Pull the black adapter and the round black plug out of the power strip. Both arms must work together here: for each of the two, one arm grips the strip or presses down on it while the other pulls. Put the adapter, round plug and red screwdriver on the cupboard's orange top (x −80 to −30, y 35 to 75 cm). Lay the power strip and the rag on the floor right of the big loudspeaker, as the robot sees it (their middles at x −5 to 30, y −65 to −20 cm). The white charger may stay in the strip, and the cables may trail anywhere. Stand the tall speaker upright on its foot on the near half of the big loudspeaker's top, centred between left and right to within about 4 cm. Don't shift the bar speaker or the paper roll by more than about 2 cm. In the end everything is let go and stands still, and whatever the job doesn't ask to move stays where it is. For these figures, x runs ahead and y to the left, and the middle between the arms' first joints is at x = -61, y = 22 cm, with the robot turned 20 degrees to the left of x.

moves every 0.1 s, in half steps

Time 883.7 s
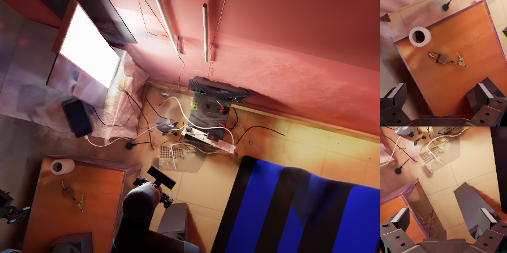C585 R464724215500600496582498442085 L339724204499600500581501441085

R517518510500508502485 L523508509500500500485
R533536519500518502485 L545514516500500500485
R564568538499534504486 L589530531500500500487
R583590548497544505500 L614540539
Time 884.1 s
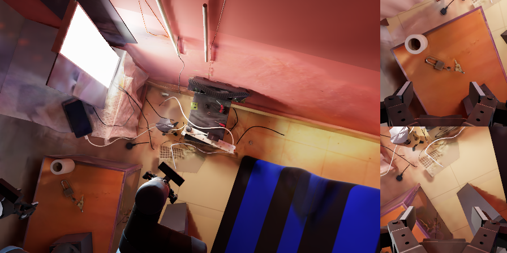C585 R472731220498600497573499432070 L349727208499600501581501442070

R599608557497552507500 L636548546
R599610557498554509500 L638548548
R599610557498554509500 L640550548
R599610557498554509500 L640550548
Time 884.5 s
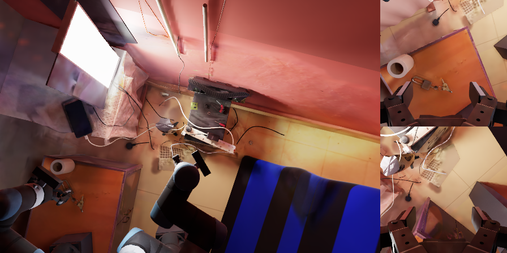C585 R490750231493600498547501412070 L374735217499600501581501442070

R599612557497554507500 L638550548
R599612557498554509500 L639548550
R599612557498554509500 L639552550
R599610557498554509500 L639556550
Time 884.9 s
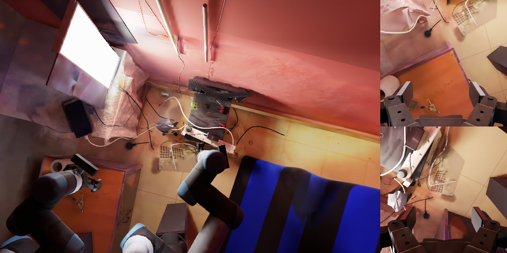C585 R509770242488599500514502401070 L400744227499600501581501442070

R596610560497556507500 L635562551
R594612560497556507500 L631564552500502500500
R580620563497550507500 L629570552501526494500
R571628566497544507500 L629574552503550485500
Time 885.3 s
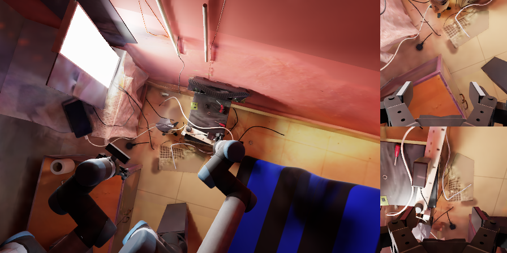C585 R524788252485599503484501401070 L421754235500600501579501439070

R544632566499526504500 L627580553504568481500
R529630565499512502500 L625584551506568480500
R507602550 L621588552506566480500
R502576534 L618592551504566481500
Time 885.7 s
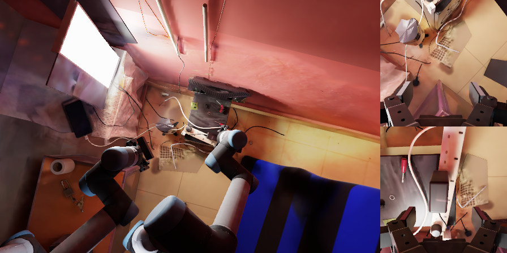C585 R530810264484599504473500404070 L444768245514599502547495412070

R495536513 L617594553504566481500
R497518505 L615596551504566481500
R498502499 L613596552506564480500
L611596552504564481500
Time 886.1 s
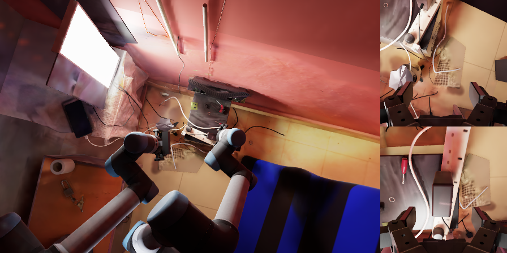C585 R530815266484599504473500404070 L468786256528596495501495400070

L607602553506566480500
L600608553504568481500
L592616551503548487500
L587620550501526494500
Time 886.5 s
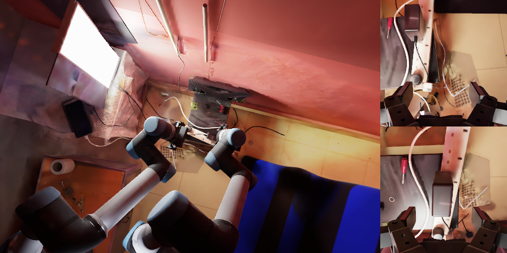C585 R530815266484599504473500404070 L487805266535593487465500406070

L576626544500506498500
L569626540
L548600528
L533574519
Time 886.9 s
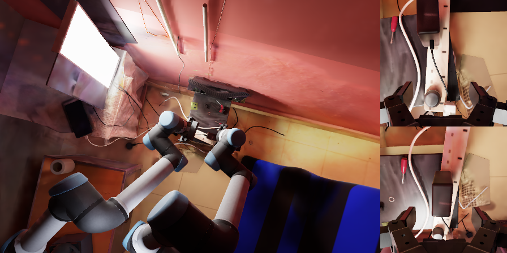C585 R530815266483599504473500404070 L498824273536592486463501407070

L513538503
L505522497
L499508494
L499506494
L499506494
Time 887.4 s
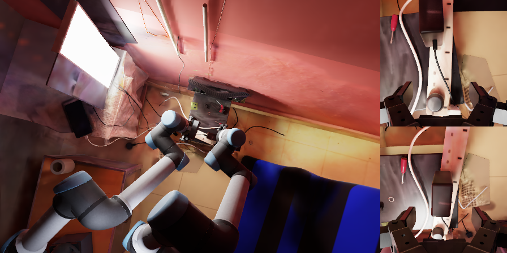C585 R530815266483599504473500404070 L500827274535593486463500407070

L499506494
L500504498
L500504498
hold
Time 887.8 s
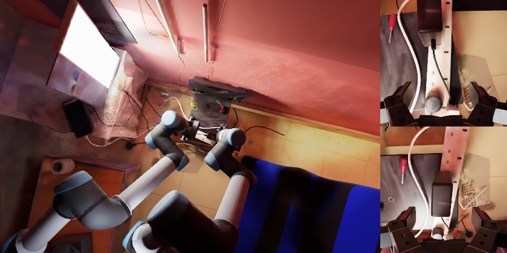C585 R530815266483599504473499404070 L500828274535593486463500407070

hold
hold
R499528502500502500486 L510526498500502500492
R499554504500504500486 L522552497500504500492
R494588508500506500486 L536584496500506500492
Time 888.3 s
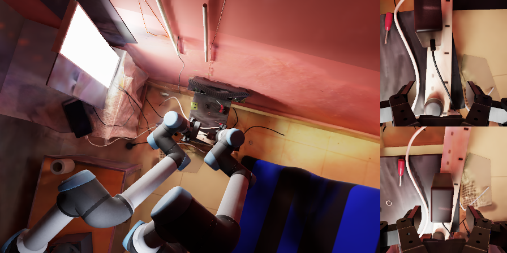C585 R530821266483598504471499404056 L502834273535593485462500408063

R492600510 L543598492
R490586509 L535584492
R494558508 L525560492
R495532505 L514534497
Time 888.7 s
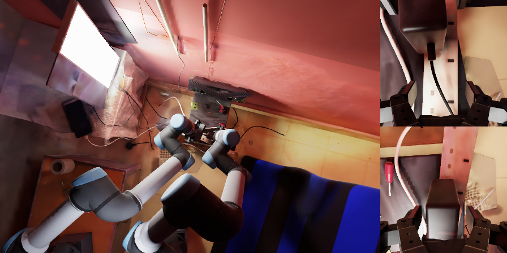C585 R528835267483598504470499405056 L507847272534593485460499408062

R497524507 L512526497
R499516506 L506516499
R499510506 L506512501
R499502504 L504504501
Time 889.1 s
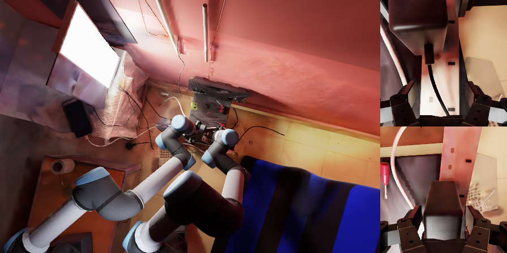C585 R527838267483598504470499405056 L508850271534593485460499408062

R501496504 L502498501
R501496504502500500460 L500496502500502500460
R501496506502500500460 L500494502502502500460
R503494505502500500460 L503492503502500500460
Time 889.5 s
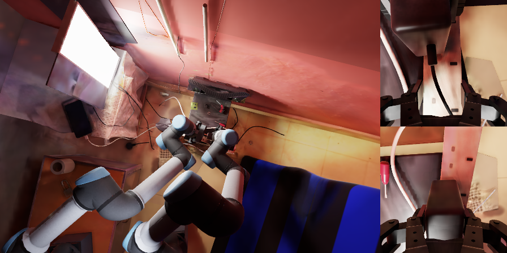C585 R527839267483598504470499405040 L509851271534593484460499409044

R503496503502500500460 L501496504502498500460
R502492501502500500466 L501496504500500500460
R503494503502500500466 L500496502500500500460
R502494501500500498466 L500496502
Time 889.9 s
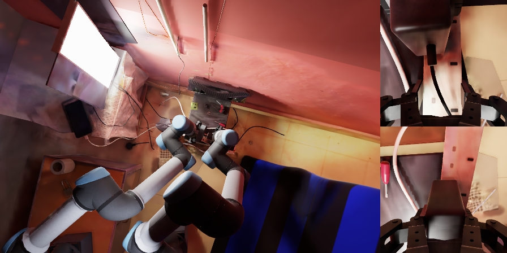C585 R527838267483598505470499405034 L509851271534593484460499408044

R503496503
R503496503 L500496502
R503496503
R502496501
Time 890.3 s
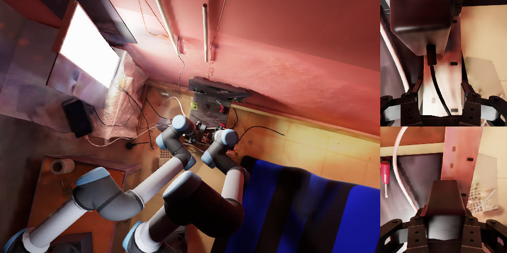C585 R527838267483598504470499405034 L509851271534593484460499408044

R502486501
R502478501
R502472501
R500472502
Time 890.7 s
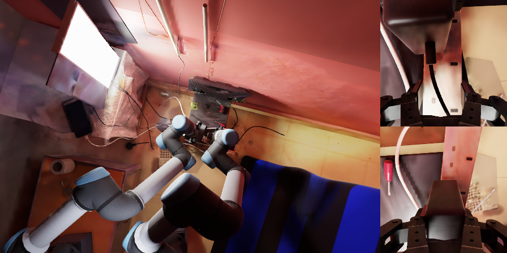C585 R527835267483598504470499405034 L509850271534593485460500408044

R500468502
R502464501
R502474500
R500486500
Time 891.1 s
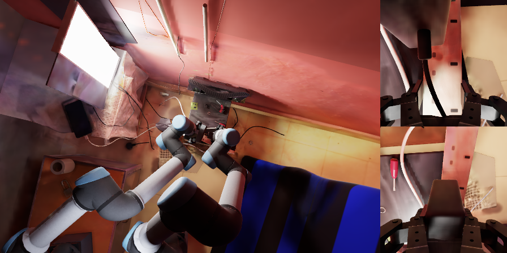C585 R527830268483599505470499405034 L509850271534593485460500408044

hold
hold
hold
hold
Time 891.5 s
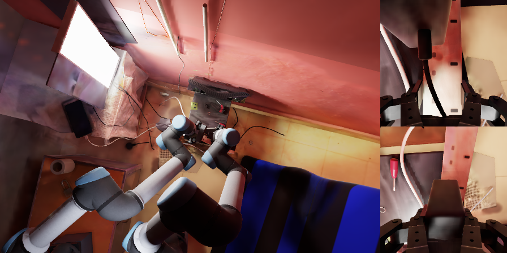C585 R527830267484599505470499405034 L509850271534593485460500408044

hold
hold
hold
hold
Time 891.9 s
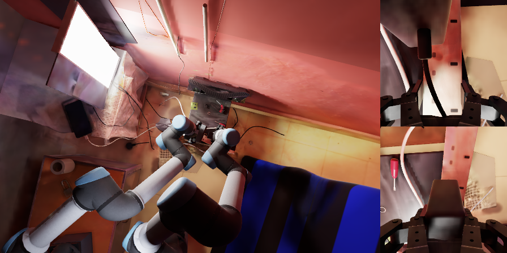C585 R527830267484599505470499405034 L509850271534593485460500408044

hold
L500494498
L500488498
L502488491500506500490
L505492487502510500490
L505496485502510500490
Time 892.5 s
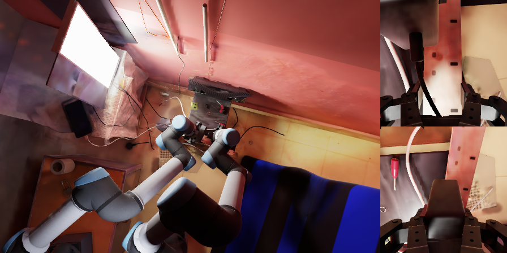C585 R527830268484599505470500405034 L508849270533593484457500410044

L505498487500508500490
L506498492
L507500494
L505504497
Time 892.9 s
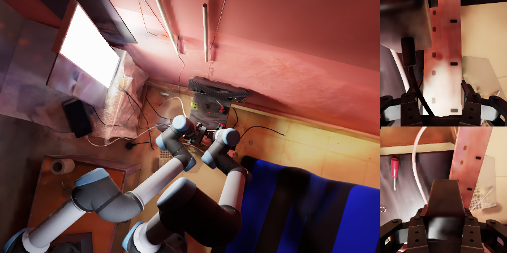C585 R527830268484599505470500405034 L508849269533593483455499411044

L505504497
L505504495502502500518
L505506495500502500518
L505504495500502500518
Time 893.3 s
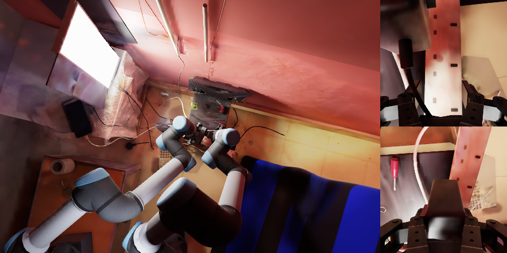C585 R527830268484599505470500405034 L509849269533593483454500411056

L503502497500500500512
L499504496
hold
hold
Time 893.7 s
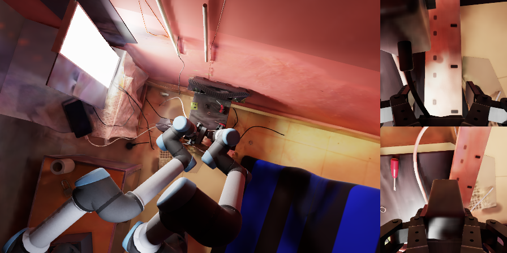C585 R527830268484599505470500405034 L509850268533593483454500411062

hold
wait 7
L493476506
L484452510
L465406516
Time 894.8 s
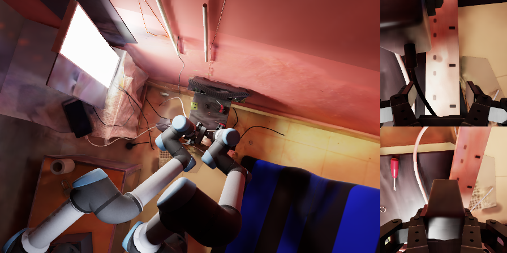C585 R527830268484599505470500405034 L508844269533593483454500411062

L452380523
R497478486 L435360519
R492456475 L427360513
R473422445500486500490 L411364498500500498523
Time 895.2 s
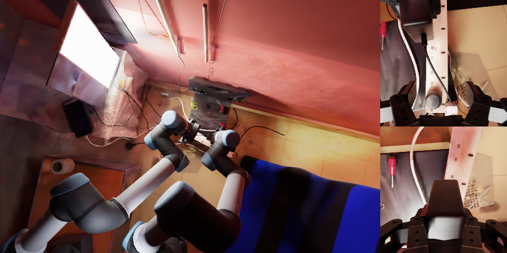C585 R526825264483599504471499404034 L497820270533593483454500411063

R456404426502472500490 L405370489500500498523
R433398405502452500490 L393382473500500500522
R422406403502440500490 L391390464500498500509
R409418398500432500490 L383398455
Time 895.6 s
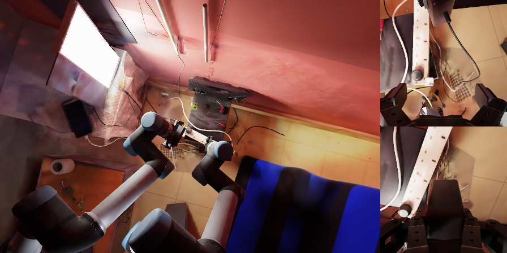C585 R513808248482598500501500400034 L478799264533593482454499411085

R405422399500432500490 L382402451
R395432403500436500490 L384402451
R390440404500438498490 L384404451
R380454407500432498490 L382404451
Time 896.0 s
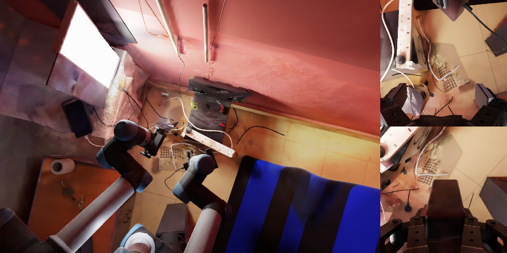C585 R494796230484598493541500409034 L458782254533593482454499411085

R376462408500424498490 L382404449
R371472411500420500490 L380406450
R369478415500422500490 L378408452
R368484418500426500490 L373414458
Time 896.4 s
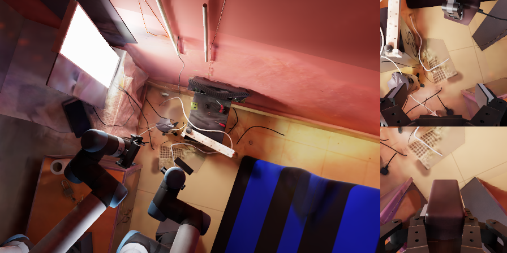C585 R473791216488598487575500434034 L439767246533593482454499411085

R366488418500428500490 L369418458
R364490419500430500490 L375430465499474506500
R364492419500428500490 L385438471497446515500
R365494421500428500490 L392448478495422522500
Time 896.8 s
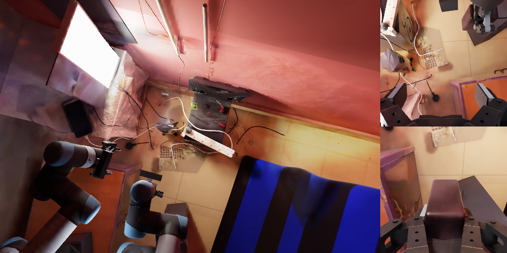C585 R445789200496598483598500480034 L415752238531594488473496404085

R365494421500428500490 L393450480493416524500
R363500423500426498490 L391456482493412524500
R360504426500422498490 L389456483494412526500
R359516434500430500490 L388460485496412526500
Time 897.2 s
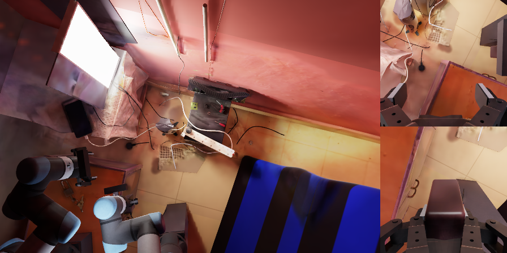C585 R420789186505598483596500527034 L396743234519598498528493404085

R357522441500440500490 L386462485494412526500
R357536449500450500490 L388466487495414524500
R356546455502450500490 L391466488493418522500
R362564464500450500490 L416472491496438517500
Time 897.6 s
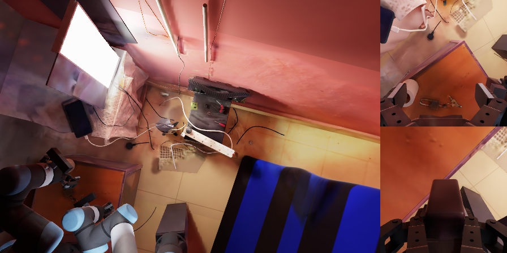C585 R394796176510598486582500558034 L376737231504600500573497431085

R367574467500448500490 L439478496497456513500
R411590480500468500490 L471490499499480506500
R452598489502486500490 L486494503500490502500
R490580500 L497498503
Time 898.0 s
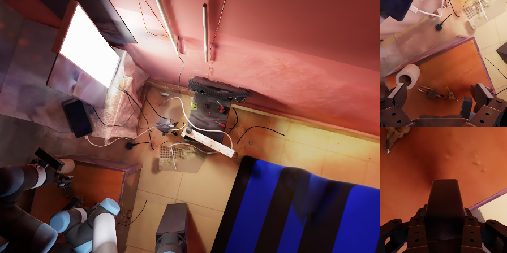C585 R379810173512598488570500572034 L371735230500600500581500442085

R496558501 L497498503
R500532502 L497498503
R500528500 L497500503
R502518500
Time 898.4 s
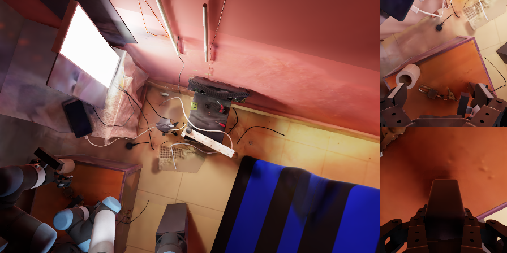C585 R378819173513598488570500572034 L371735231500600500582500442085

R502514500
R502506501
R500504502
R500502502500500500528
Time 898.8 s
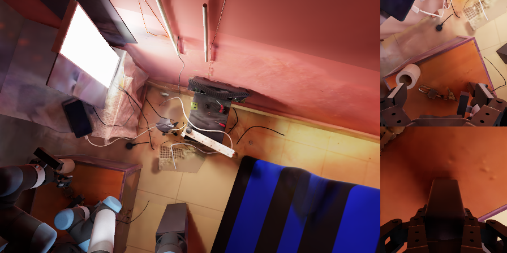C585 R378820173513598488570500572034 L371735231500600500582500442085

R500502502500500500528
R502502501500500500528
R502502501500502500521
R502502501500502500508
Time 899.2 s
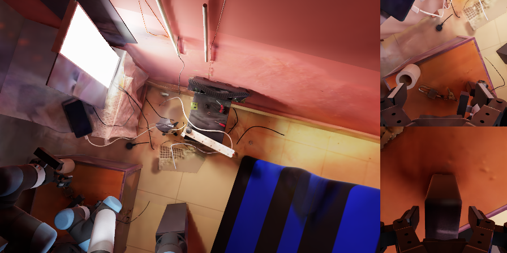C585 R378820173512599488570500572062 L371735231500600500582500442085

hold
hold
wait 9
R500474500
R500450500
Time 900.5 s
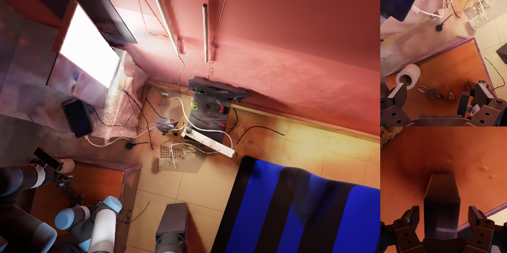C585 R379818173513598488570500571062 L371735231500600500582500442085

R505404505
R512376509
R547372532505520503478
R577392550509540504478
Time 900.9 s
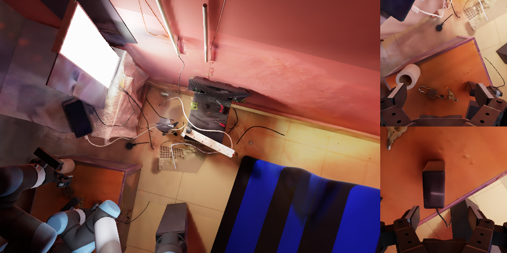C585 R384798176511599488575500566053 L371735231500600500582500442085

R612434568511558504479
R623460572511562504494
R633480576511564504500
R631480576513562503500
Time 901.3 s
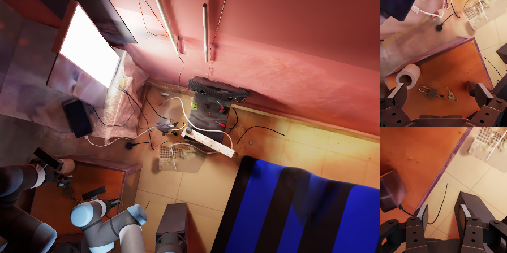C585 R407791189505599491594498533040 L371735231500600500582500442085

R631486578513562503500
R631490578513562503500
R630496581511562504500
R630500583511560504500
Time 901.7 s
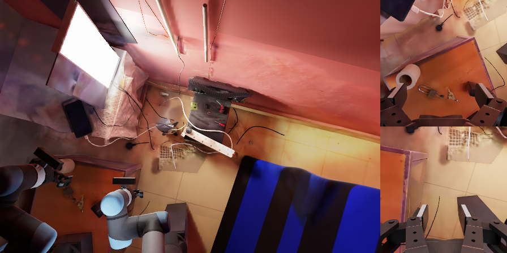C585 R431790203501600497600499494040 L371735231500600500582500442085

R629506585507564503500
R628508583504568501500
R627514586500570500500
R625518586502570500500
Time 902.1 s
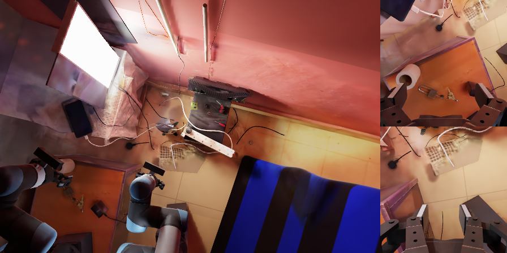C585 R454792218500600499588500453040 L371735231500600500582500442085

R625522588502568500500
R623524588502568500500
R624526590500566500500
R624528590500568500500
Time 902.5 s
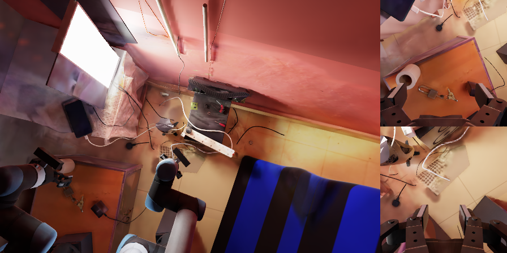C585 R476797234500600500560500420040 L371735231500600500582500442085

R624528590500566500500
R624528590500568500500
R624528590500566500500
R623528588502568500500
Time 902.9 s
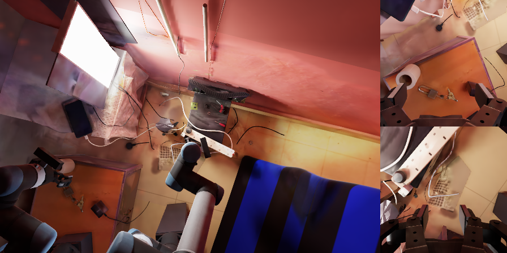C585 R499802250500600500522500402040 L371735231500600500582500442085

R623528588502566500500
R623528588500568500500
R621534589500568500500
R617542590500570500500
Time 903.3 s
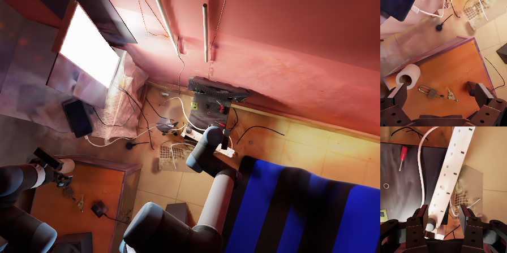C585 R518807264500600500484500401040 L371735231500600500582500442085

R608562586500558500500
R600578586500544500500
R579596576500522500500
R566602571500508500500
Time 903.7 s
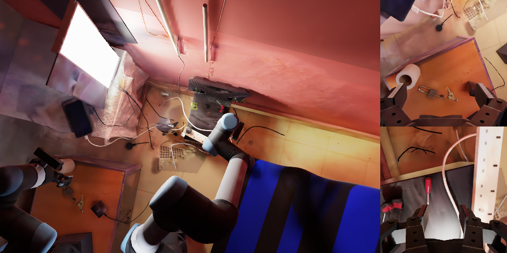C585 R538823281500600500455500411040 L371735231500600500582500442085

R540584548
R527564535
R512528516
R506512509
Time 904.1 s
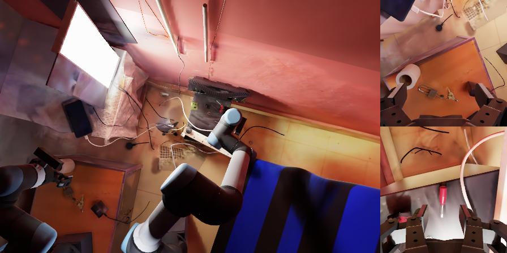C585 R543834287500600500456500410040 L371735231500600500582500442085

hold
hold
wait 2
R500520502500504500486
R500544502500506500486
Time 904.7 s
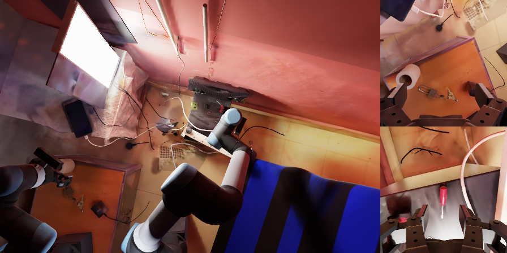C585 R543836287500600500454500411033 L371735231500600500582500442085

R500570502500506500487
R500580502500506500500
R500568502
R500550502
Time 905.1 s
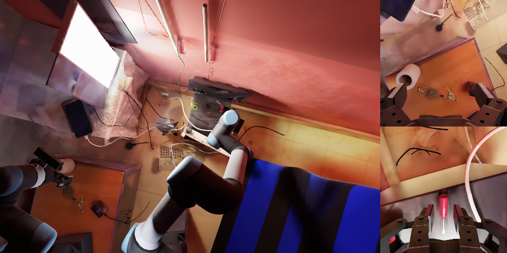C585 R543847287500600500451500413026 L371735231500600500582500442085

R500530502
R500522502
R499514502
R498512500
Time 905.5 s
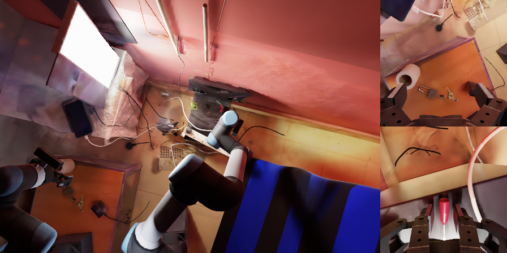C585 R543852287500600500451500413026 L371735231500600500582500442085

R500508500
R500504500
R500502500500500500474
R500502500500500500474
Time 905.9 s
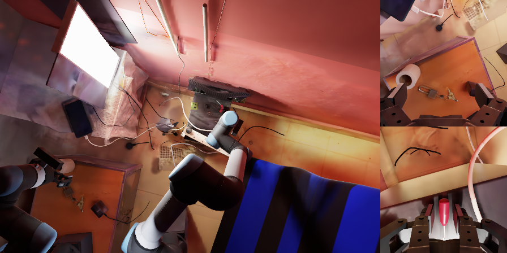C585 R543852287500600500451500413019 L371735231500600500582500442085

R500502500500500500475
R498500500500500500488
R498500500500500500487
R500500500500500500487
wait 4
R500484500
R500468500
R500438500
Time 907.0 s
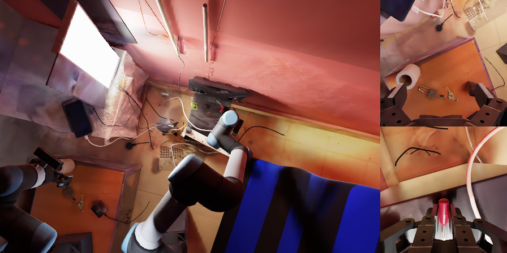C585 R543849287500600500451500413013 L371735231500600500582500442085

R500422502
R500426502
R500444502
R500470502
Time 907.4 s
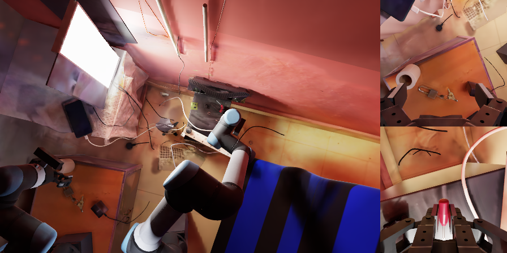C585 R543839287500600500451500413013 L371735231500600500582500442085

R500484502
R500494502
R500494502
R500494502
R500494502
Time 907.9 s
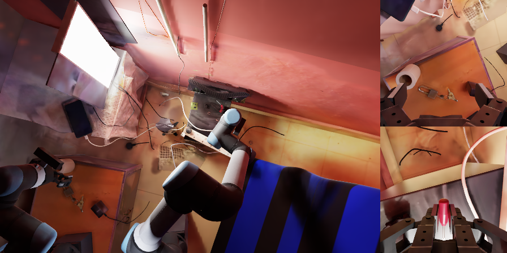C585 R543838287500600500451500413013 L371735231500600500582500442085

R500496500
hold
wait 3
R491480490
R480460478
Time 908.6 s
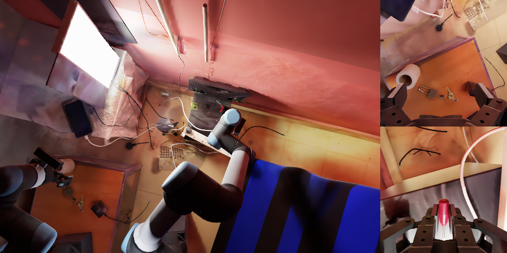C585 R542837287500600500451500413013 L371735231500600500582500442085

R455428455
R435410441
R407410427500478500490
R395422426500456500490
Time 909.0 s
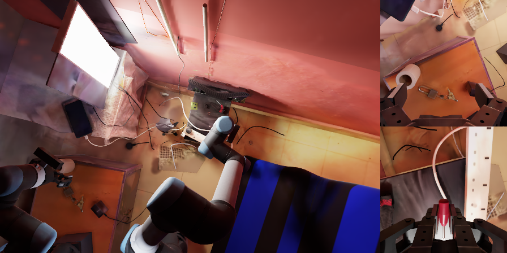C585 R532822277500600500453500411013 L371735231500600500582500442085

R380448423500436500490
R374460427500432500490
R368472428500430500490
R366474428500432500490
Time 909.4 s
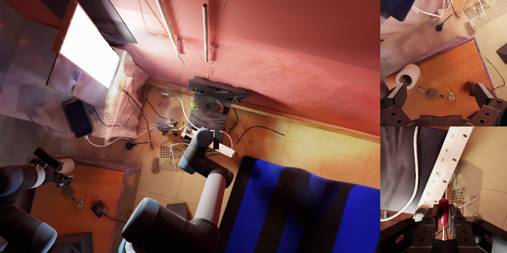C585 R506814261500600500499500400013 L371735231500600500582500442085

R366476426500432500490
R366476426500432500490
R366476428500432500490
R366476428500432500490
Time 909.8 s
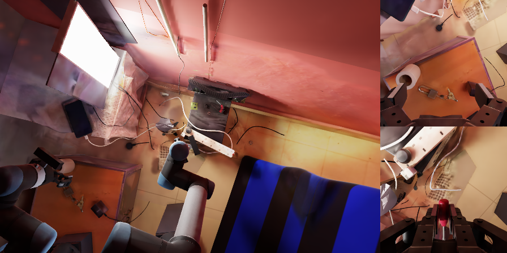C585 R481809248500600499541500409013 L371735231500600500582500442085

R366476428500432500490
R368476426500430500490
R368476428500432500490
R366476426500432500490
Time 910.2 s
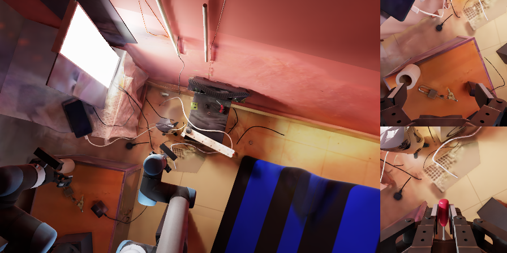C585 R457804235500600500575500434013 L371735231500600500582500442085

R366476426500432500490
R366478426500430500490
R366484428500426500490
R362492429500424500490
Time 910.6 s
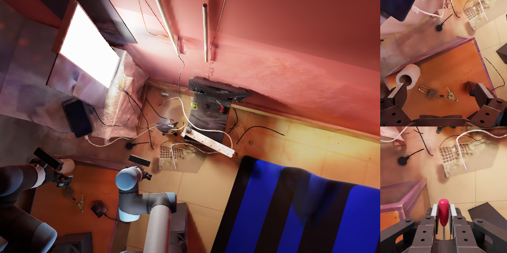C585 R432801222500600500597500474013 L371735231500600500582500442085

R361504432500446500490
R359512434500472500490
R361528440500494500490
R362540446
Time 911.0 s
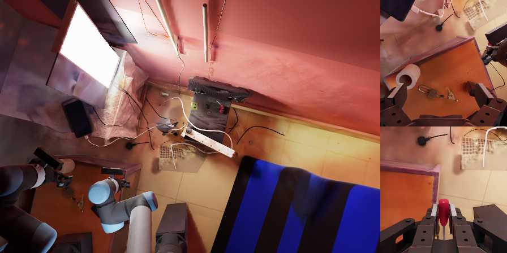C585 R410802211500600500600500492013 L371735231500600500582500442085

R370562452
R377574457
R421588471
R462592486
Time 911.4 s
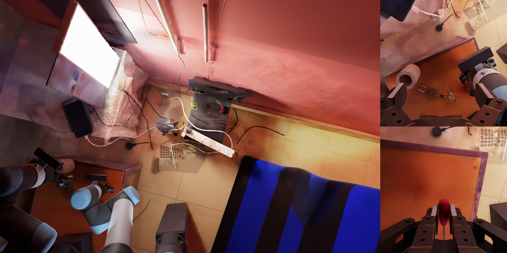C585 R388816203500600501600500492013 L371735231500600500582500442085

R495576497
R498556499
R500536500
R500530500
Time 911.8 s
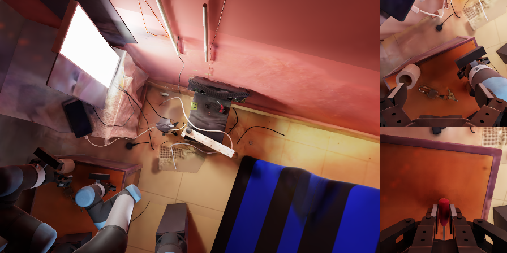C585 R387825203500600500600500492013 L371735231500600500582500442085

R500520500
R500516500
R500510500
R502506500
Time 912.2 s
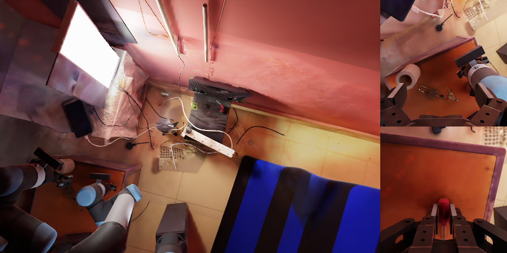C585 R387827203500600500600500492013 L371735231500600500582500442085

R502504500498500499523
R500504500498500499523
R500504500500500500523
R500502500500500500514
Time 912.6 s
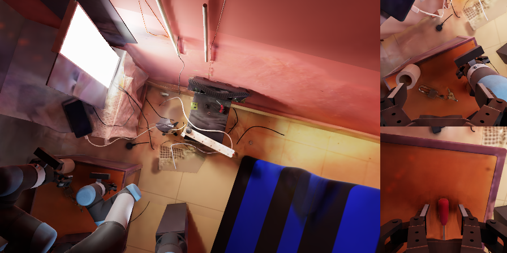C585 R387828203500600500600500492035 L371735231500600500582500442085

hold
hold
hold
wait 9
R502474500
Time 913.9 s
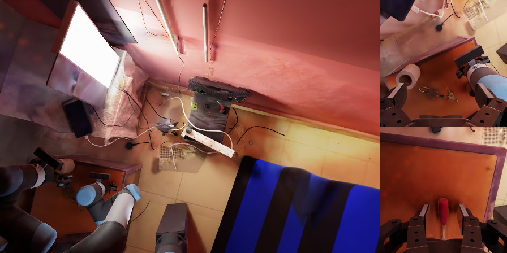C585 R387827203500600500600500492036 L371735231500600500582500442085

R502450500
R507402504
R514374509
R552370529502510501524
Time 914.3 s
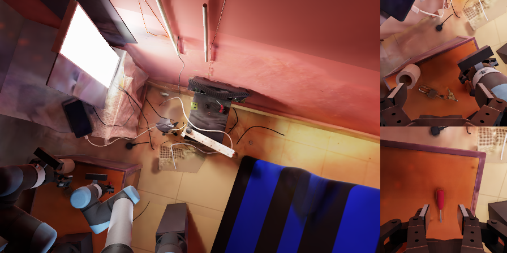C585 R389810204500600499600500492036 L371735231500600500582500442085

R585392546502520501524
R620432565500530500524
R629456569500530500511
R638476573500530500500
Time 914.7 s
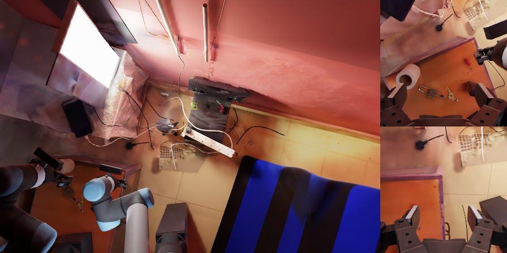C585 R410798215500600500597500475060 L371735231500600500582500442085

R636476573500530500500
R635482576500530500500
R633486576500530500500
R634494582502534501500
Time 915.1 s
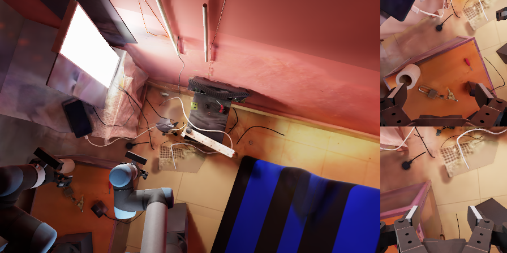C585 R434795229500600500590500457060 L371735231500600500582500442085

R633498586502540501500
R631504589504552501500
R628508590506562501500
R628514591507568503500
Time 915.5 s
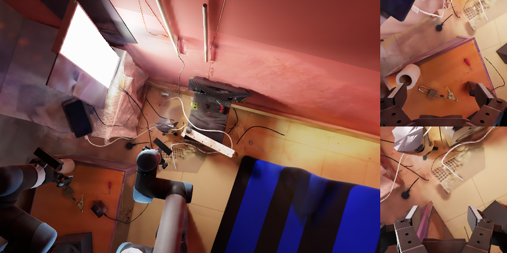C585 R458796245500600503571502430060 L371735231500600500582500442085

R626518594507568503500
R625522596507566503500
R623524595507566503500
R623526595507564503500
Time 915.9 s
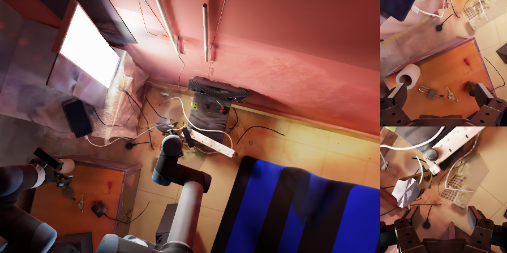C585 R481800262500600507536506407060 L371735231500600500582500442085

R623526597507564503500
R623526597507564503500
R623526597507566503500
R621532595507568503500
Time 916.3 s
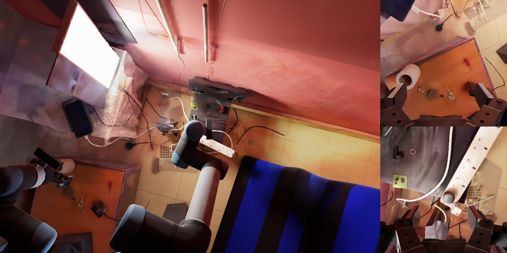C585 R503804279502599511496511401060 L371735231500600500582500442085

R619538596507568503500
R610556596504558501500
R604570595504546501500
R584590589502524500500
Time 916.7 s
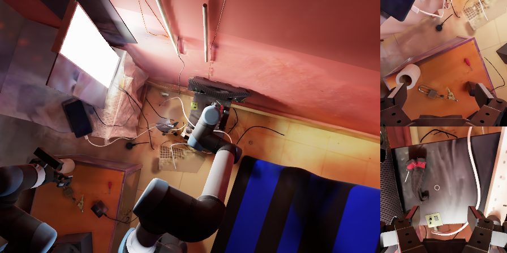C585 R523815297505599513463514408060 L371735231500600500582500442085

R570598582502510501500
R545582561
R532562542
R512530518
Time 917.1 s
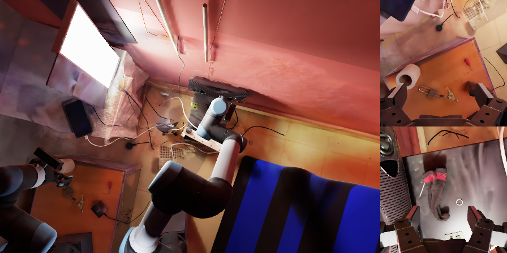C585 R531828307505599513461514409060 L371735231500600500582500442085

R506516507
hold
hold
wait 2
R502526510500500500487
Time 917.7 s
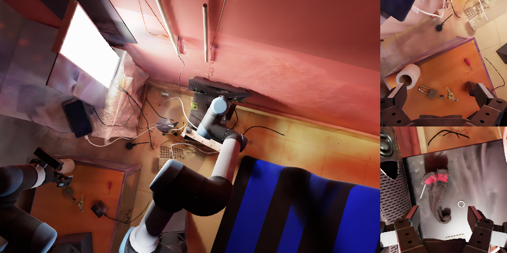C585 R532829308505599513461514409060 L371735231500600500582500442085

R505550519500500500487
R508584527500500500487
R507596529
R505584521
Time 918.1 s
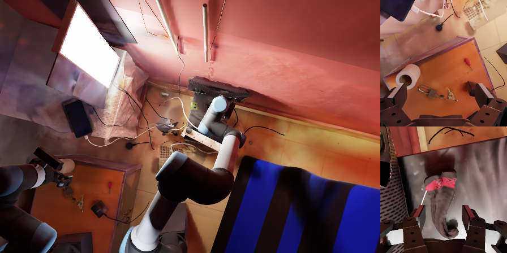C585 R533843312505599513461514409047 L371735231500600500582500442085

R501560512
R499534504
R499526504
R499516504
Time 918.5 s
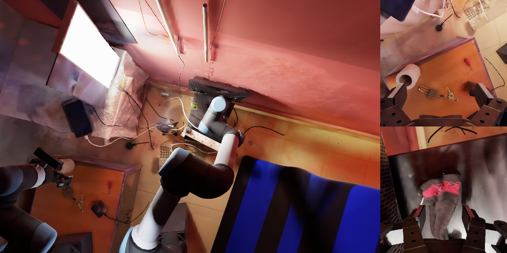C585 R533850313505599513461514409047 L371735231500600500582500442085

R499514502
R499506502
hold
R499500502500500498460
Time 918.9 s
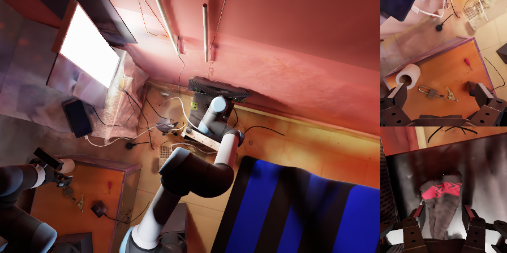C585 R534852313505599513461514409046 L371735231500600500582500442085

R498500500500500498460
R498500500500500500460
R498500500500500500467
R498500500498500500466
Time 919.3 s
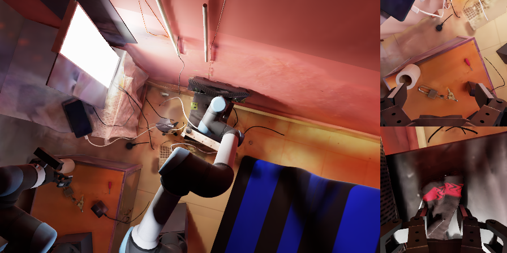C585 R533852313505599513461514409034 L371735231500600500582500442085

R500500500498500500466
hold
hold
hold
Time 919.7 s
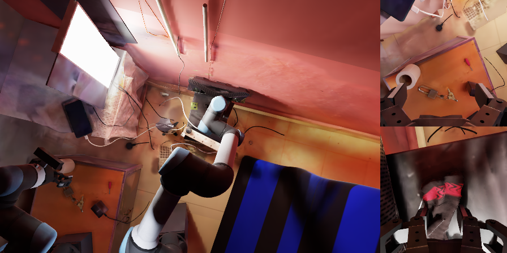C585 R533851313505599512461514409034 L371735231500600500582500442085

hold
R499472494
R498442490
R494394473
R491366459
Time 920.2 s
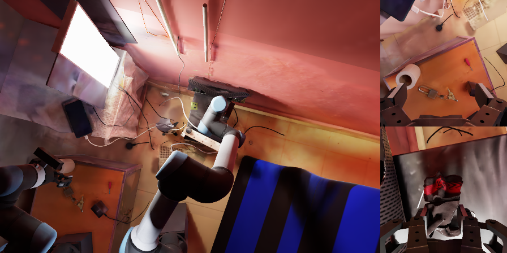C585 R532840310505599512461513409034 L371735231500600500582500442085

R492376459
R495406468
R499454486
R501476494
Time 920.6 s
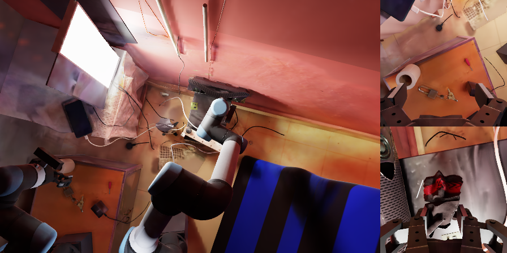C585 R531826305505599512461513409034 L371735231500600500582500442085

R502492501
R502492500
R500492500
R500494500
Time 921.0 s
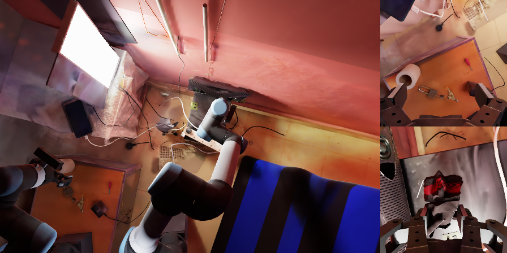C585 R531826305505599512461513409034 L371735231500600500582500442085

R500496502
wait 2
R502498475501494498490
R505498450501486496490
R508498402501474494490
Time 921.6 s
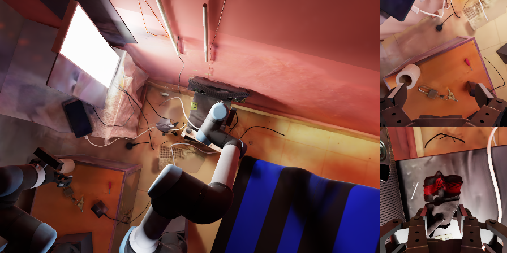C585 R531825301506599513464514408034 L371735231500600500582500442085

R510496375498464492490
R510496350498458490490
R512496349500458490490
R514496347500458490490
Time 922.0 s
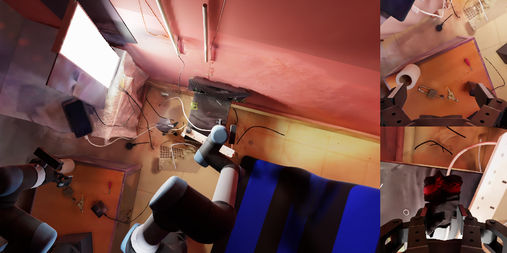C585 R533825272508599514491514401033 L371735231500600500582500442085

R513496345500458490490
R511502345499456488490
R512508347499454488490
R514536355499450486490
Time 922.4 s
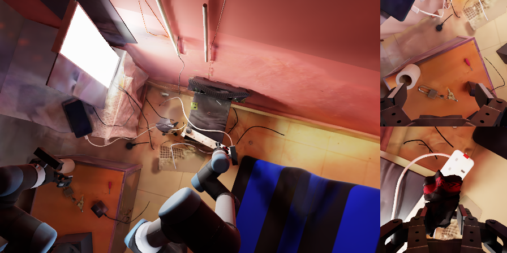C585 R535826244511598516521513403033 L371735231500600500582500442085

R515558363498446484490
R516598392497446478490
R517622414498448474490
R514648445498452472490
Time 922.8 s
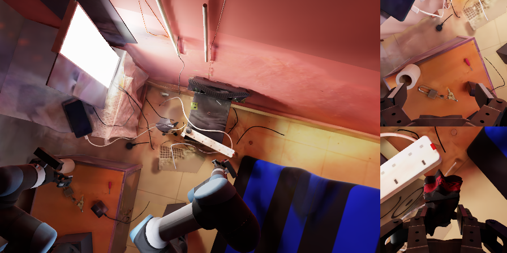C585 R539843225519596520553507415033 L371735231500600500582500442085

R513654458498456474490
R513658476498456474490
R518656479498456474490
R526656490500456473490
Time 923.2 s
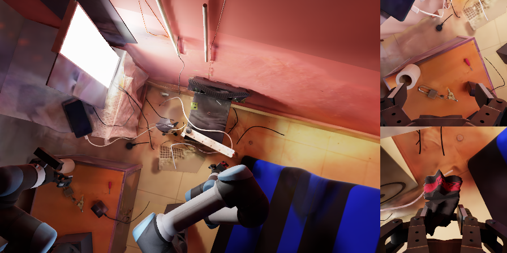C585 R542871221529592526575495434033 L371735231500600500582500442085

R536654494500456473490
R548652503503472477490
R556646510504488481490
R569638521507500484490
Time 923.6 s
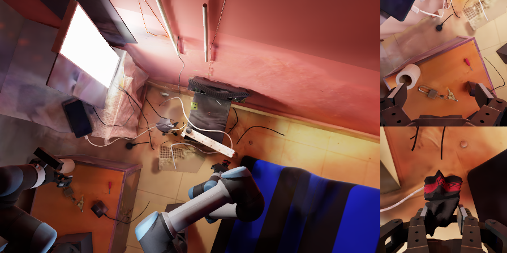C585 R550894222537587533583486446033 L371735231500600500582500442085

R578630527507498486490
R584626536507498486490
R586622542507498486490
R573608551506498488490
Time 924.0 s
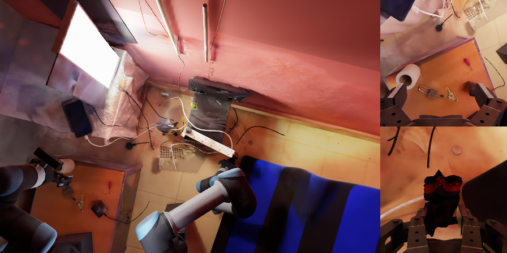C585 R567916229545581537582480446033 L371735231500600500582500442085

R561594558504498493490
R544576568
R539568573
R532558577
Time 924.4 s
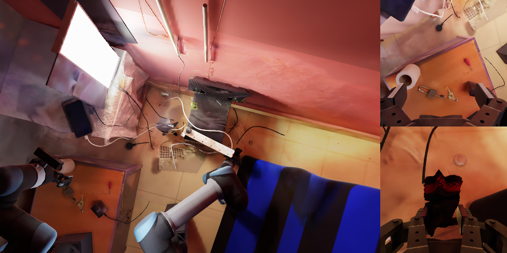C585 R579932243547579540581478446033 L371735231500600500582500442085

R528554576
R518542559
R512534542
R507528529
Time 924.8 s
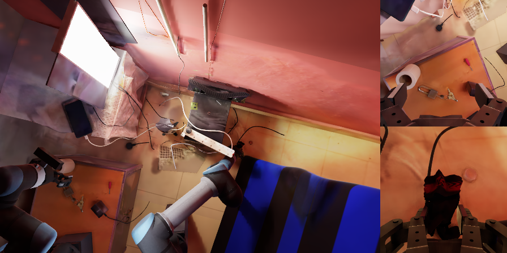C585 R584938254547579540581478446033 L371735231500600500582500442085

R504526528
R501522520
R497520515
R494518508
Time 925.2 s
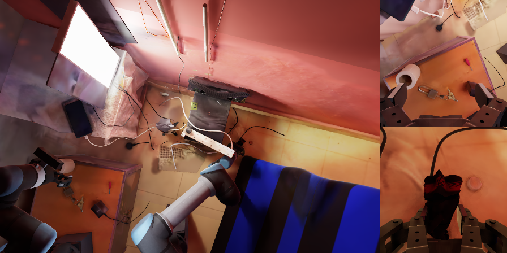C585 R586940259548578540581478446033 L371735231500600500582500442085

R493518504
R491514498
R491512496
R488510494498500500523
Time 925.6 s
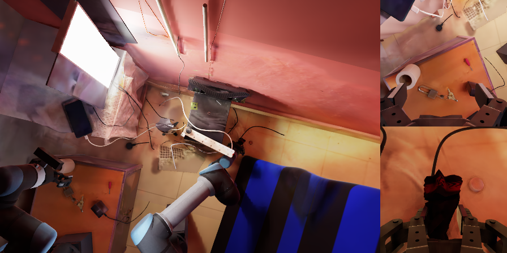C585 R586940259547579540581478446033 L371735231500600500582500442085

R491510496498500500523
R491510496498500500523
R493506497500500500517
R495502497
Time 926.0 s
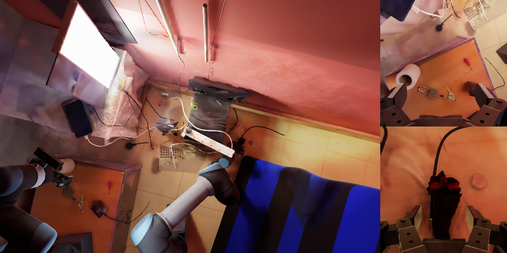C585 R585942259547579539581478446056 L371735231500600500582500442085

hold
hold
hold
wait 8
R491482488
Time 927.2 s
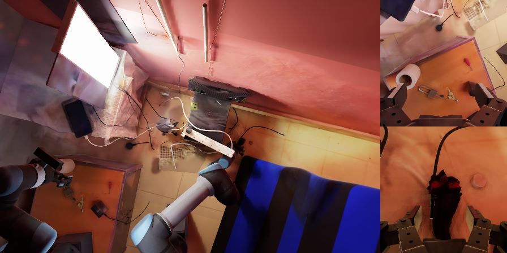C585 R585941258547579539581478446056 L371735231500600500582500442085

R482462473
R465434436
R457420411
R447418387
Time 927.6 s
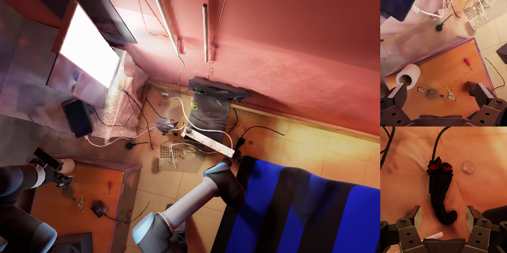C585 R578933248547579539582478447056 L371735231500600500582500442085

R444424384
R434416394499502502500 L524508507500500500475
R425404408499502504500 L548516513500500500475
R417390435498502509500 L592534524500500500477
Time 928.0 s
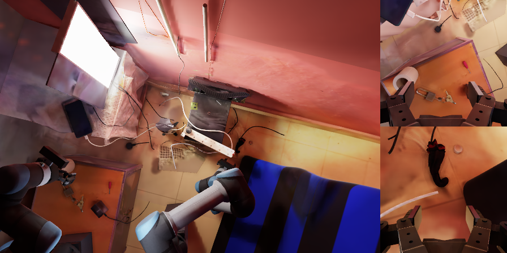C585 R565918229546580538581479446056 L374737232500600500582500443067

R412386449498502509500 L618546532500500500493
R410376465496502511500 L639560540
R413374471496502509500 L639564542
R422366481497508513514 L638570544501504498500
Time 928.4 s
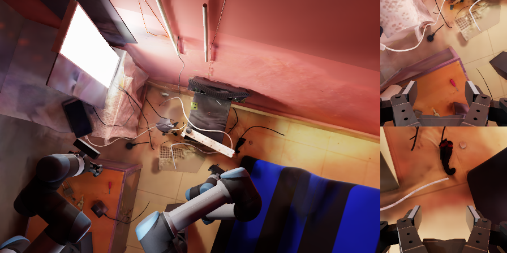C585 R546894220540584535582484445056 L400748239500600500582500443060

R428362490495516515514 L636572545503506497500
R439354502498538525513 L634580547510516489500
R443352509499556531500 L632584547516524482500
R453348519500568535500 L626590549519530475500
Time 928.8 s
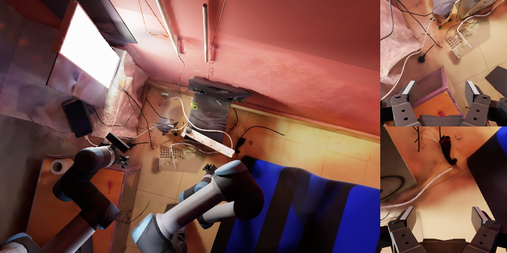C585 R534869219533591524568495426070 L423762248508599506575498434060

R457348526500566535500 L622594550519530475500
R463346533500564535500 L617600551519530477500
R463348537500564535500 L614604550519530477500
R464360556498570537500 L612606550519530477500
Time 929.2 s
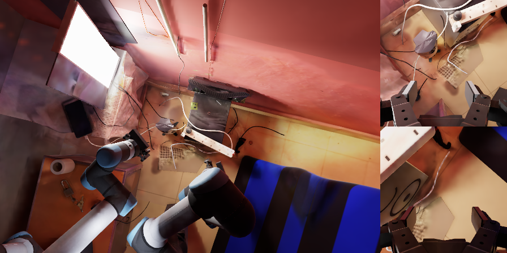C585 R527842225518597512532506405070 L444780258525596516561497421060

R461372573499574541500 L614604550517532477500
R464406609498578537500 L612608548519532477500
R465434631497578531500 L611608546519532477500
R472480646493572524500 L606616541514522482500
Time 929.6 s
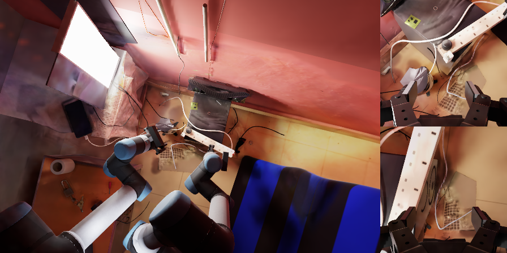C585 R520826244500600506482506402070 L464800267542589520545499411060

R478504643494564520500 L605618537508514490500
R487518612495544513500 L597620531503506495500
R489514578496530511500 L590618526
R494506534499512506500 L568592517
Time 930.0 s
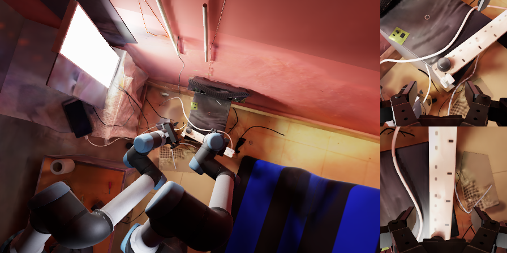C585 R518829263493600504456500410070 L480821273546586521541500409060

R495502515500506502500 L549568509
L525532502
L512514499
L503502497
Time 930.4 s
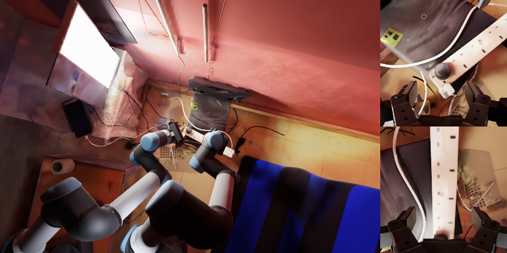C585 R517829264492600504455500411070 L484827274546586520541500409060

L503502497
L503500497
L503502497
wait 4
R499526502500500500489 L513520505500500500490
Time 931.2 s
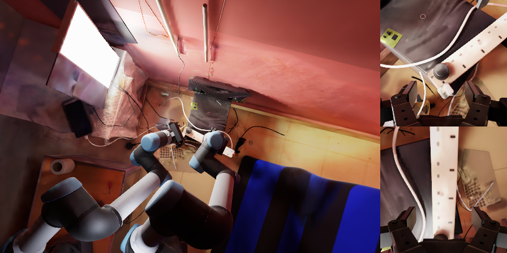C585 R517829264492600504455500411070 L485827274546586520541500409060

R497552503500500500489 L525538511500500500490
R493588504500500500490 L536560514500500500491
R493604504 L537570516
R493590504 L530560514
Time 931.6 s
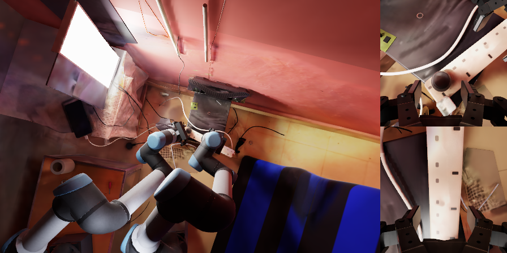C585 R516842264492600504455500411059 L490836276546586521541500409050

R496566501 L521546510
R496536501 L511526504
R498530500 L509522504
R498520500 L507514503
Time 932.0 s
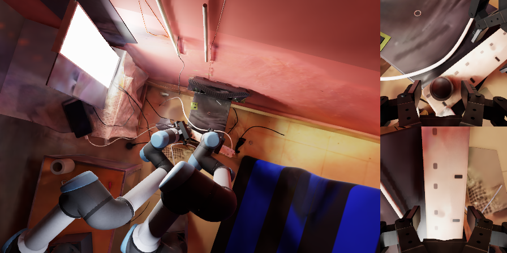C585 R516851265492600504455500411059 L493842278546586521541500409050

R500516500 L504512501
R500506500 L502506500
L500500500
R500500500500500500460 L500498500500498502460
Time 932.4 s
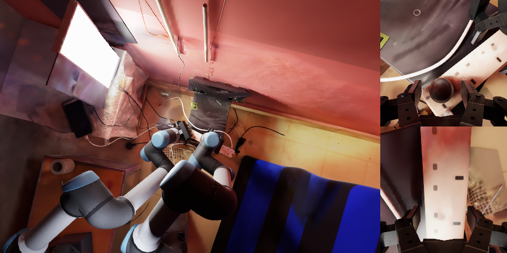C585 R516852265492600504455500411059 L494843278546586521541500409049

R500500500500500500460 L500500500500498502460
R500500500500500500460 L500498500500500500460
R500498498500500500460 L500496500498500500467
R500498498500500500460 L498494499498500500469
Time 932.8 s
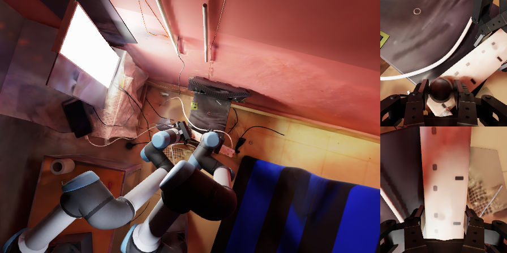C585 R516852265492600504455500411044 L494843277545587521542500409032

R500498498500500500460 L498496500500500500469
L498494500500500500469
L499496502
L499496502
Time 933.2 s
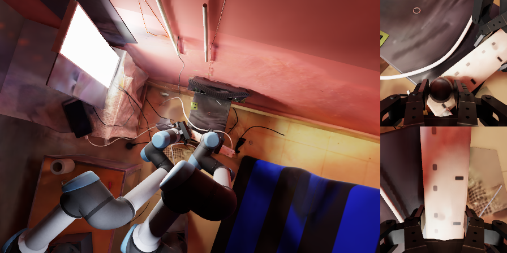C585 R516852265492600504455500411044 L494843277545587520542500409032

L499494502
L499496502
L499488502
L499480502
L500474502
L500472502
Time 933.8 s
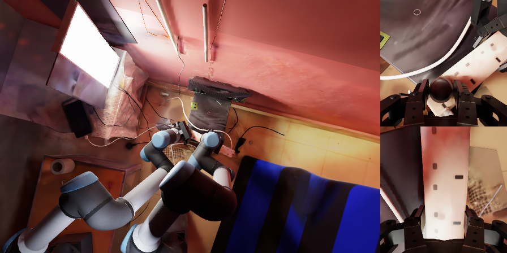C585 R515851265492600504455500411044 L493841277545587520542500409032

L499466502
L497462503
L492458500
L487456499
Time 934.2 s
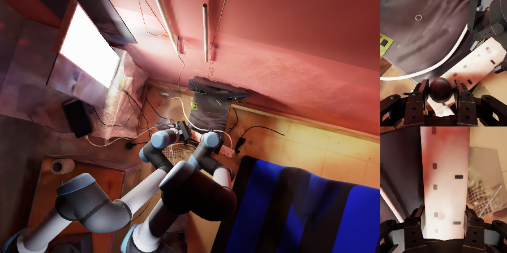C585 R515851265492600504455500411044 L493837277545587520541500409032

L490468500
L495482503
L497492505
L497494503
L497494503
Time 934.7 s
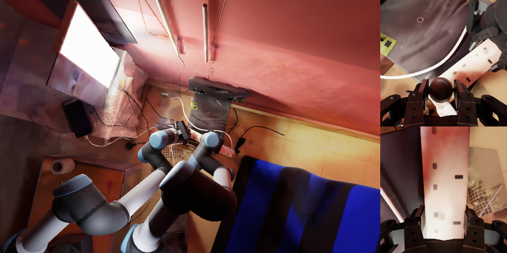C585 R516851265492600504455500411044 L492833277545587520542500409032

L499496502
L499496502
hold
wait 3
L488480491
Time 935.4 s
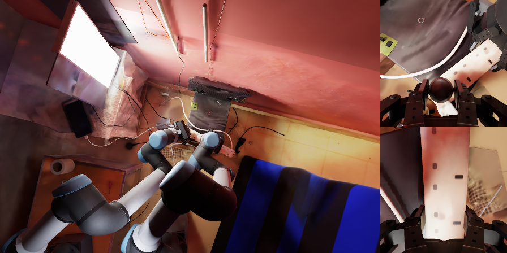C585 R516851265492600504455500411044 L492833277545587520542500409032

L473460480
L447426459
L430406444
R500476500 L410400429501502498490
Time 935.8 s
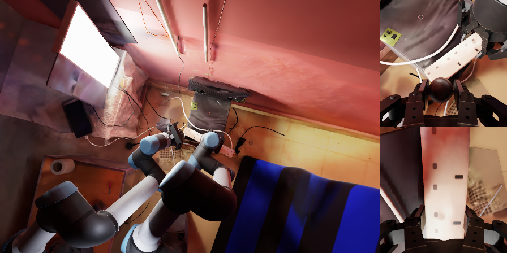C585 R516851265492600504455500411044 L482820269545587520541500409032

R500452502 L402406424501504498490
R531432509500488500490 L394426416500516500490
R561432515500474500490 L389438411500526500490
R600450522500458500490 L384458406500532500490
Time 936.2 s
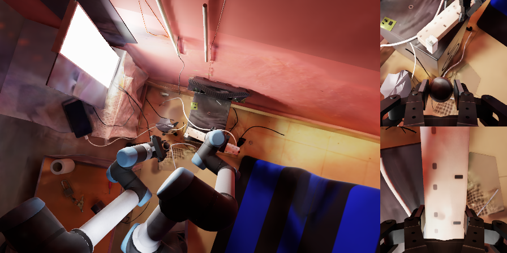C585 R522841266492600503464500407044 L462806253547587515531500405032

R615468527500452500490 L381468402500532500490
R627484526500448500490 L381476402500532500490
R625488518500446500490 L380478400500532500490
R616496506500438500490 L381478402500532500490
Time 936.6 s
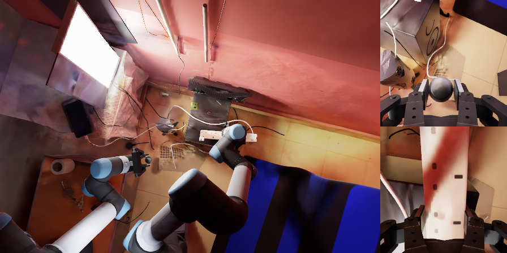C585 R545838270491600500496500400044 L440801235549587505511500401032

R608500497500430500490 L378478401500532500490
R597508486500426500490 L375482406500532500490
R594514480500426500490 L374486406500534500490
R581530477500428500490 L368500416500528500490
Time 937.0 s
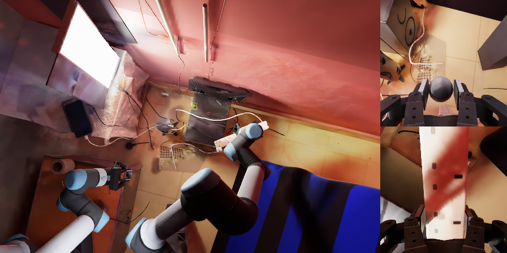C585 R561839269492600497535500406044 L420798220550587496493500400032

R573542479500430500490 L363508423500522500490
R553576482498446500490 L357526441500510500490
R543600484500460500490 L356534453
R524624488500474500490 L357552466
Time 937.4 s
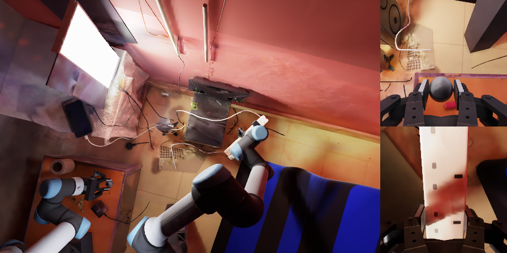C585 R573854265494600494568500427044 L391802207549587492484500401032

R514624489500476500490 L360564471
R504626489500480500490 L403584479
R501626487500484500490 L443596486
R497626486500488500490 L484582493
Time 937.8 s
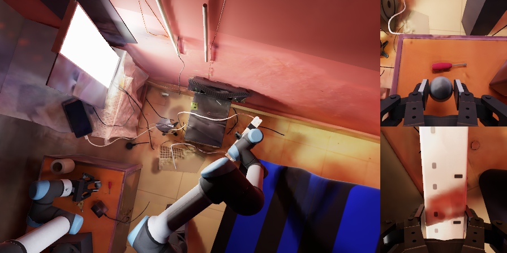C585 R574877263495600494576500435044 L375816204549587492484500401032

R495626487500490500490 L493560496
R491624479500490500490 L500536498
R490624474500492500490 L500530498
R485618460498488500490 L500520500
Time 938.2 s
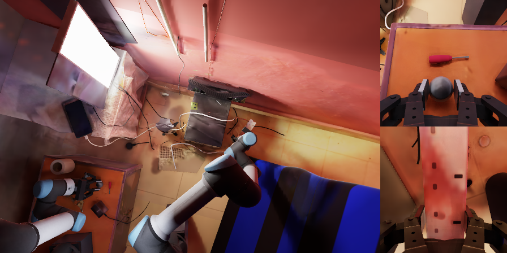C585 R572897260495600493579500439044 L375823204549587492484500401032

R482614451500484500490 L500516500
R476608442500480500490 L500510500
R473608438500482500490 L500506498
R471602445498470500490 L500504498500500500521
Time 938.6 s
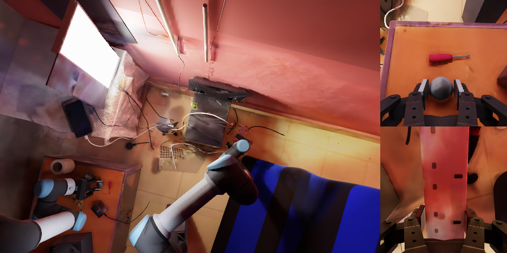C585 R568920249496600492586500449044 L375824204549587492484500401032

R471596453500458500490 L500504498500500500521
R474592469500458500490 L500504500500500500521
R480590478500470500490 L500502498498500500514
R489572490500486500490
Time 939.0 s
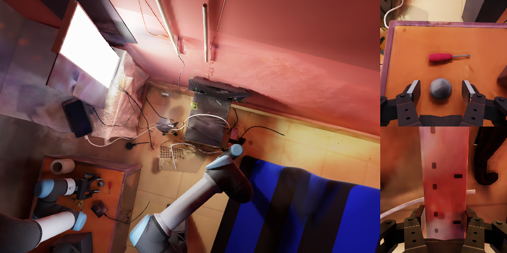C585 R564937243498600492595500469044 L375824204549587492484500401052

R495554495
R498532500 L497476503
R498526500 L493450504
R498516500 L485402506
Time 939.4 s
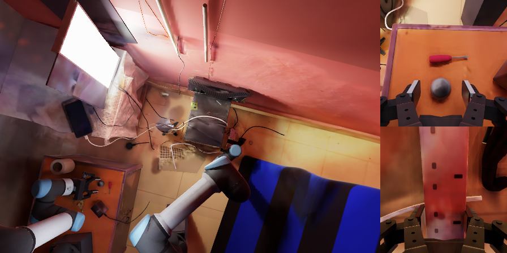C585 R564943243498600492595500470044 L374819204549587491484499401052

R498512499 L481372505
R498506499 L477352505
L477356505
R498500500499500502514 L483388506
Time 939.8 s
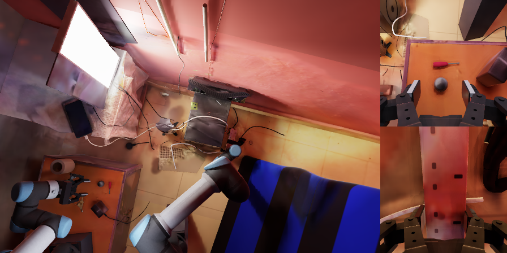C585 R564944243498600492595500470044 L370794205549587491484499401052

R498500500499500502514 L489420505
R498500500498500500514 L495462503
R500498502500500500510 L497482503
hold
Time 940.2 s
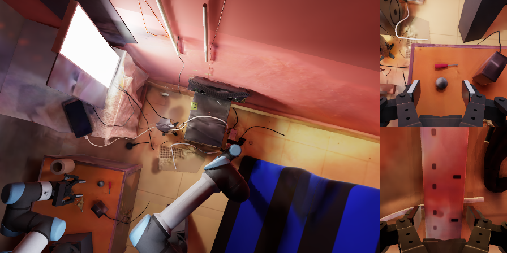C585 R564944243498600491595500470058 L369787205549587491484500401052

hold
hold
hold
R501472498
R503446495
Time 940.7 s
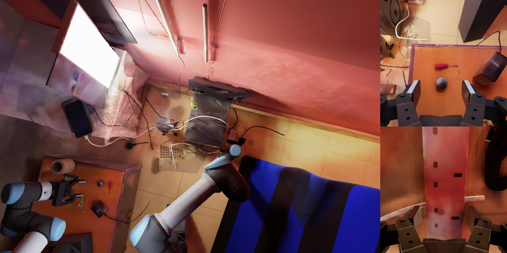C585 R563942242497600491595501470058 L369787205549587492484500401052

R502398489
R505370485
R501344479503504497500
R499342478505510497500
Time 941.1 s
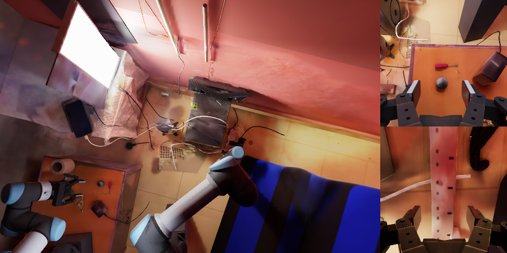C585 R563922240497600491595501470058 L369787205549587492484500401052

R493340477507516496500
R492342475507518496500
R487342478507518496500
R481342480507518496500
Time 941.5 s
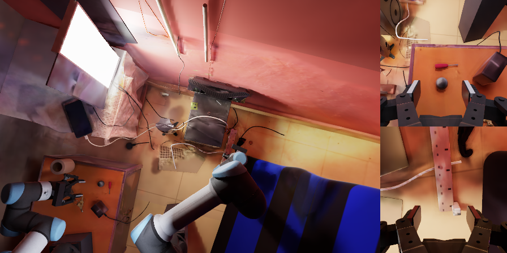C585 R561894235498600496592500460058 L369787205549587492484500401052

R469344491507520496527
R462346496507522496527
R449350510503538497527
R438354516502552500514
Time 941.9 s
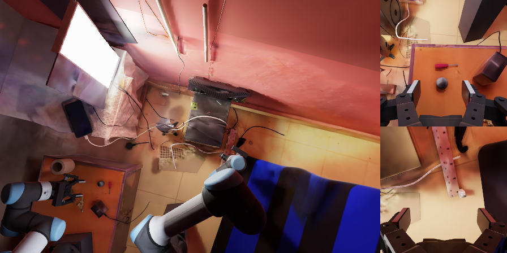C585 R552863234500600499582500443084 L369787205549587492484500401052

R426360527500562500500
R421366533502560500500
R409376542500560498500
R402384545500560500500
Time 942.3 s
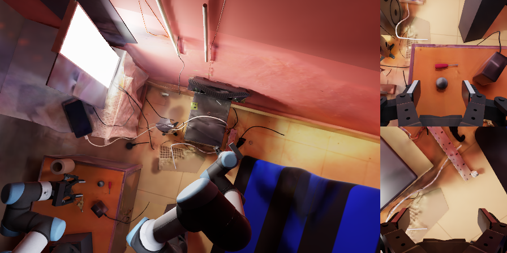C585 R539841239500600500558500419085 L369787205549587492484500401052

R389400554500560500500
R382412558502560500500
R372436567500548500500
R366450570500534500500
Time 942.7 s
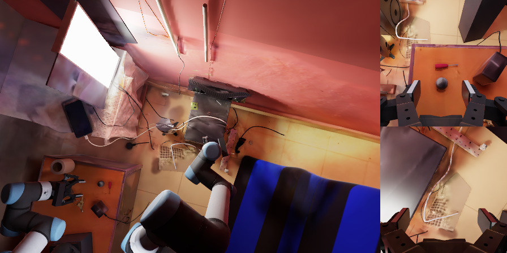C585 R518825249500600500525500403085 L369787205549587492484500401052

R364476577500524500500
R362490577500522500500
R362506579500522500500
R360510580500522500500
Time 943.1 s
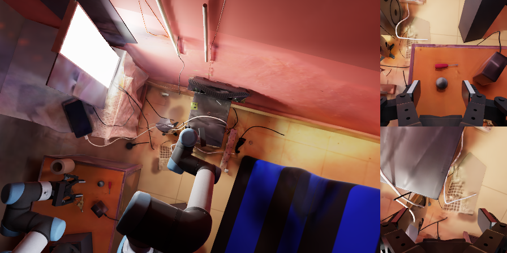C585 R490822265500600500509500400085 L369787205549587492484500401052

R365524581500522500500
R369534582500520500500
R381552581500512500500
R389562579
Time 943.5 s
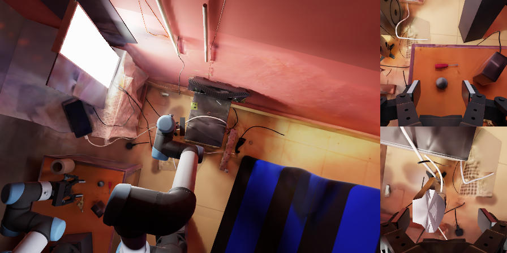C585 R467828280500600501498501400085 L369787205549587492484500401052

R419558560
R444546542
R477524518
R489512507
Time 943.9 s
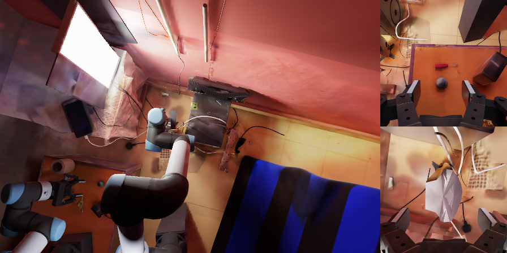C585 R458835288500600501498501400085 L369787205549587492484500401052

R500504498
R500504498
R500504498
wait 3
R498530500
R496556501500502500500
R496588501
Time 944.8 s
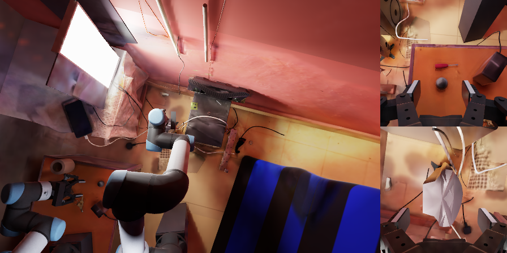C585 R458842287500600500497500400085 L369787205549587492484500401052

R496596501500504500500
R496592501
R498576500
R498560500
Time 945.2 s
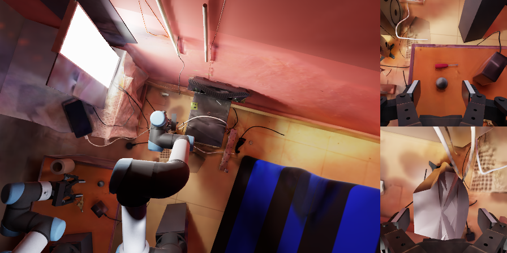C585 R457857287500600500496500400085 L369787205549587492484500401052

R500552502
R500538502
R500530502
R500518502
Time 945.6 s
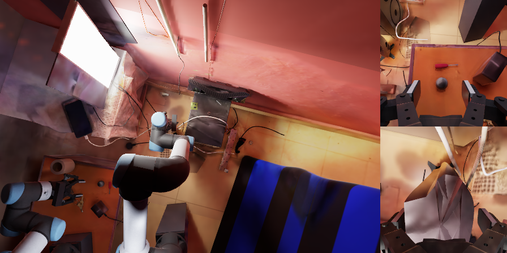C585 R457864287500600500496500400085 L369787205549587492484500401052

R500514502
R500504502
R500498502
R500496502500500500460
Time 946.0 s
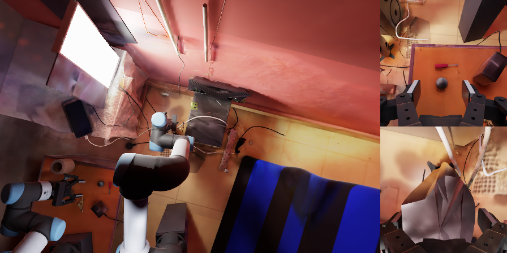C585 R457866287500600500496500400085 L369787205549587492484500401052

R500496502500500500460
R501496504500500500460
R501496504502500500460
R501496504502500500460
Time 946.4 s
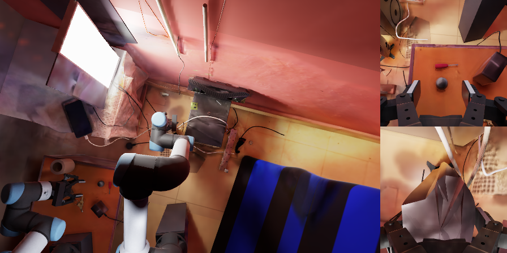C585 R457866287500600499496499400074 L369787205549587492484500401052

R501496504502500500460
R501496504
R501496504
R501496504
R501496504
R499474504
R499450504
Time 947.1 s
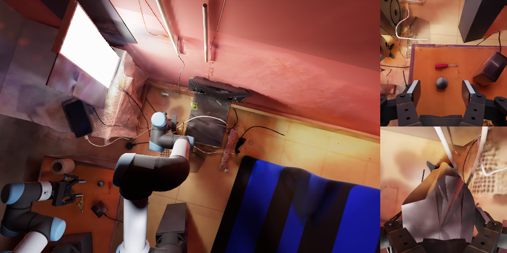C585 R457864287500600499496499400074 L369787205549587492484500401052

R491418506
R485404506
R471386507
R462376505
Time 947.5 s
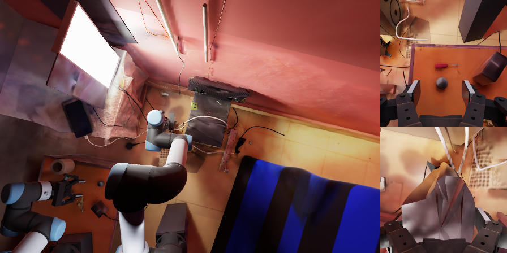C585 R454847287500600499496499400074 L369787205549587492484500401052

R458368506
R460368505
R468364505
R474360504
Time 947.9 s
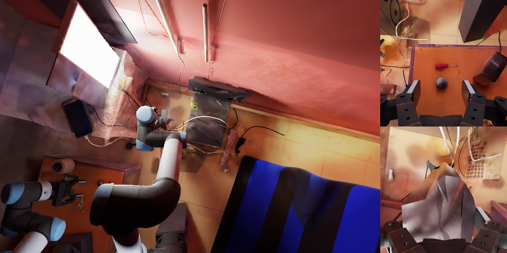C585 R447824288500600499496499400074 L369787205549587492484500401052

R486356503
R494354501
R501354504
R503354503
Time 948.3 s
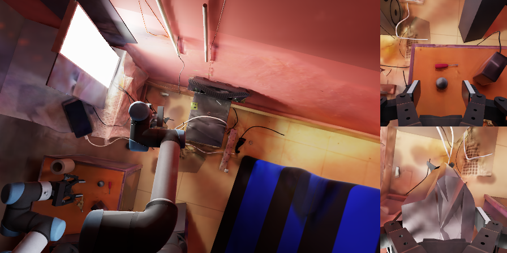C585 R446799287500600499496499400074 L369787205549587492484500401052

R503384505
R503412503
R501456504
R501476504
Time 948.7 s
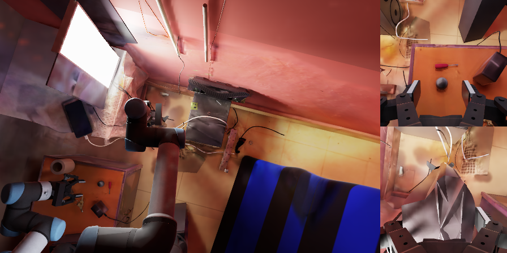C585 R446787287500600499496499400074 L369787205549587492484500401052

R501490504
R503490503
R500494502
R500496502
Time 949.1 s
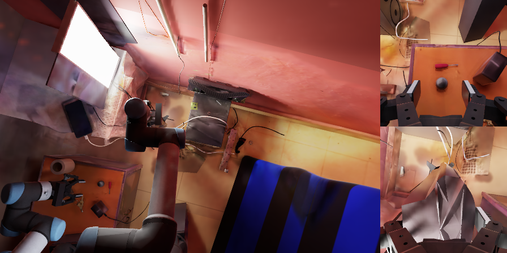C585 R446786288500600500496500400074 L369787205549587492484500401052

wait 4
R502474500
R504448499
R508396498
R510368498
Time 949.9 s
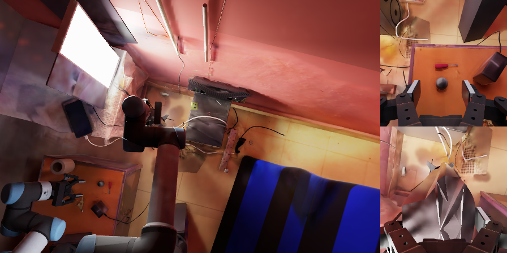C585 R447777288500600500496500400074 L369787205549587492484500401052

R534356494
R557368489
R589406484500506500490
R602436480500512500490
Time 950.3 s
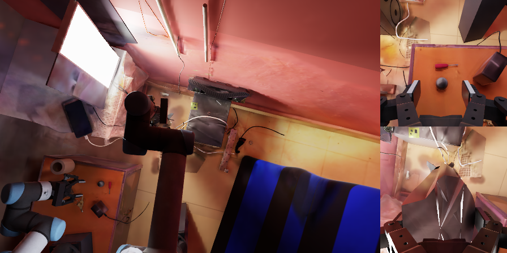C585 R458752286500600500494500400074 L369787205549587492484500401052

R614476478500514500490
R617490475500512500490
R619502474500510500490
R621500474500510500490
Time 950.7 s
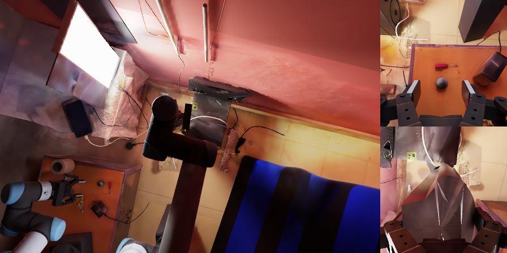C585 R479749281500600500486500401074 L369787205549587492484500401052

R619502474500510500490
R619502474498510500490
R619504474498512500490
R619504474500512500490
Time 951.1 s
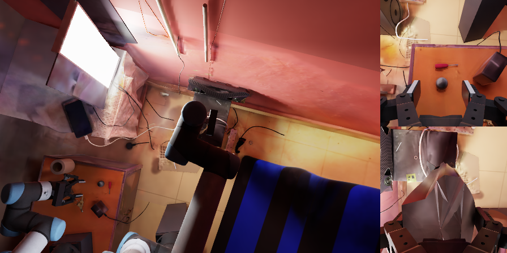C585 R498749278500600500481500402074 L369787205549587492484500401052

R604518478500510500490
R586532482500508500490
R551554488
R527568494
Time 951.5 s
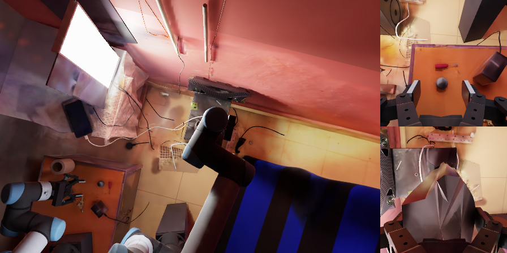C585 R515753274501600500475500403074 L369787205549587492484500401052

R507572496
R503570497
R500556498
R500546498
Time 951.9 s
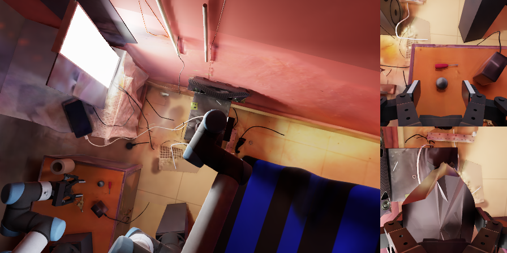C585 R516765274501600500475501403074 L369787205549587492484500401052

R500534498
R500532498
R500526498
R500522498
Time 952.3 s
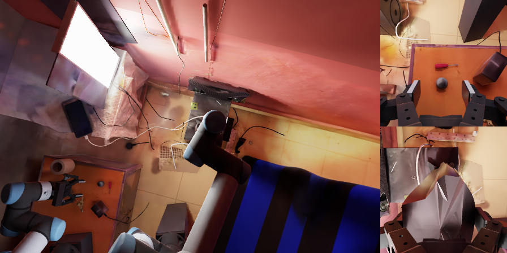C585 R516768274501600500475501403074 L369787205549587492484500401052

R498516499
R500512498
R500510498499500502514
R500510498499500502511
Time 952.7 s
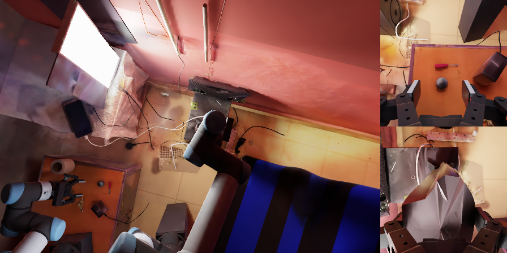C585 R516769274501600500475500403074 L369787205549587492484500401052

R498510499499500502511
R498506499500500500508
R500504498
hold
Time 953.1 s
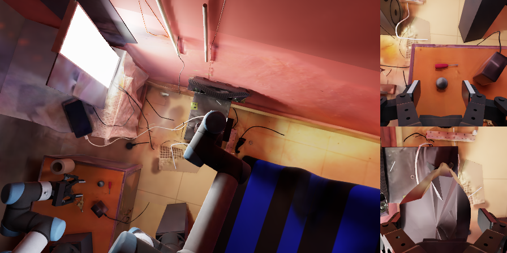C585 R516770274500600500475500403085 L369787205549587492484500401052

hold
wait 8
R500476500
R500452500
R500418500
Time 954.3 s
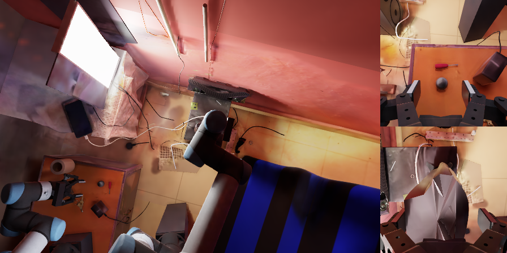C585 R515765274500600500475500403085 L369787205549587492484500401052

R500400498
R492396473
R484404448
R470426404
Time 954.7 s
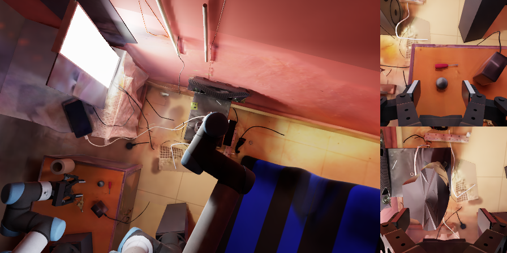C585 R513749267500600500475500403085 L369787205549587492484500401052

R461442378
R456456364
R458458372
R469468402
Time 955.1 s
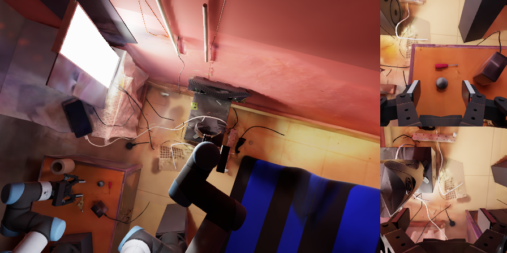C585 R506741245500600500475500403085 L369787205549587492484500401052

R477476429
R491488469
R495494487
hold
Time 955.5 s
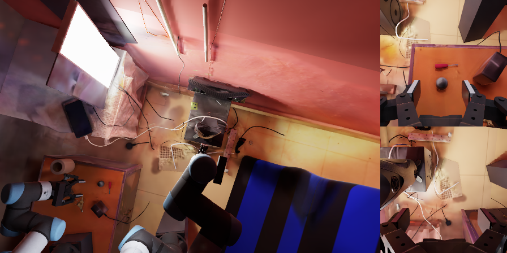C585 R504739238500600500475500403085 L369787205549587492484500401052

hold
hold
hold
hold
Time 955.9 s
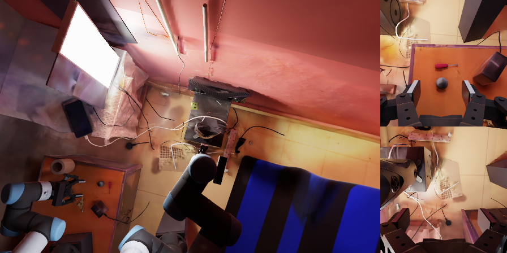C585 R504739238500600500475500403085 L369787205549587492484500401052

hold
hold
hold
hold
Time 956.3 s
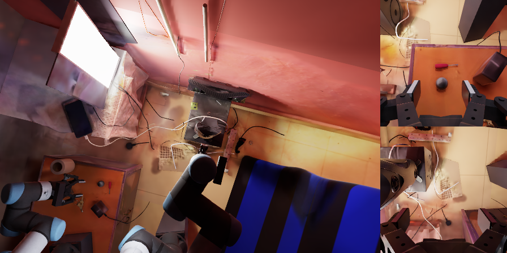C585 R504739238500600500475500403085 L369787205549587492484500401052

hold
hold
hold
hold
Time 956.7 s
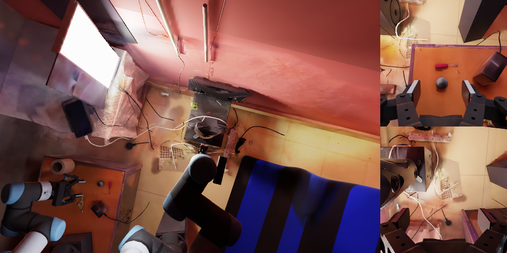C585 R504739238500600500475500403085 L369787205549587492484500401052

done
